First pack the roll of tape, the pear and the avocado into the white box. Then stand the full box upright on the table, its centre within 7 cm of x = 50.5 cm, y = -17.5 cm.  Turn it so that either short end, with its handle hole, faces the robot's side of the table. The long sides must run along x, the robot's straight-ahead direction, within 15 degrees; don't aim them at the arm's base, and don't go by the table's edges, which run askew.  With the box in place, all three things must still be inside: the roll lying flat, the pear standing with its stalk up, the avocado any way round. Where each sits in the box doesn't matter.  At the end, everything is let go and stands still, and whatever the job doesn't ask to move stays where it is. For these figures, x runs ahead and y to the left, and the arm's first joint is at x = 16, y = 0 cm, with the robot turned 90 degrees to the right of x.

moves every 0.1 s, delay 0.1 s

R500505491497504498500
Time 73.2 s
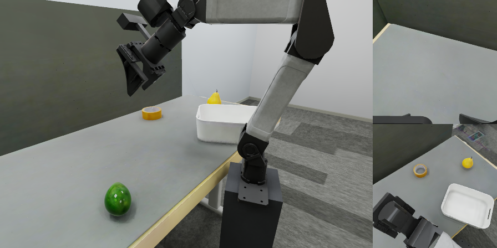C523 R463536395427565522530502595074

R500510483495508495500
R500516472492513492500
R500521468489518489500
R499525467488522488500
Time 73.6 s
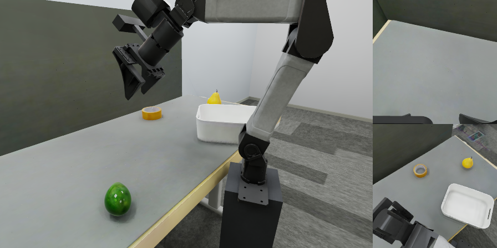C523 R464538388432570522535505594074

R498525468488524488500
R498524468489525489500
R497523467489525490500
R497523466489525491500
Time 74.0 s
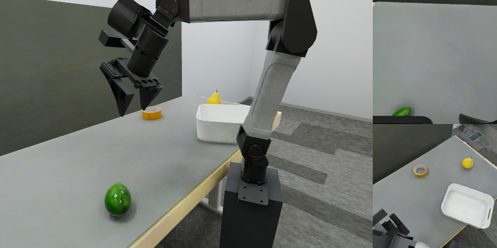C523 R464546375448582524553509585074

R497523465489525491500
R497523463488525490500
R497523462488525490500
R496524461488524490500
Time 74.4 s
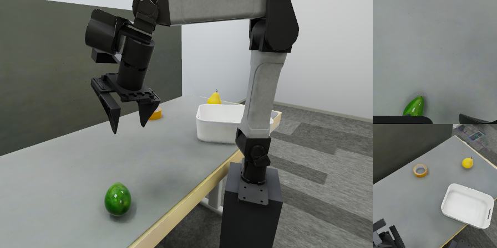C523 R464553363464590524571510570074

R497524461488523490500
R498518471490517493500
R499516472491515493500
R501514473491514493500
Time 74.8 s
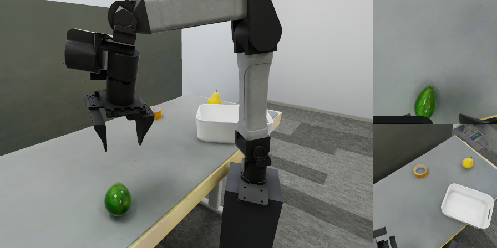C523 R463558354476595521584509553074

R501516472491512492500
R502514478493509493500
R502512481494508494500
R503511483495506494500
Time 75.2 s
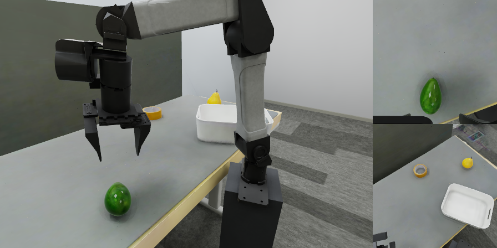C523 R463561348483597518590508543074

R503511484495505494500
R504511485496504494500
R504511486497504494500
R504510486497502495500
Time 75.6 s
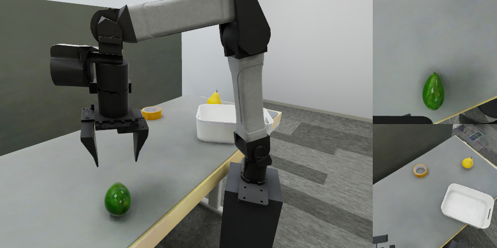C523 R462563345486598515592508537074

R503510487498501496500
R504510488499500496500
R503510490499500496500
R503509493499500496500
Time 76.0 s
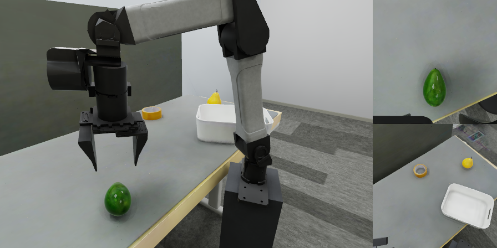C523 R463564342487598514593507536074

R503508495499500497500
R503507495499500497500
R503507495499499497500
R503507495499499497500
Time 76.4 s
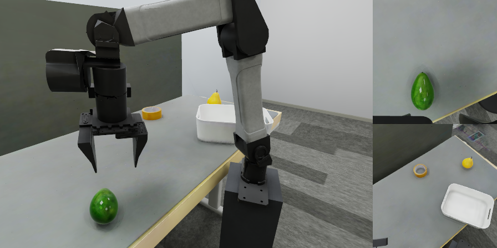C523 R463564342487598514593507535074

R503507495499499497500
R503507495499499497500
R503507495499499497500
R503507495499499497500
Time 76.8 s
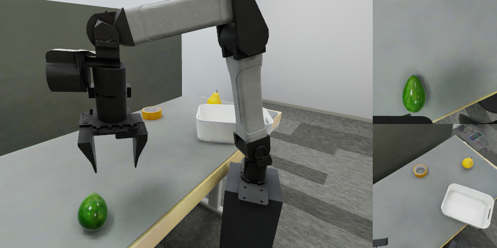C523 R463564342488598514593507535074

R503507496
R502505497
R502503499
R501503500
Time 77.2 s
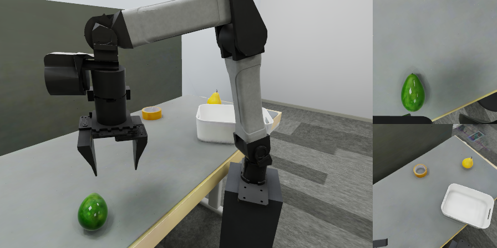C523 R463565341489599513593506536074

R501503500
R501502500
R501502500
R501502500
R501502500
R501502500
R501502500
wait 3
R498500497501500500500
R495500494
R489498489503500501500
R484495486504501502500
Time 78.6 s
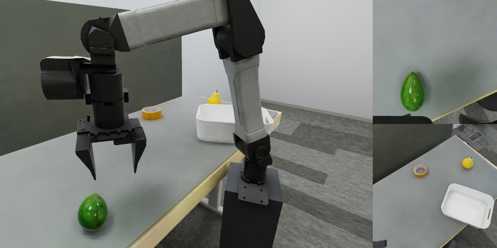C523 R462566339490599513593504537074

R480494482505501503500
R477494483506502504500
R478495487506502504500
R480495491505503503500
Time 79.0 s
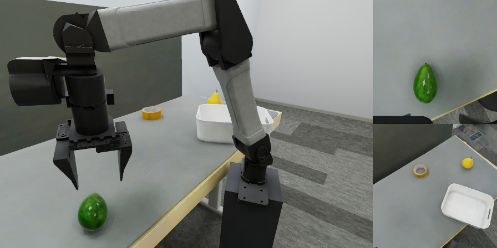C523 R457565331489598515592504538074

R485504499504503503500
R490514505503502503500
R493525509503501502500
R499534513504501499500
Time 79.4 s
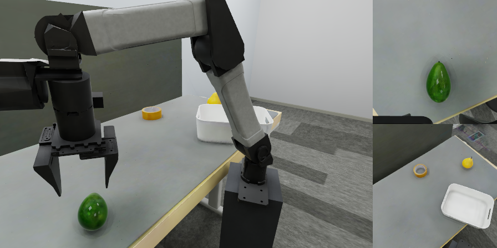C523 R452567327486598516593507537074

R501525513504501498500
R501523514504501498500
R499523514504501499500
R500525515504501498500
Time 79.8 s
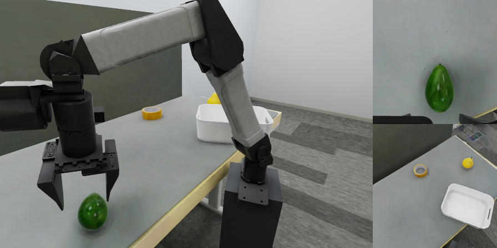C523 R451575327486598516593508537074

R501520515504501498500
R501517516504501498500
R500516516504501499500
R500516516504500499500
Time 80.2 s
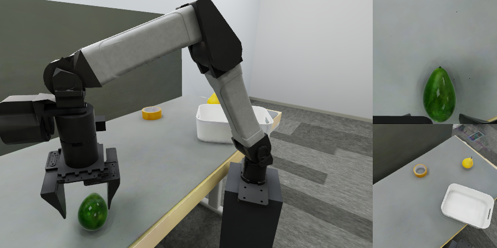C523 R451580328486598516593507537074

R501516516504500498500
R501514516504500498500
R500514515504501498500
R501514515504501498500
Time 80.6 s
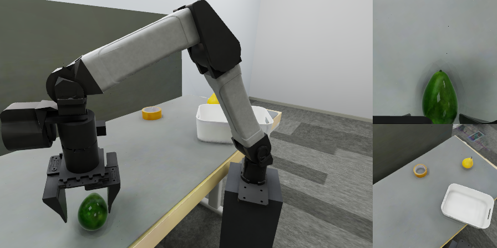C523 R451583328486598516593507537074

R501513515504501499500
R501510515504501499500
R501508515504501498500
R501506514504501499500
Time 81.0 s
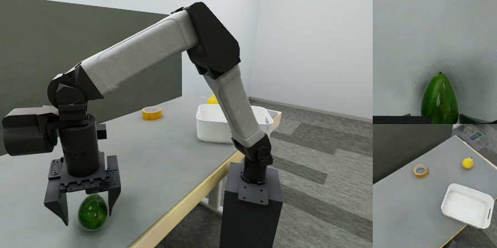C523 R451585328486598516593507537074

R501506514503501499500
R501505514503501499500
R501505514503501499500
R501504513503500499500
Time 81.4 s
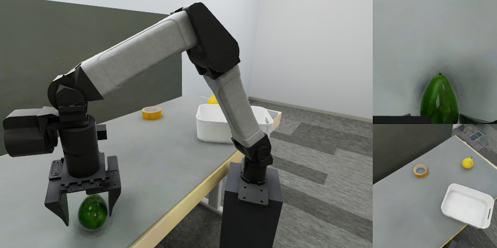C523 R451585329487598516593507537074

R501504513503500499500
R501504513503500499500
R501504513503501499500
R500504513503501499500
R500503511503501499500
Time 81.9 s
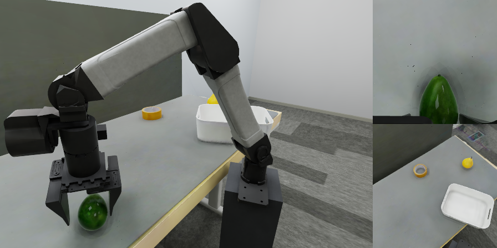C523 R451586329487598517593506537074

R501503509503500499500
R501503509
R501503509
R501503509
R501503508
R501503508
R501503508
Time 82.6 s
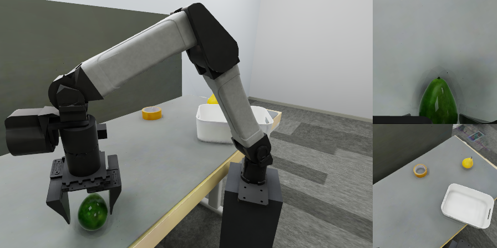C523 R450586330487598517593506537074

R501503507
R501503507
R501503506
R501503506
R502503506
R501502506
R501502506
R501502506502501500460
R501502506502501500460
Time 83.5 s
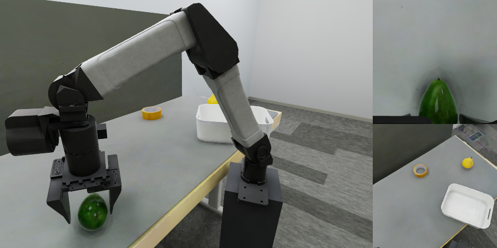C523 R450586331487598518593506537066

R502502506502501499460
R502502505502501499460
R502502505502501499460
R502502505502501499460
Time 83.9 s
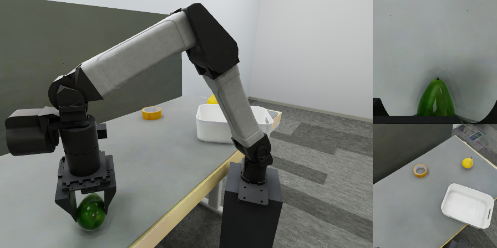C523 R450586331487598518593506537049

R501495505
R502489505
R505478510
R505468513500501503490
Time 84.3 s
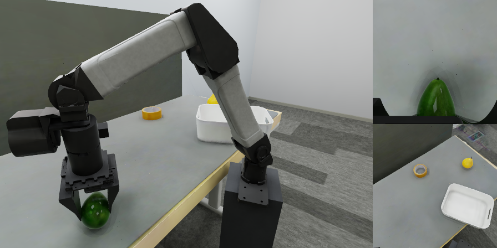C523 R453586332490598520593502537049

R510463520499501505490
R515460525498501507490
R524466530499500505490
R528474532499500503490
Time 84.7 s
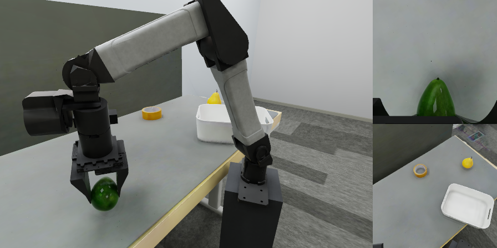C523 R457578338489597520594503535049

R531480532
R531482531
R531482530
R530482529499498503490
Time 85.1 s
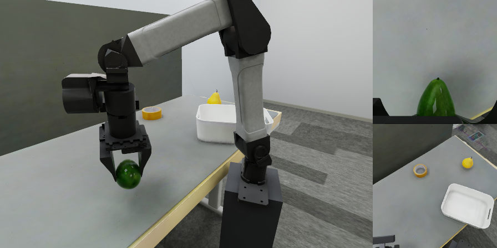C523 R467574349490597520594502534049

R530483529499499503490
R530484528499498502490
R531485529
R532486528
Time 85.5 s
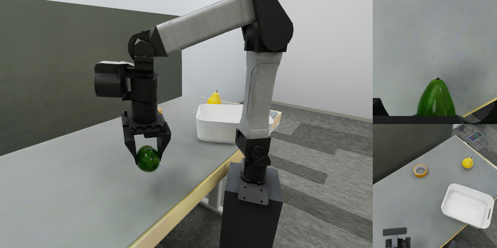C523 R477570359489597521594503533049

R533487528498498502490
R533487526498498502490
R533487526498497501490
R533488525498496501490
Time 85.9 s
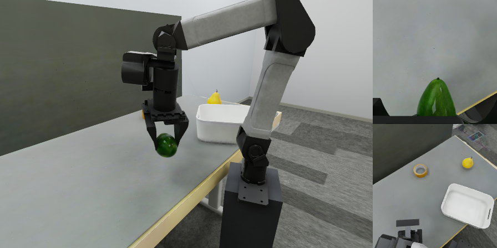C523 R487567371489597522595504531049

R532489525498496501490
R533489525498496501490
R532489524498495501490
R533490524498495501490
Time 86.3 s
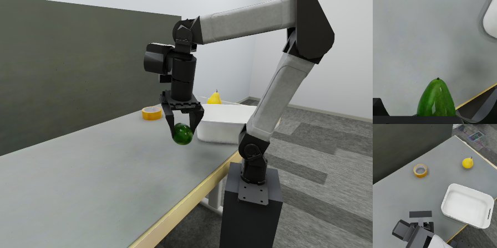C523 R497564381490597521596503528049

R532490524498494502490
R532491523498494502490
R532491523499493502490
R532491522499492501490
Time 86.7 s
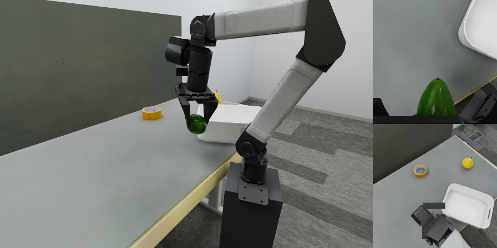C523 R508561392491597521597504526049

R531490522499492501490
R529489523499492502490
R527486526500492504490
R525484528501491504490
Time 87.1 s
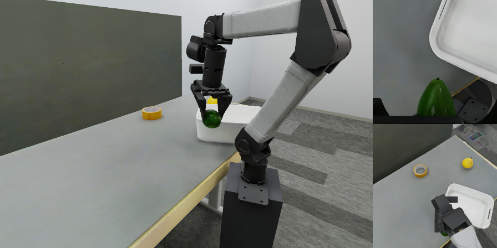C523 R520560400493598518597502524049

R524483529502491504490
R524484529502491504490
R524484530503492504490
R525484531503492504490
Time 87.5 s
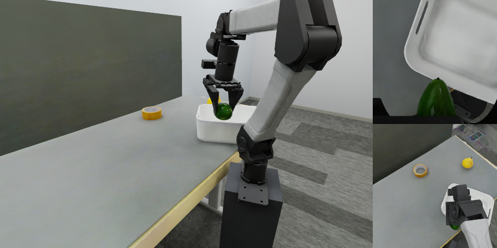C523 R530557410492598516597504524049

R525485531503493504490
R524486531503493503490
R515488521504493503490
R513490519504494503490
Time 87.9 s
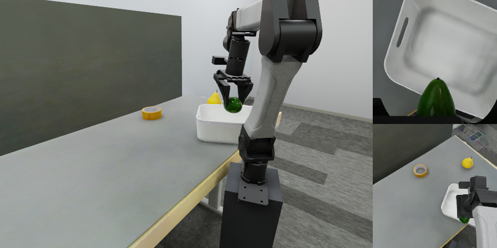C523 R539555419491598515597505526049

R512492519504495503490
R513493520504497502490
R508493515504497502490
R505494514505497502490
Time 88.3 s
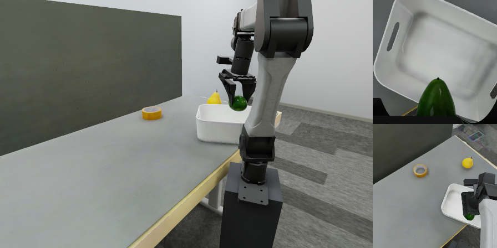C523 R544555423490599514596506528049

R504496515505497503490
R504498514505498503490
R504497513505499502490
R502496511505499502490
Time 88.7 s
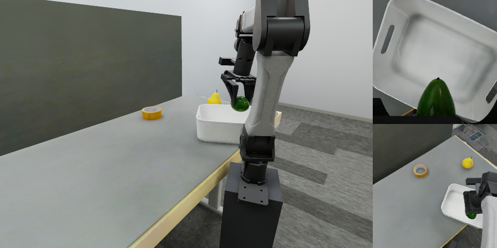C523 R546556426489598514596506529049

R501498509504499502490
R500501508504499502490
R500502507503499502490
R499501504502499502490
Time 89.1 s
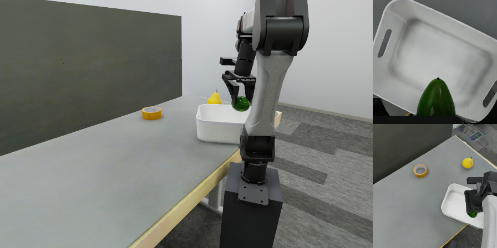C523 R547557428489598517596506529049

R498501501
R498500501
R498500501
R498500500
R498500500
R498500500
R498500500
R498500500
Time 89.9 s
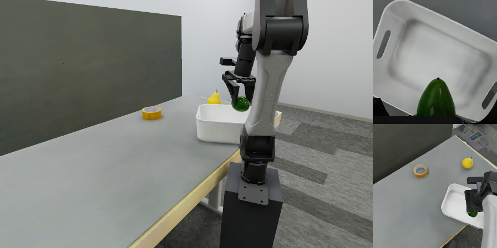C523 R548557429489598517595506529049

R498500500
R498499500
R499498500
R499498500
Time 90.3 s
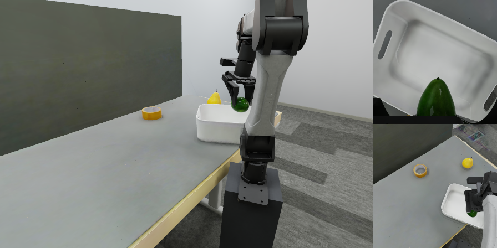C523 R547558429488598517595507530049

R500498500
R500498500
R500498500
R500498500
R500498500
R500498500
R500498500
R500498500
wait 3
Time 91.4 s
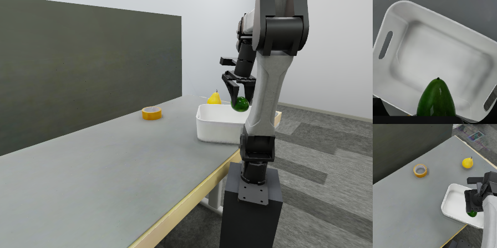C523 R547557429487598517595507530049

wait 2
R501505505
R503510509
R503523508
R502534504497500500490
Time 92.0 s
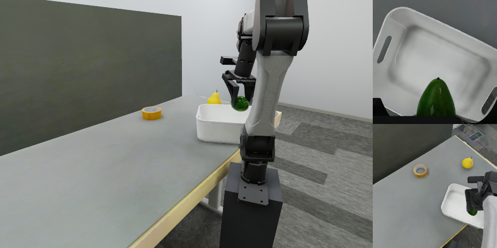C523 R548558431488597521595506530049

R501543499495500500490
R500544496495500500490
R500532495495500500490
R500528494495500501490
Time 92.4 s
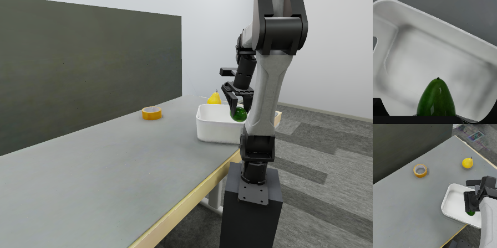C523 R548570433488597521595505530049

R500526498496500500490
R500527497496500500490
R500521495495499500490
R500518495496499500490
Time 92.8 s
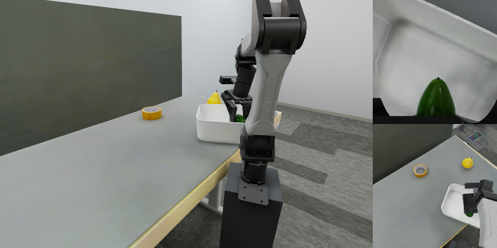C523 R548577433487597521595506530049

R500516497497500500490
R500517497496500500490
R500516496496500500490
R499514496496500500490
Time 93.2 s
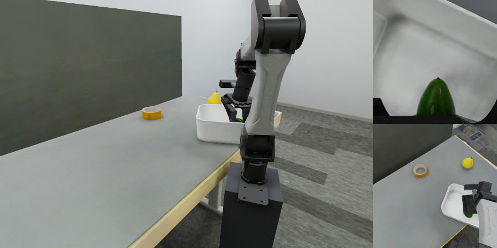C523 R548581433487597521595506530049

R499514496496500500490
R500514497497500500490
R500514496496500500490
R499511495496500500490
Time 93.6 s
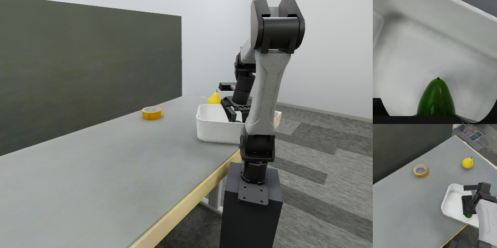C523 R548583433487597521595506530049

R500509496496500500490
R500507497497500500490
R500506497497500500490
R500506497497500500490
R500506496497500500490
R500506496497500500490
R500506497497500500490
R500506497497500500490
R500506497497500500490
R500506497497500500490
R500506497497500500490
R500506497497500500490
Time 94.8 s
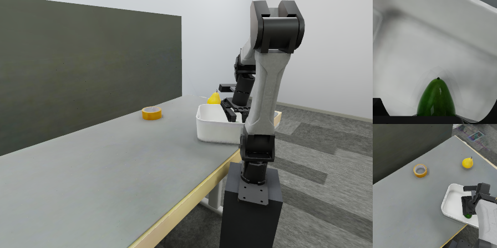C523 R548584432487597520595506530049

R500505498
R500503498
hold
hold
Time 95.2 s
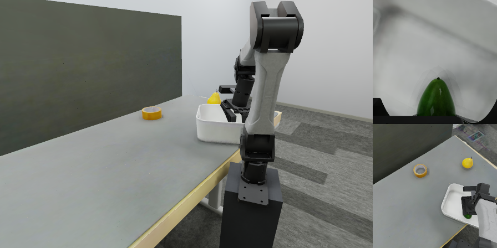C523 R548585432487597519595507530049

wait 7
R500501499499500500526
R500501499499500500526
R500501499499500500524
hold
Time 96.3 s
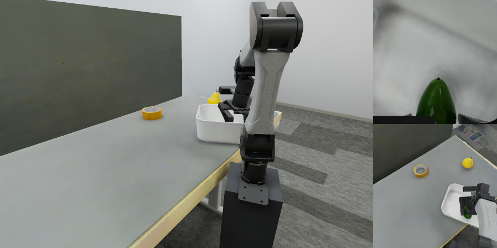C523 R548586431487598517595507530072

R500498501
R500498501
R500498501
R500498501
R500498501
R500498501
R500498501
R500498501
R500498501
R500498501
R500498501
R500498501
R500498501
R500498501
hold
R500498501
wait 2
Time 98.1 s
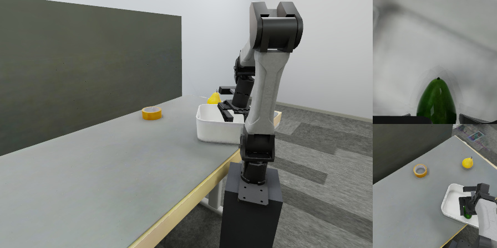C523 R548586431487598517595507530074

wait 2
R500495501
R500491501
R500482503
R500473507
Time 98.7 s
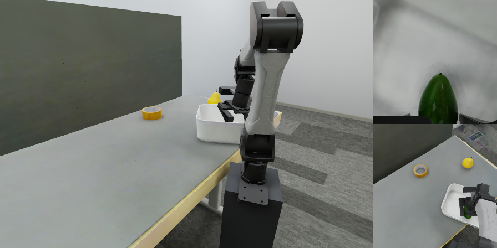C523 R548585429487598515595508530074

R500464509504500500500
R501459510504500500500
R497457512506500500500
R493457514508499501500
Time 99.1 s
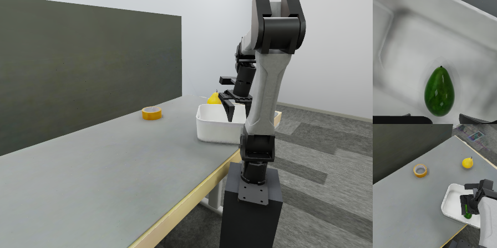C523 R548573430487598515595508530074

R484462518509499501466
R475467522509499502466
R467476525508500503481
R464482525506501503500
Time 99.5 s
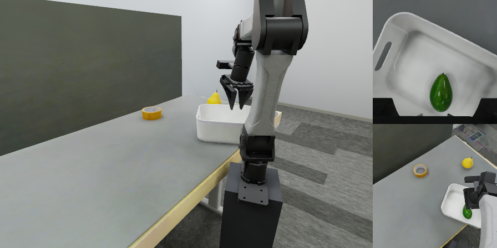C523 R544561435486596524594505533038

R462490526505502503500
R462496529505502502500
R463500529504503501500
R463501529505503501500
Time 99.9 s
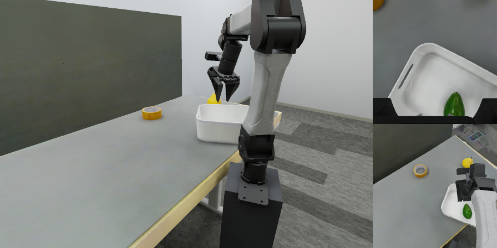C523 R531557442482593531593506536038

R463502530505503501500
R463502529505503501500
R463503530505503500500
R463503530505503500500
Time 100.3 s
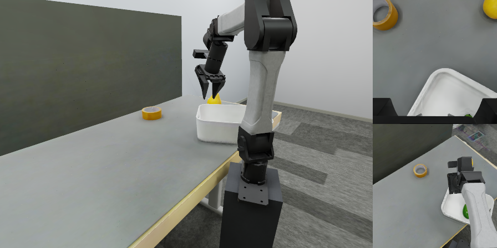C523 R519557451480591536593506537038

R463504530506503500500
R463504530506503501500
R463504529506503500500
R463504529505502500500
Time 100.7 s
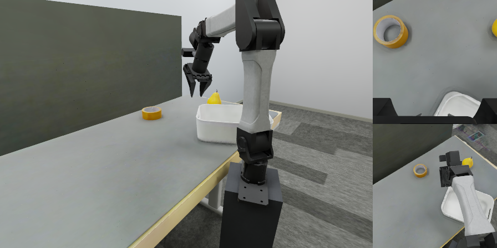C523 R507557459478588543592505538038

R462504529506502500500
R462504530506502501500
R461505529506502501500
R461506530506502501500
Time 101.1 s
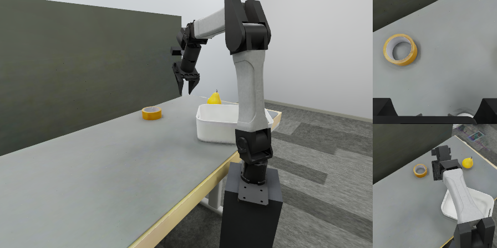C523 R495556468476584548592503539038

R461507529506502500500
R461508529506502500500
R461511528506502500500
R462514528506502501500
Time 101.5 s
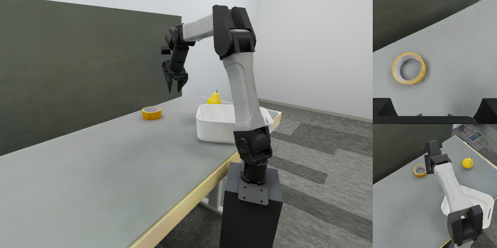C523 R483557476475580554592502540038

R473514519504502500500
R478519516503502500500
R480520515503502500500
R479522515503501500500
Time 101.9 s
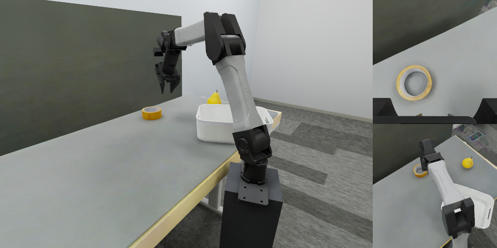C523 R475559482473577558592501540038

R484520509
R487520507501501499500
R489518507502501500500
R490519506
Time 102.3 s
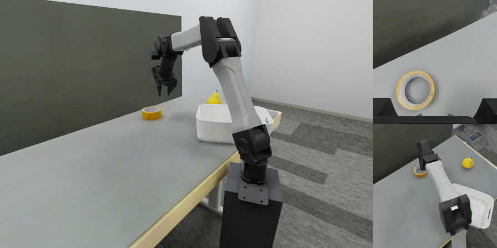C523 R472562485473575560591501541038

R493525501500501498500
R494530498498501497500
R496533496497501497500
R496532497497501497500
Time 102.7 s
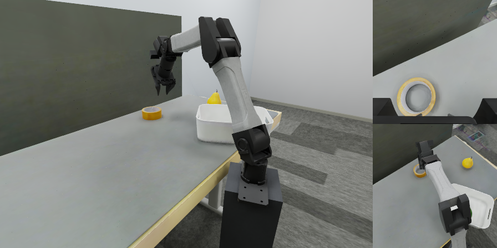C523 R470562487471572563591501541038

R497532497496501497500
R497529497496501497500
R497527496497501497500
R497525496497501497500
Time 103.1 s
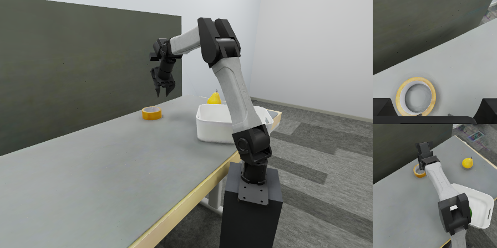C523 R470565487471572563591501541038

R497525496497501497500
R497523496497501497500
R497523496497501497500
R497523496497501497500
R497523496497501497500
R497523496497501497500
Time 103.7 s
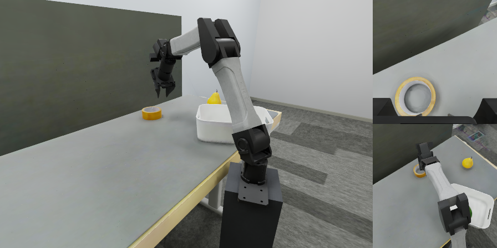C523 R470565487472572563592500540038

R498520496496500498500
R499513498
R500505500
hold
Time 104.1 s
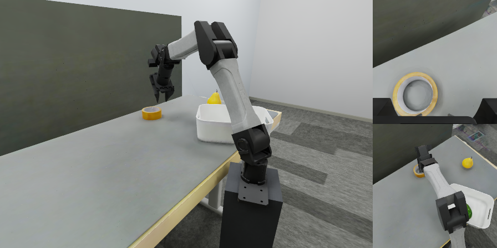C523 R469571486474575561592499540038

hold
R499505504
R497510507
R495519513
R493522518
R494512516
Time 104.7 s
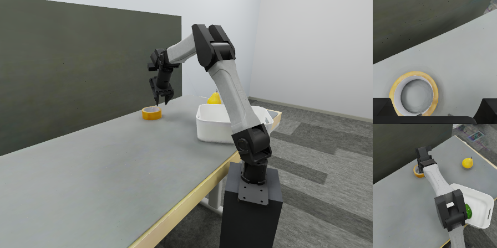C523 R469577487475576560592499540038

R492505518503500502500
R492500519504500503500
R492503520503500502500
R495501515
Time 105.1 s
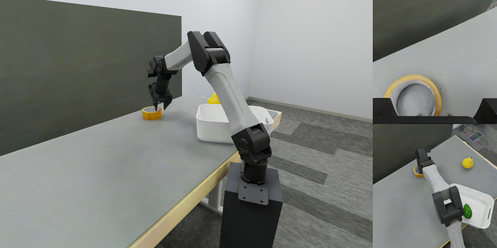C523 R466583490475576560592499540039

R496498515503500502500
R496495515503500502500
R496495515503500502500
R497496515503500502500
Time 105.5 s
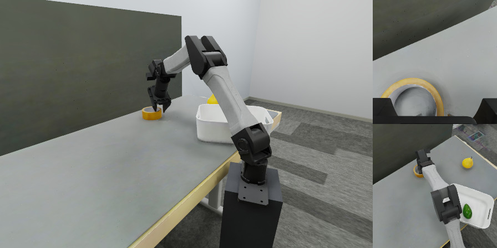C523 R465587492475577559592499540039

R498495514503500502500
R497494515503500502500
R497494515503500502500
R498494514503500502500
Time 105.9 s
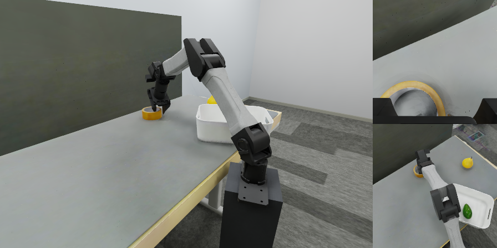C523 R464589493475577559592499540039

R500493512503500502500
R500490512503500502500
R500489512503500502500
R500489511503500502500
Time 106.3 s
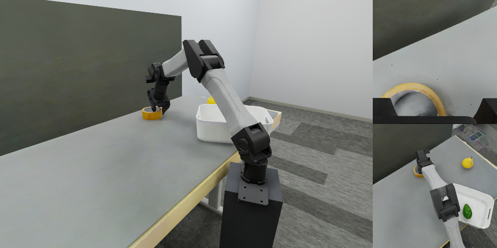C523 R464590494475576559592499540039

R500489511503500502500
R501490511503500502500
R501490511503500502500
R501490510503500502500
R501490510502500502500
R501490510
R501490510
R501490510
R501491509
R501491509
R502492508
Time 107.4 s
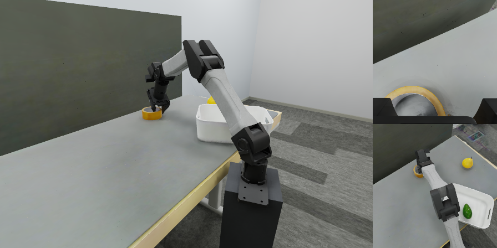C523 R463589495474576560592499540039

R502494507
R502494507
R502494507
R502494507
R502494507
R502494507
R502494506
R502496505
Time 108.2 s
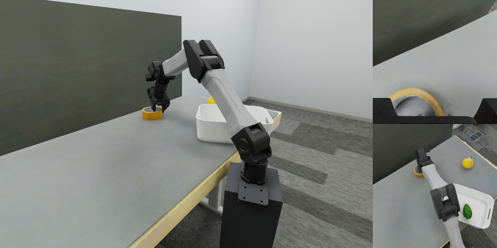C523 R464588496474575561592499539039

R501497502
R500498501
R499498501
R499498501
R499498501501499500461
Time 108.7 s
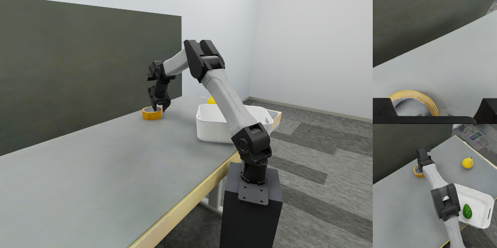C523 R464588496475575561592499539039

R499498501501499500461
R500499500500499500476
R499499500500499500489
R499499500500499500489
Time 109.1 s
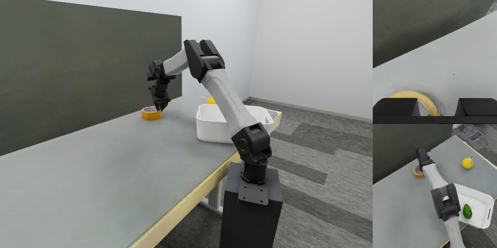C523 R464588496474575561592500539011

R500499500501499500489
R500493500
R500487500
R503474498
R506462498
R513453495503499502490
R521445493504499503490
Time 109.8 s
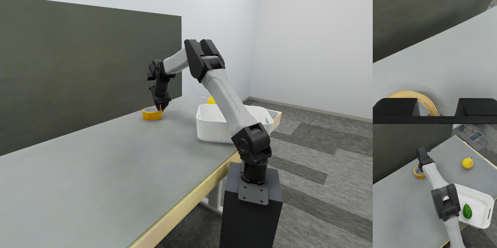C523 R466587494477578558592498539011

R528441489505499504490
R532444485505498503490
R533454481504498503490
R533463479503497502490
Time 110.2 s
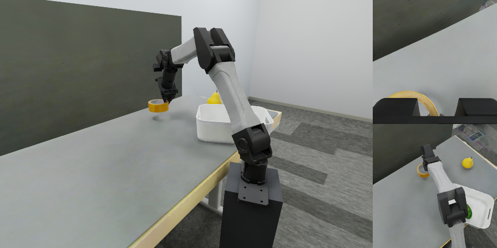C523 R475575492477577560593499538011

R533469478503497502490
R533469479504497502490
R533468478504498503490
R533467479504497503490
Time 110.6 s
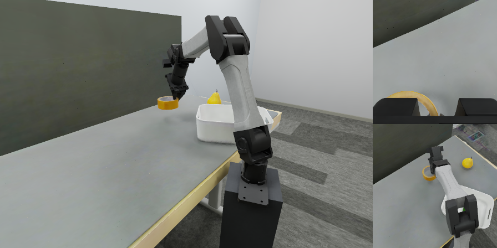C523 R487570485477578559593499538011

R533468479504497503490
R534470478504497503490
R534473476503497502490
R534474475503497502490
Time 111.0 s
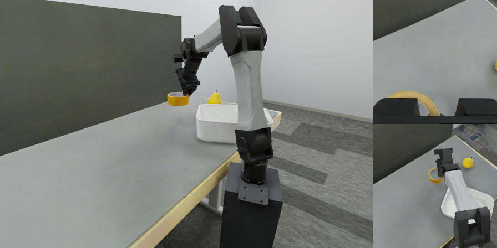C523 R499564480476576560593499537011

R533475474503497502490
R533476474503496502490
R533477474503496501490
R533478474502496501490
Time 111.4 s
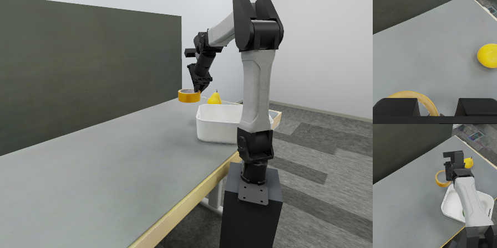C523 R512559474476576560593500537011

R533479474502496501490
R532480475503496501490
R532484474503496501490
R530487474503495501490
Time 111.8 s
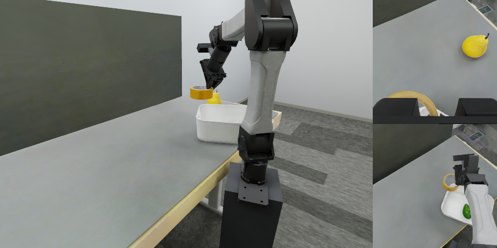C523 R524554467477576560593500536011

R519491479503495501490
R515498482503495501490
R512503482502495502490
R514505483502496501490
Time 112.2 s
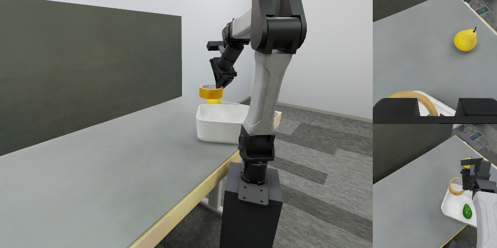C523 R533553462476576560593500537011

R508501488503497501490
R503501491504496501490
R501502492504497501490
R501504492503497501490
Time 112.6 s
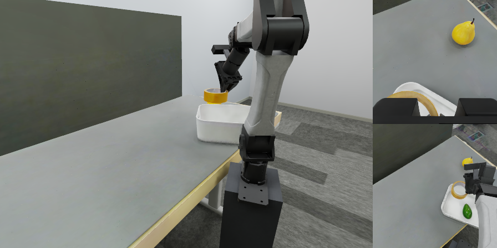C523 R537556460475576560593501538011

R501504492503498501490
R500501493503498501490
R499501493503498501490
R499501494503498501490
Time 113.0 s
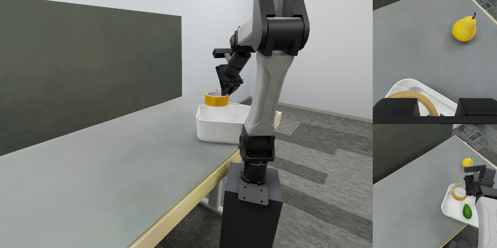C523 R538559459475576559592501538011

R499502494503498501490
R499499494503498501490
R498497495503498501490
R498495495503498501490
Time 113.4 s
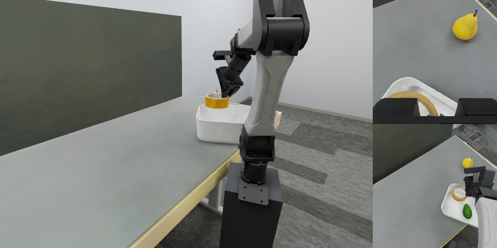C523 R538561459474576559592501539011

R498495495503499501490
R498495495503499501490
R498495495503499501490
R498495495503499501490
R498495495503499501490
R498496496503499501490
R499497498
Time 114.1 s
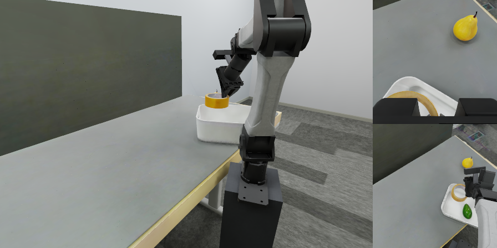C523 R537560458474575560592501539011

hold
hold
hold
R500507499
R500514499
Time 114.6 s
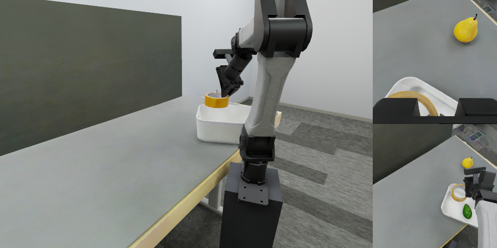C523 R537559458473574561592501540011

R500525498
R500532498
R500537497
R500540497
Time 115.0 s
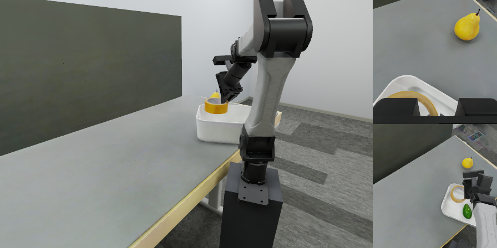C523 R537566458473573563592500540011

R499532497496500500490
R499531496495500500490
R499527498497500500490
R499527498497500500490
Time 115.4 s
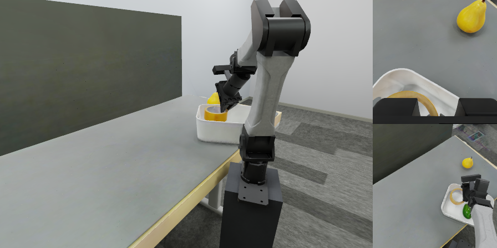C523 R537575458473572563592500540011

R499523496496500500490
R499521497496500500490
R499518498
R499518498497500500490
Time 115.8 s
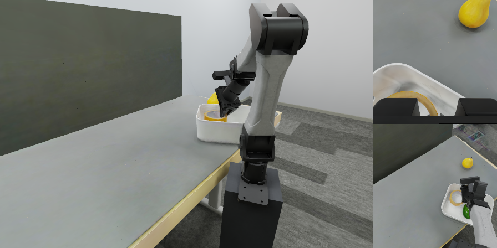C523 R537580458473572563592500540011

R499518497496500500490
R499516497497500500490
R499516498497500500490
R499516497497500500490
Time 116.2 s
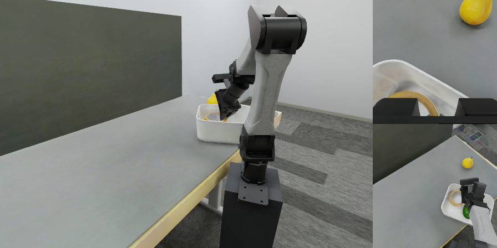C523 R537583458473572563592500540011

R499515497496500500490
R499513497496500500490
R499510498497500500490
R499509498
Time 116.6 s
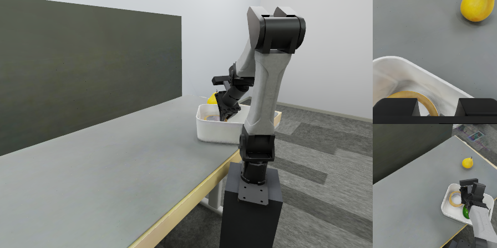C523 R537584458473573563592500540011

R499509498
R499508498
R499508498
R499508498
R499508498
R499508498
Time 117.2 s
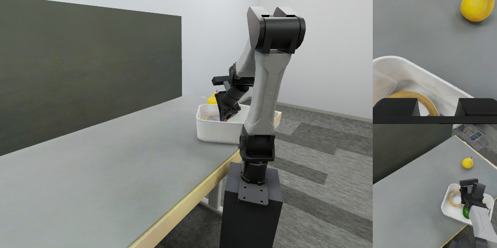C523 R537585458473573563592500540011

R499507499
R499504499
hold
hold
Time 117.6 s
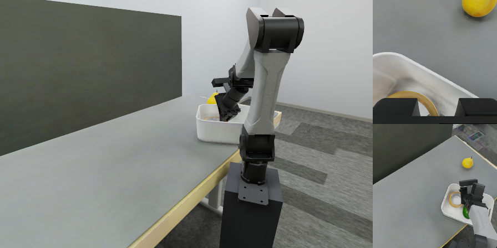C523 R537586457473574561592501540011

hold
R499501500500500500525
R499501500500500500525
R500501500500500500522
hold
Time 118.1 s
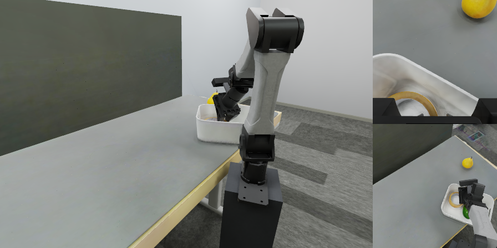C523 R537586458473574562592501540035

R500501499
R499501499
R499501499
R499502499
R500501499
R500502499
R499502498
R499502498
R500502498
R500501499
R499501499
R499501499
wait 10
R501497499
R501493499
R500483501
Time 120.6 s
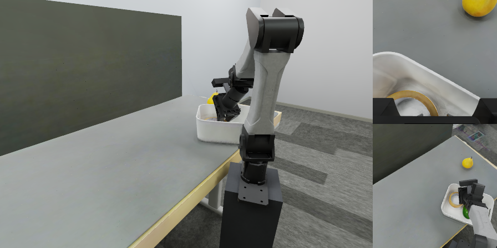C523 R537587457473575561592501540036

R500471505
R500454511506500500500
R500441517509500500500
R500437517509500500500
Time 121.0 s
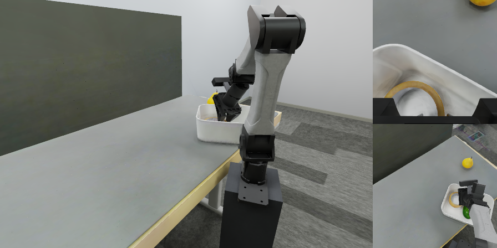C523 R537583453473579555592504539036

R500438515509500500500
R500441517509503500529
R501441521509505500529
R502447530508508499516
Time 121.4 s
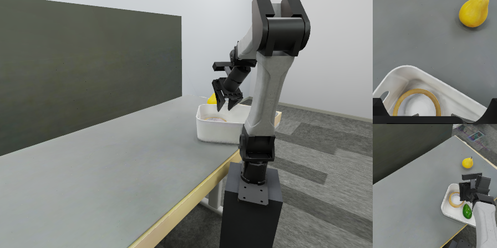C523 R537569456473577557592503539058

R502454537508509499500
R502469543506509499500
R502482543503510499500
R502489544503510499500
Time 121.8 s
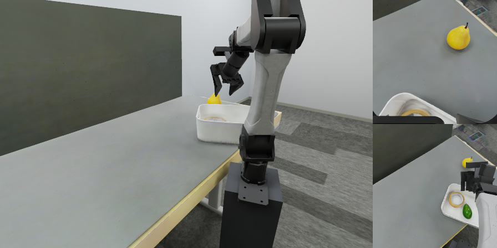C523 R537557467477574563595502533064

R502489545504510499500
R502490547505510499500
R502490549505510499500
R502492549505510499500
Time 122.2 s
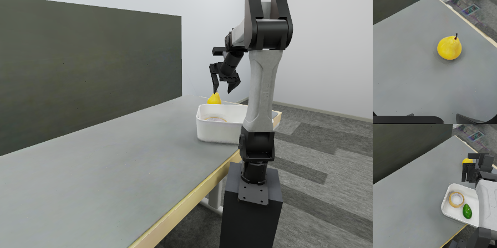C523 R538558480482574565597502524064

R502493548505510499500
R501493548506510499500
R501492547506510499500
R500490534505508499500
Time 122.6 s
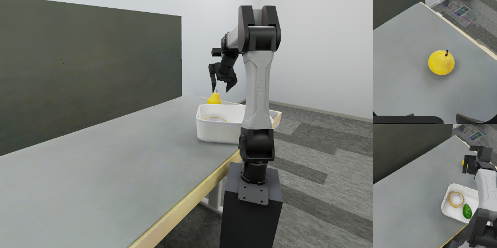C523 R538560494488573567599502516064

R501490530505507499500
R501490529505506499500
R500491529504506499500
R499494520503505499500
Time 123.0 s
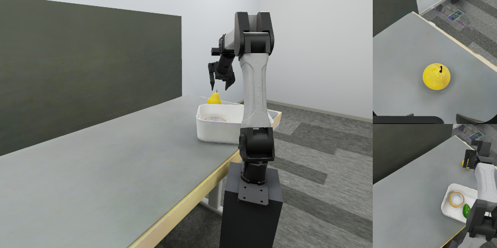C523 R539560504492572569599501510064

R499494517503504499500
R499492517503503499500
R499491518503503499500
R499492516503503499500
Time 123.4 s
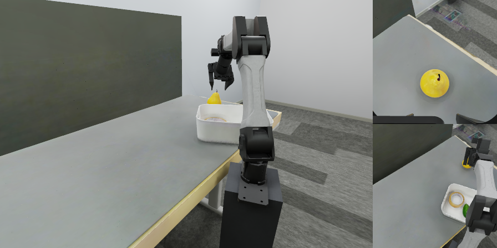C523 R539561508494571570600501507064

R499493513503503499500
R499493513503502499500
R498493514502502499500
R498493513502501499500
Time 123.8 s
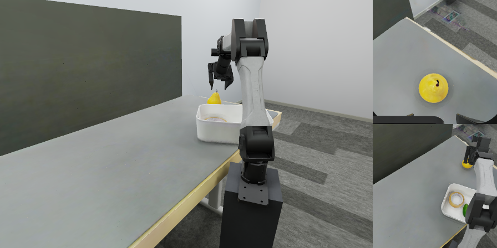C523 R539561511495571570600501505064

R498493510503501499500
R498492507503501499500
R498492506503501499500
R498492506503501499500
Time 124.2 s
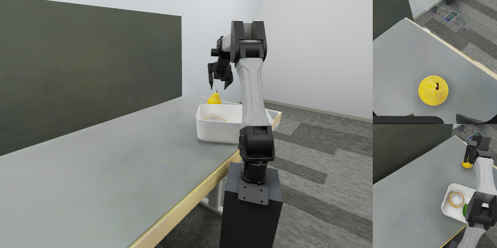C523 R539562512495571570600501505064

R498492506503501499500
R498492506503501499500
R498492506503501499500
R499492506503501499500
R499493505
R500497503
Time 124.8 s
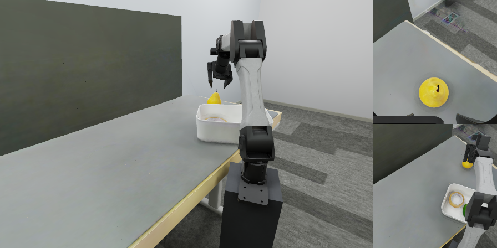C523 R538560513496570571600501505064

R500499502
R500499502
R500499502
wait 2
R500499502
hold
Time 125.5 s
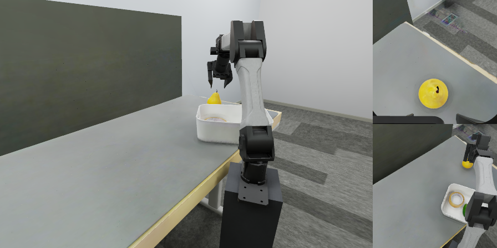C523 R539560513497570571600500504064

hold
hold
hold
R500505504
R499509508
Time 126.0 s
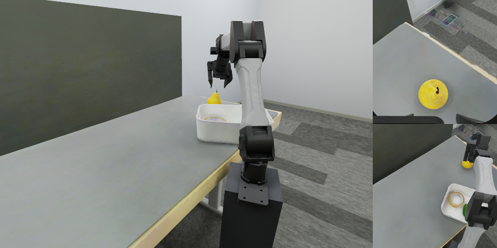C523 R539560514497570572600500504064

R499518514
R498524517
R499518512
R499516510
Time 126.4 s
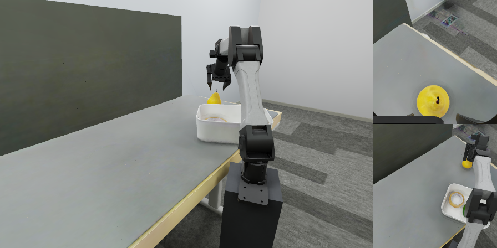C523 R538565519497569572600500504064

R499511511
R499510513
R499509508
R499509506
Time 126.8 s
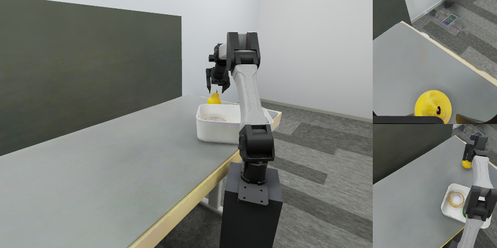C523 R538570523497569572600500504064

R499507505
R499506506
R499507506
R499506504
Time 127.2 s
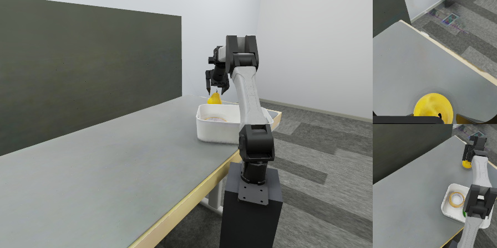C523 R538572525497569572600500504064

R499506504
R499506504
R499505503
R500504501
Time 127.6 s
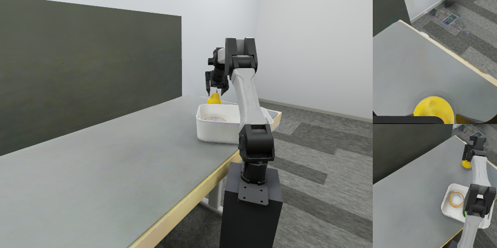C523 R538574526497569572600500504064

R500502500
R500501500
hold
R500501500500500500460
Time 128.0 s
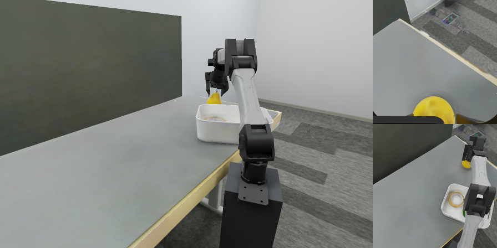C523 R538574526497570572600500504064

R500500500500500500460
R500501500499500500460
R500501500499500500461
R500501499499500500461
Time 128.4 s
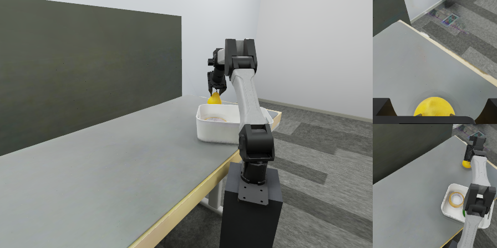C523 R537574527497569572600500504039

R500502497499500500461
R500496497
R500490497
R501476495
R501465495
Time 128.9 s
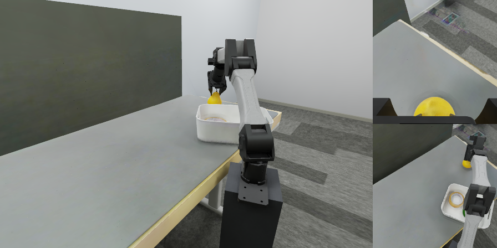C523 R537573526497570571600500504039

R504461489
R506459483
R509459472
R513451465503499500490
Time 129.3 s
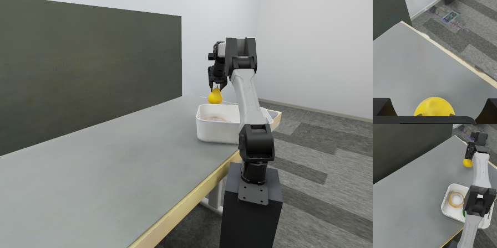C523 R538567524497572569600500504039

R515452459503499500490
R516458458503498500490
R520470456
R521478454
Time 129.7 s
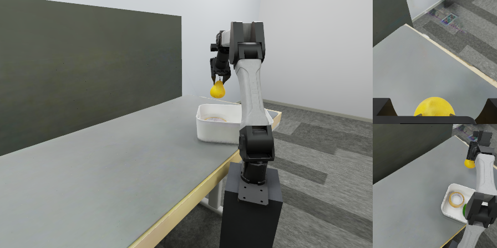C523 R540555513497570571600499504039

R520482453
R518481453501497501490
R516480453502497501490
R516480453502497501490
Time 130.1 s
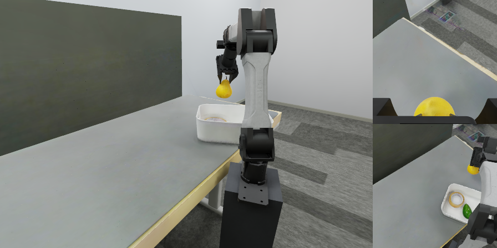C523 R545552499498571570600500504039

R516482452502497500490
R515484452502497500490
R515486452501497500490
R515486452501496501490
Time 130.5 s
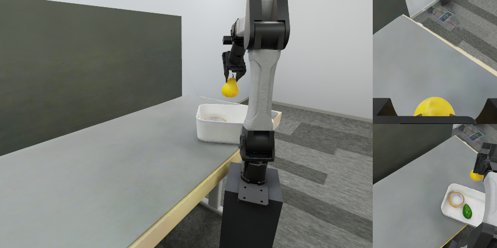C523 R550547486498570571600499504039

R515488451501496501490
R514490450500496501490
R512492450500496501490
R511494451500496500490
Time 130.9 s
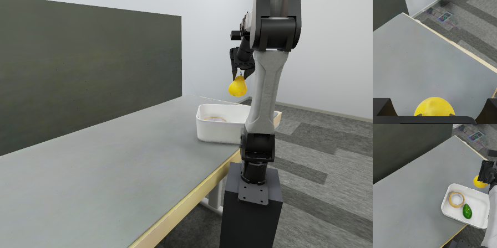C523 R555542473497569572600500504039

R506497463500496500490
R505501467500496500490
R505505469499496501490
R506507467498497501490
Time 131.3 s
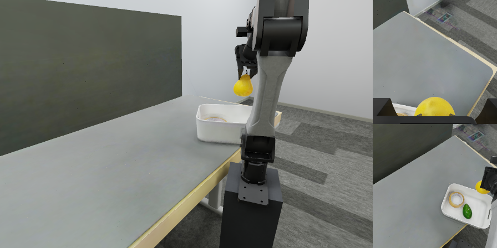C523 R558540463497569573600499505039

R503504474499497501490
R501506478500497501490
R501509480500497501490
R502511480
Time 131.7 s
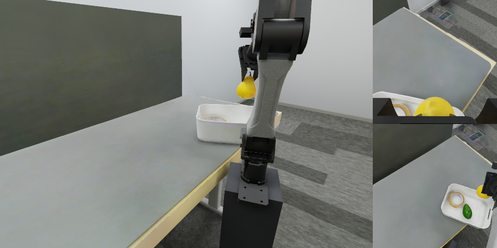C523 R560541458496569572600500506038

R502509483
R501506485
R500507487
R500509488
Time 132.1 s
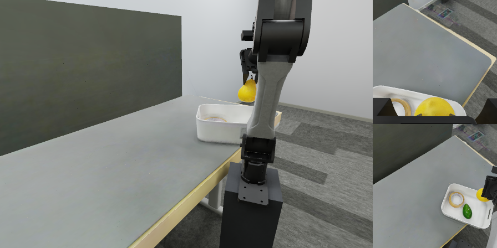C523 R560543455496570571600500506038

R500510489
R499508489
R499505490
R499503491
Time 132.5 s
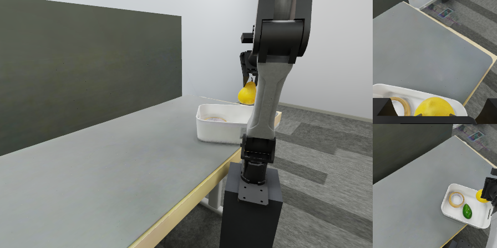C523 R560545454495570571600500506038

R499502491
R499503491
R499503490
R499503491
R499503491
R499503491
R499503491
R499503491
R499502492
R500501495
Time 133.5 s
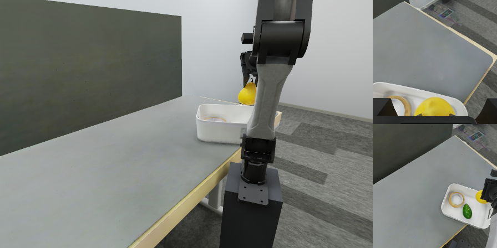C523 R560546453495569572600500507038

R500501498
R500502498
R500502498
R500502498
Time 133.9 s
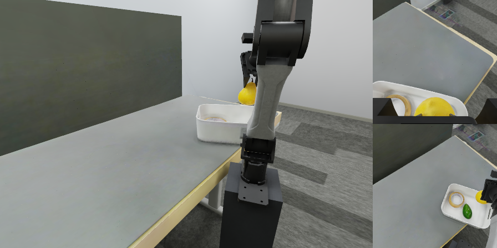C523 R560545453494569572600500508038

R500502498
R500502498
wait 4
R500507500
R500513500
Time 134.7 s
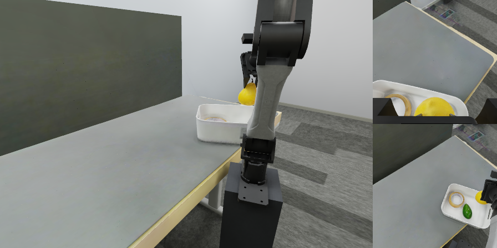C523 R560546452494569572600500508038

R501524499
R501530499
R501536498
R500536498
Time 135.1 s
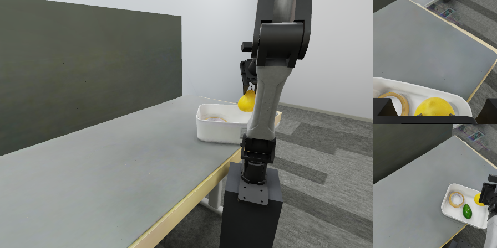C523 R561554452494569572600500508038

R500525498
R500521499
R501518502
R500520500
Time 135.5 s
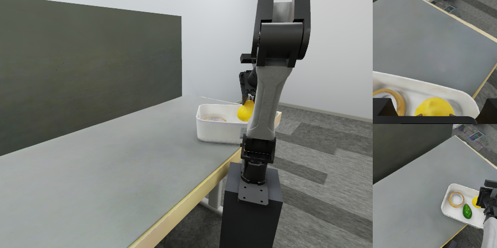C523 R561563451494569572600500508038

R500517499
R500515500
R501513501
R500515501
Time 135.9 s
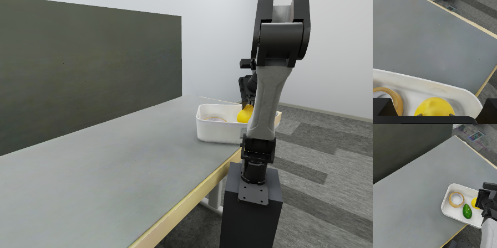C523 R561568451494568573600500508038

R500515500
R500513500
R500513500
R501513501
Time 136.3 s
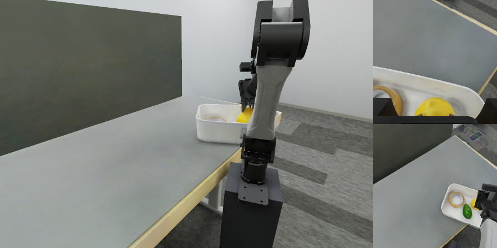C523 R561570451494568573600500508038

R500513501
R500510501
R500507501
R500505501
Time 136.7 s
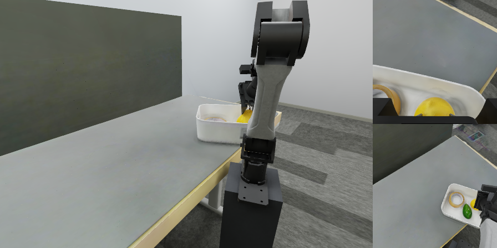C523 R561572451494568573600500508038

R500505501
R500505501
R500505501
R500505501
R500504501
R500503501
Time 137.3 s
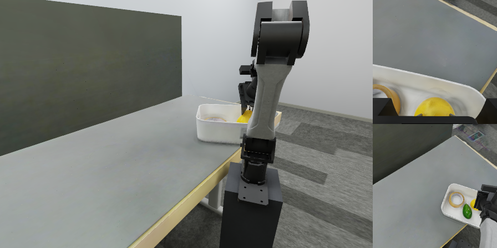C523 R561573451494569572600500508038

R500502500
R500502500
R500502500
R500502500
R500502500
R500502500
R500502500
R500502500
R500502499499500500535
R500502499499500500535
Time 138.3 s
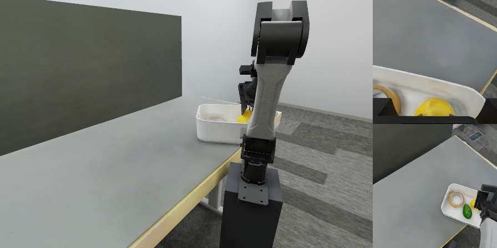C523 R561573451494568573600500508038

R500502499499500500532
R500500499499500500511
hold
R500498500
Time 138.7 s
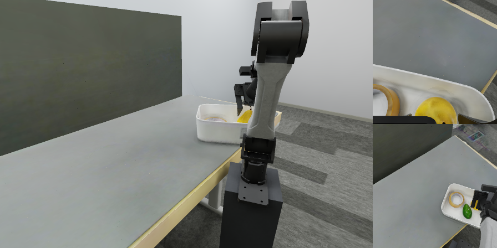C523 R561574451494570572600501508071

R500497501
R501497501
R501497501
R501496501
R501496501
R500496501
R500496501
R501496501
R501496501
R501496501
R501496501
R500496501
R500496501
R501495502
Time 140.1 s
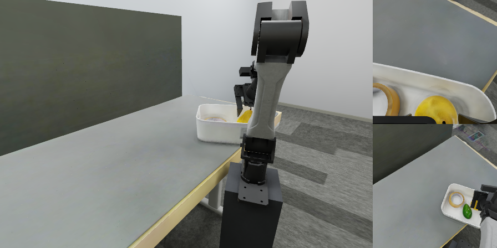C523 R561575451493570571600501508071

R501495502
R501495502
R501495502
R501495502
R501495502
R501495502
R501495502
R501495502
R501495502
R501495502
R501495503
R501495503
R501496502
R501497501
R500497501
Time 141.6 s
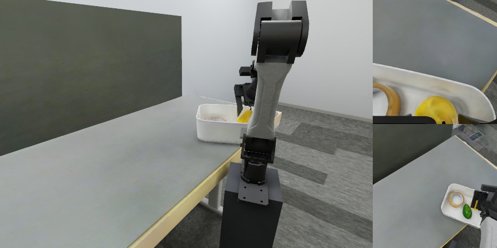C523 R561574451493570571600501508071

R500493501
R500489501
R501480502
R501472503
R501463504503500499477
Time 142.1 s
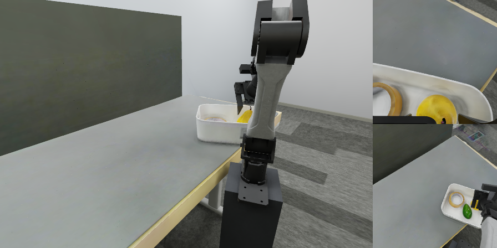C523 R560571450493571570600502508071

R501458504503500499477
R500462502502495497490
R499467499500489496509
R495479492498482495500
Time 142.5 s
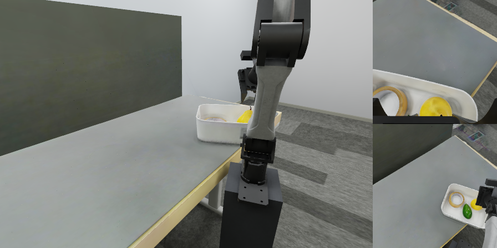C523 R560559450492572569599501510049

R492486489499477494500
R489494486498473493500
R488495485499472493500
R489495486500471492500
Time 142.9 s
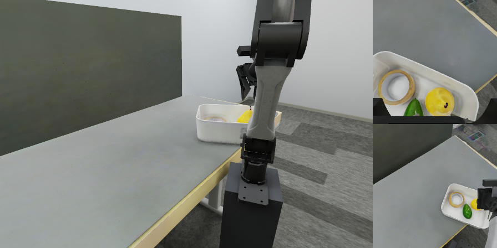C523 R558556444482577562595498531047

R490495487500471492500
R490496486500471492500
R490497487501471492500
R489499487500471493500
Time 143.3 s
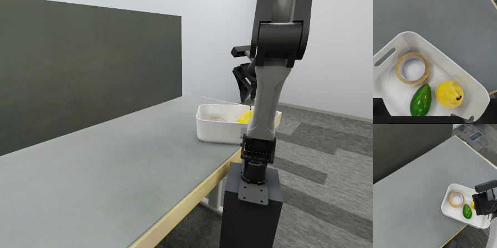C523 R555555437471581550583495556047

R489500487500471493500
R489500487500471493500
R488502487500471493500
R487502487500470493500
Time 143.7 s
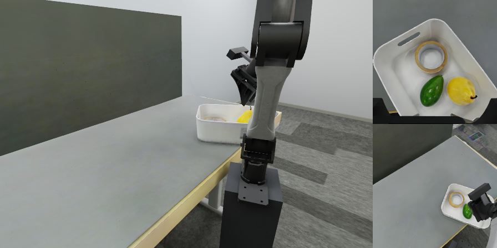C523 R552555429464585538565494576047

R488502487500470492500
R489502486499470492500
R491502487499473492500
R496502492501480493500
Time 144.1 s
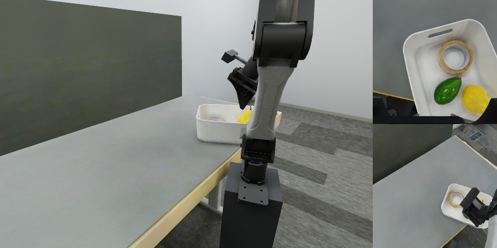C523 R548556423459589522540496592047

R497502494501483493500
R497502492500485494500
R497503491499487495500
R498504492499488495500
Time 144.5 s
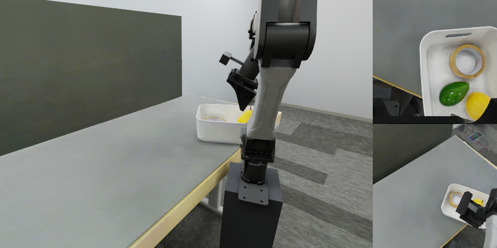C523 R546556420460590515524494597047

R498504494499491496500
R498505493499494497500
R497506492499496497500
R496506490498497498500
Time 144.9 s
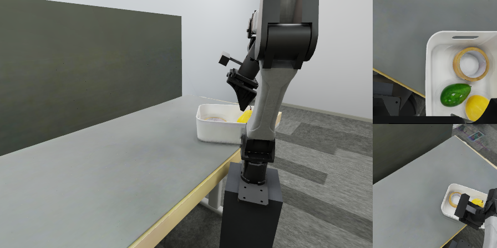C523 R545556419461591514516492598047

R497508490497498498500
R499510491495499499500
R499510492495499499500
R499510493495499499500
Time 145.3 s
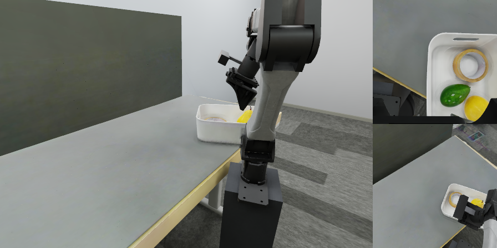C523 R545555418461591515515491598047

R499510493496499499500
R499510493496499499500
R499510493496500499500
R499510494496500499500
R499510494496499499500
R499510494496499499500
R499510494496500499500
R499510494496499499500
R499510494496499499500
R499509494496499499500
R499509494496500499500
R499509494496499499500
R499509494496499499500
R499509494496499499500
R499509494496500499500
R499509494496499499500
R500508495496500499500
R500507496497500499500
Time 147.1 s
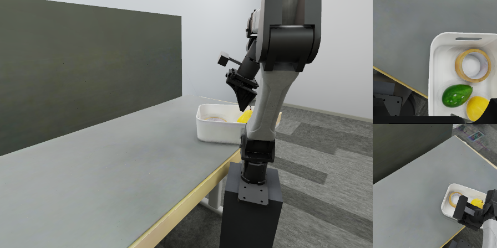C523 R545556417462591513515492599047

R500507496497500499500
R499507496497500499500
R499507496497500499500
R497513496497500499500
R494519496497501499500
R490527496497502499500
R488532496497503500500
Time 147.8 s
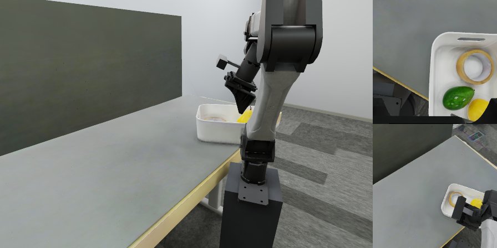C523 R543559418462592513513491599047

R492525495496503500500
R494524494496503500500
R494523498497503499500
R493524497497502499500
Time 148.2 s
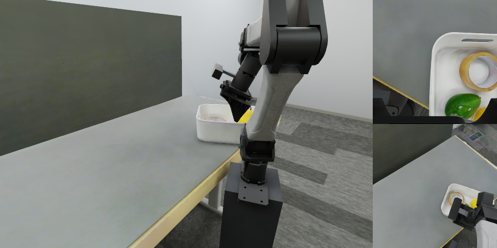C523 R541566418462591513514492599047

R496518495497502499500
R497517495496502499500
R497516497497502499500
R497516497497502499500
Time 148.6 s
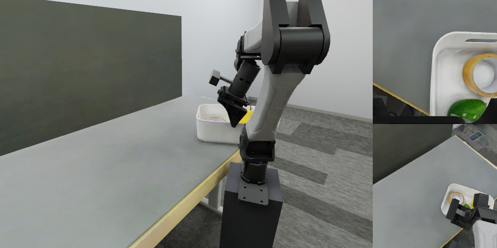C523 R539571418462591513514492599047

R497516495497502499500
R498514495497502499500
R498514496497501499500
R497514497497501499500
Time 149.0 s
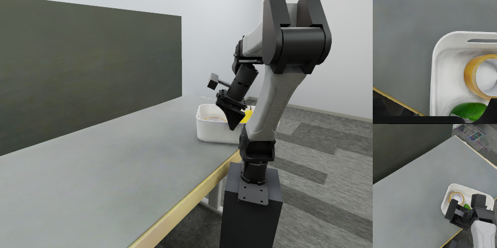C523 R538573418462591513515492599047

R498513496497501499500
R499511495496502499500
R500510495496502499500
R500509496497501499500
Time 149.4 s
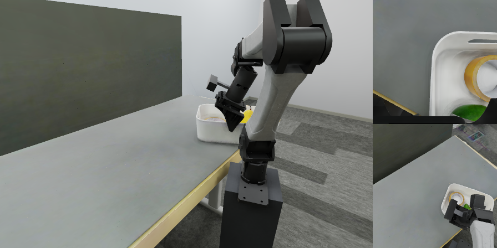C523 R538575418462591514515492599047

R499509496497501499500
R499508495497501499500
R500508495497501499500
R500508495497501499500
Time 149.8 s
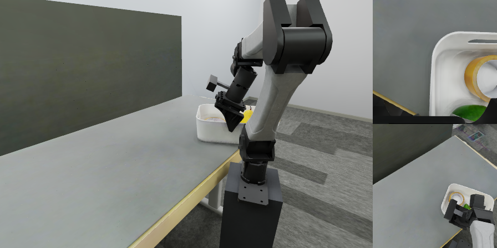C523 R537575418462591514515492599047

R500508496497501499500
R500508496497501499500
R500508496497501499500
R500508496497501499500
R500508496497501499500
R500507496497501500500
R500504497
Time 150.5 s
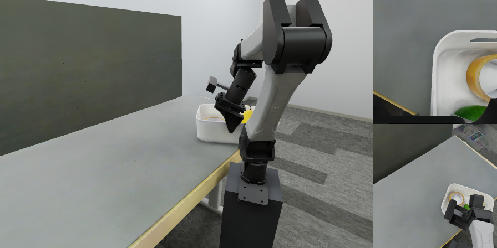C523 R537576418462592512515493599047

R500502499
hold
hold
R500501500500500500460
R500501500500500500460
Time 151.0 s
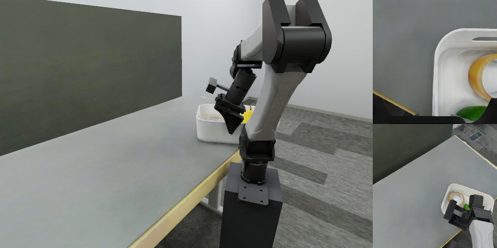C523 R537577417462592512516494599040

R500501500500500500467
R500501500500500500489
R500501498
R500501498
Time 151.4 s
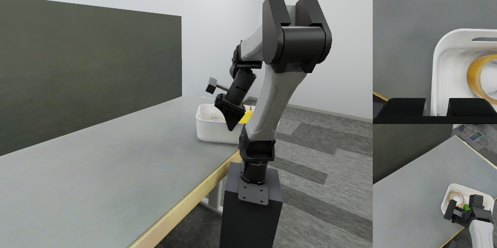C523 R537577418463592512515493599002

R500501498
R500497498
R500494498
R500487499501501500498
R500480500503501500498
R499469501505501499498
R498462504508501499498
R486461507508502499499
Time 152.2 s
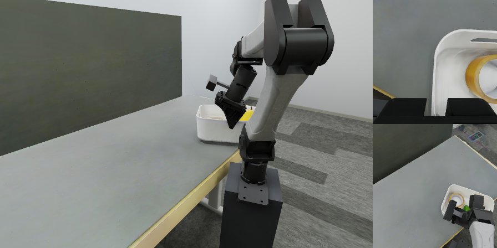C523 R537573415463592510516495599001

R476460512510502500499
R465465513510503501500
R461470511509505501500
R460474511509506501500
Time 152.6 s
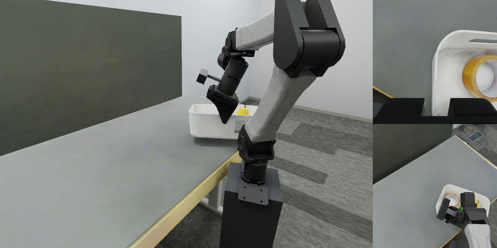C523 R529568414465593510514495599003

R459476512509508501497
R459478513508509501497
R459480513507509501497
R459480513507509502497
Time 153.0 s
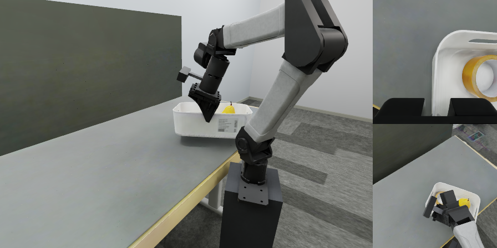C523 R515566413466593511515494599003

R458480514508509502497
R456479514509508502497
R455479514509508502497
R455479514509508503497
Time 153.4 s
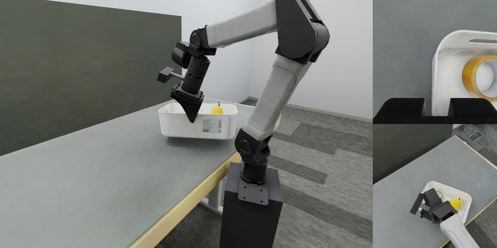C523 R502566412468594512518494598003

R455479514509508503497
R454479514508507504497
R452479514508506504497
R452481514509506504497
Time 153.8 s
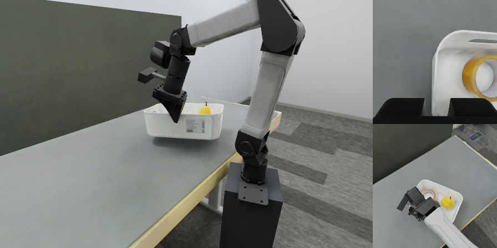C523 R488566411470594513522493597003

R451482514509506504497
R454489514509506504497
R458493514508506504497
R470492514508505504497
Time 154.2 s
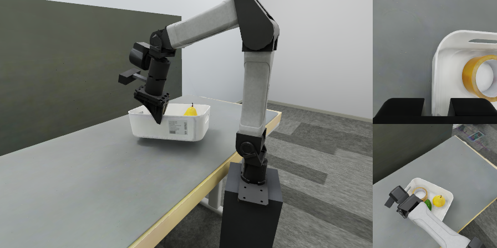C523 R474568411470594515525492596003

R480495513506504504497
R485496514506503505497
R487500513505502505497
R492499511504501503497
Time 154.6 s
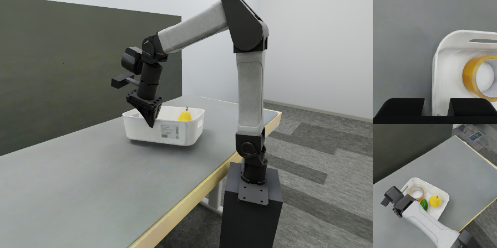C523 R468571412469593517529492595003

R498502508
R500504507501500501497
R500506507
R499506506
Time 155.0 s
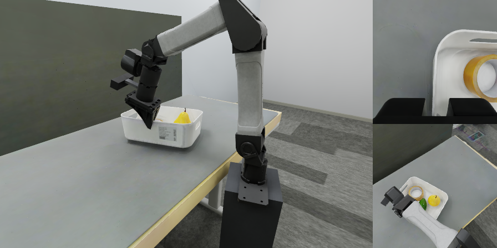C523 R467573412467593518530492595002

R499504506
R500504506500500501499
R500505506
R500505506
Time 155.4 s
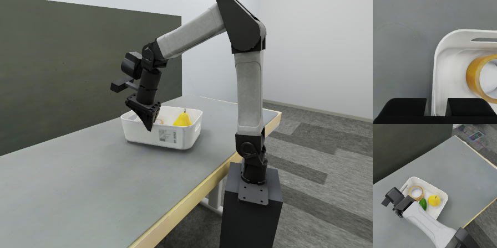C523 R467575412467593518530493595001

R500503506
R501502506
R501502506
R501502505
R501502505
R501502506
R501502506
R501502506
R501502506
R501502506
R501502505
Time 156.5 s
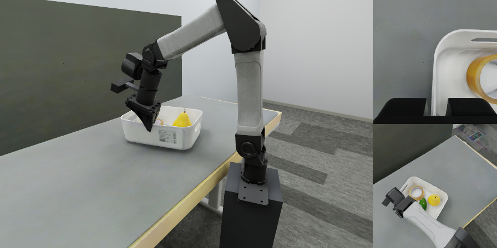C523 R467575413466592518530492595001

R501502503
hold
hold
hold
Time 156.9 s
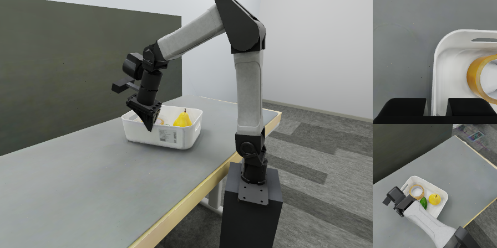C523 R467576414466592518530492595001

hold
R500500499499500500540
R500500499499500500540
R500499499499500500537
R498498497500499501516
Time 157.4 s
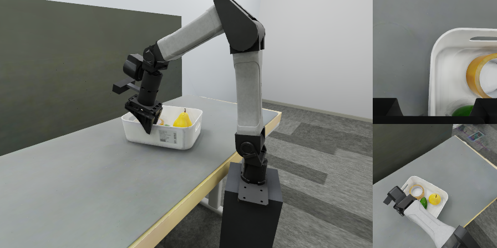C523 R467576415467593518530492595040

R498497497
R498498497
R498498497
R499494496
R501490495
R504481494
R505472493
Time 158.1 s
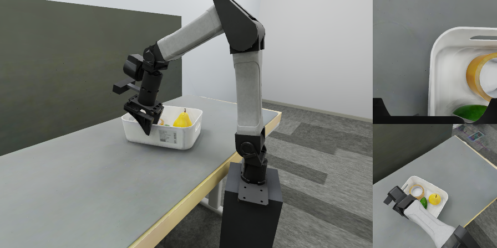C523 R468577414468593517530493595048

R504459494501499504500
R500446496503499507500
R499440497504499508500
R500440497504499508500
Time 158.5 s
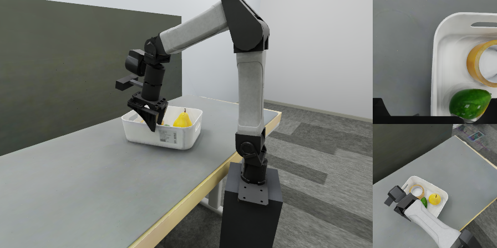C523 R473570412473595515530494595048

R502443496504499507526
R504444495503499507526
R504446495503500507513
R503448496504500508500
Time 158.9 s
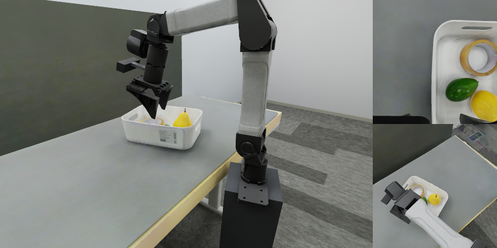C523 R476557410473595515530494595075

R502456496504499507500
R502463496503499507500
R500473497503499506500
R499478498503499506500
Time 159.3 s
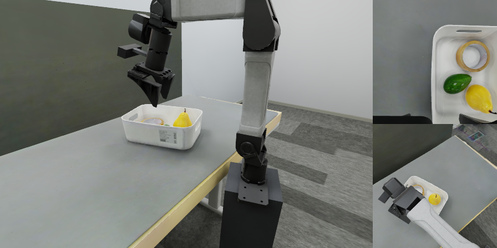C523 R478548410471594516530493595074

R499481497502499505500
R499481497502500505500
R498481498502500506500
R498482498503500506500
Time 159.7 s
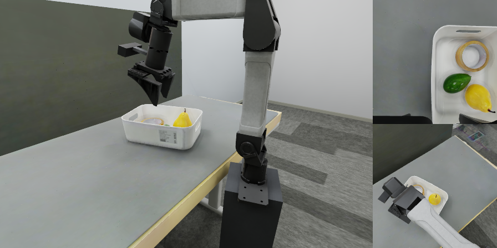C523 R478548410471594516530493595074

R498482497502500505500
R498482497503499505500
R498482497503499505500
R498483497503499505500
R498483497503499505500
R498483497503499505500
R498483497502499505500
R498483497503499505500
R498484497502500505500
R499486497502499504500
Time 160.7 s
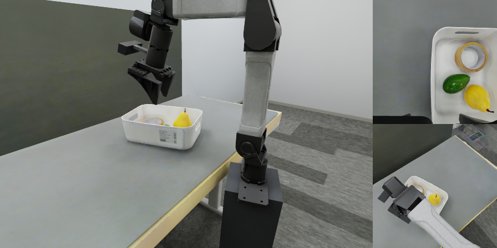C523 R478547410470594516530493595074

R498487497502499504500
R498487497502499504500
R499487497502499504500
R499487497502499504500
R498488497502499504500
R498488497502499504500
R498488497501499503500
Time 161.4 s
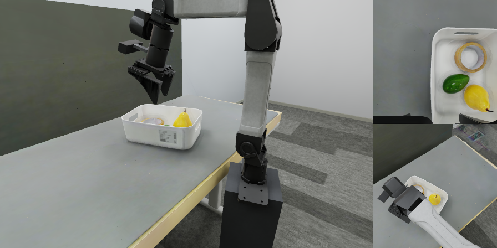C523 R478546410469594516530493595074

R498488497501499503500
R498489497502499504500
R498490497501499503500
R499490497501499503500
R499490497501500503500
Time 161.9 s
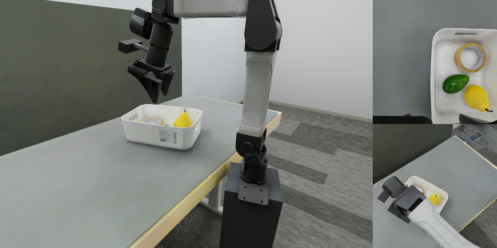C523 R478546410469594517530493595074

R498490497501499503500
R498490497501499503500
R499490497501500503500
R499490497501500503500
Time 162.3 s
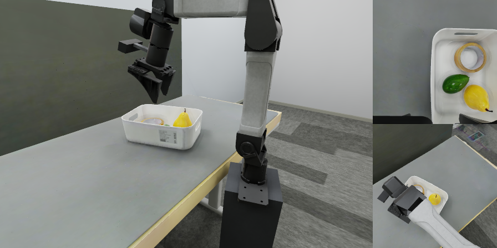C523 R478546410469594517530493595074

R498490497501499503500
R498490497501499503500
R499490497501500503500
R498490497501499503500
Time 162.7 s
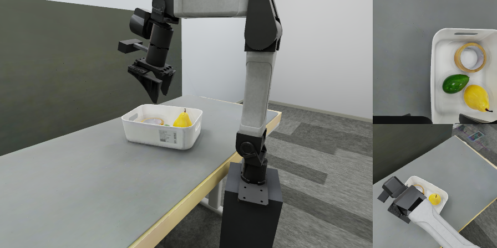C523 R478546410469594517530493595074

R499490497501499503500
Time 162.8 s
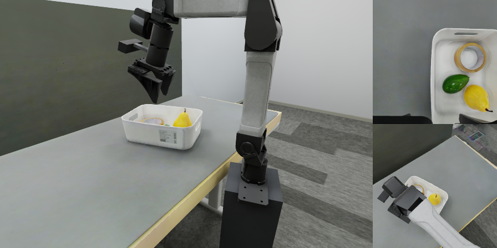C523 R478546410469594517530493595074

done
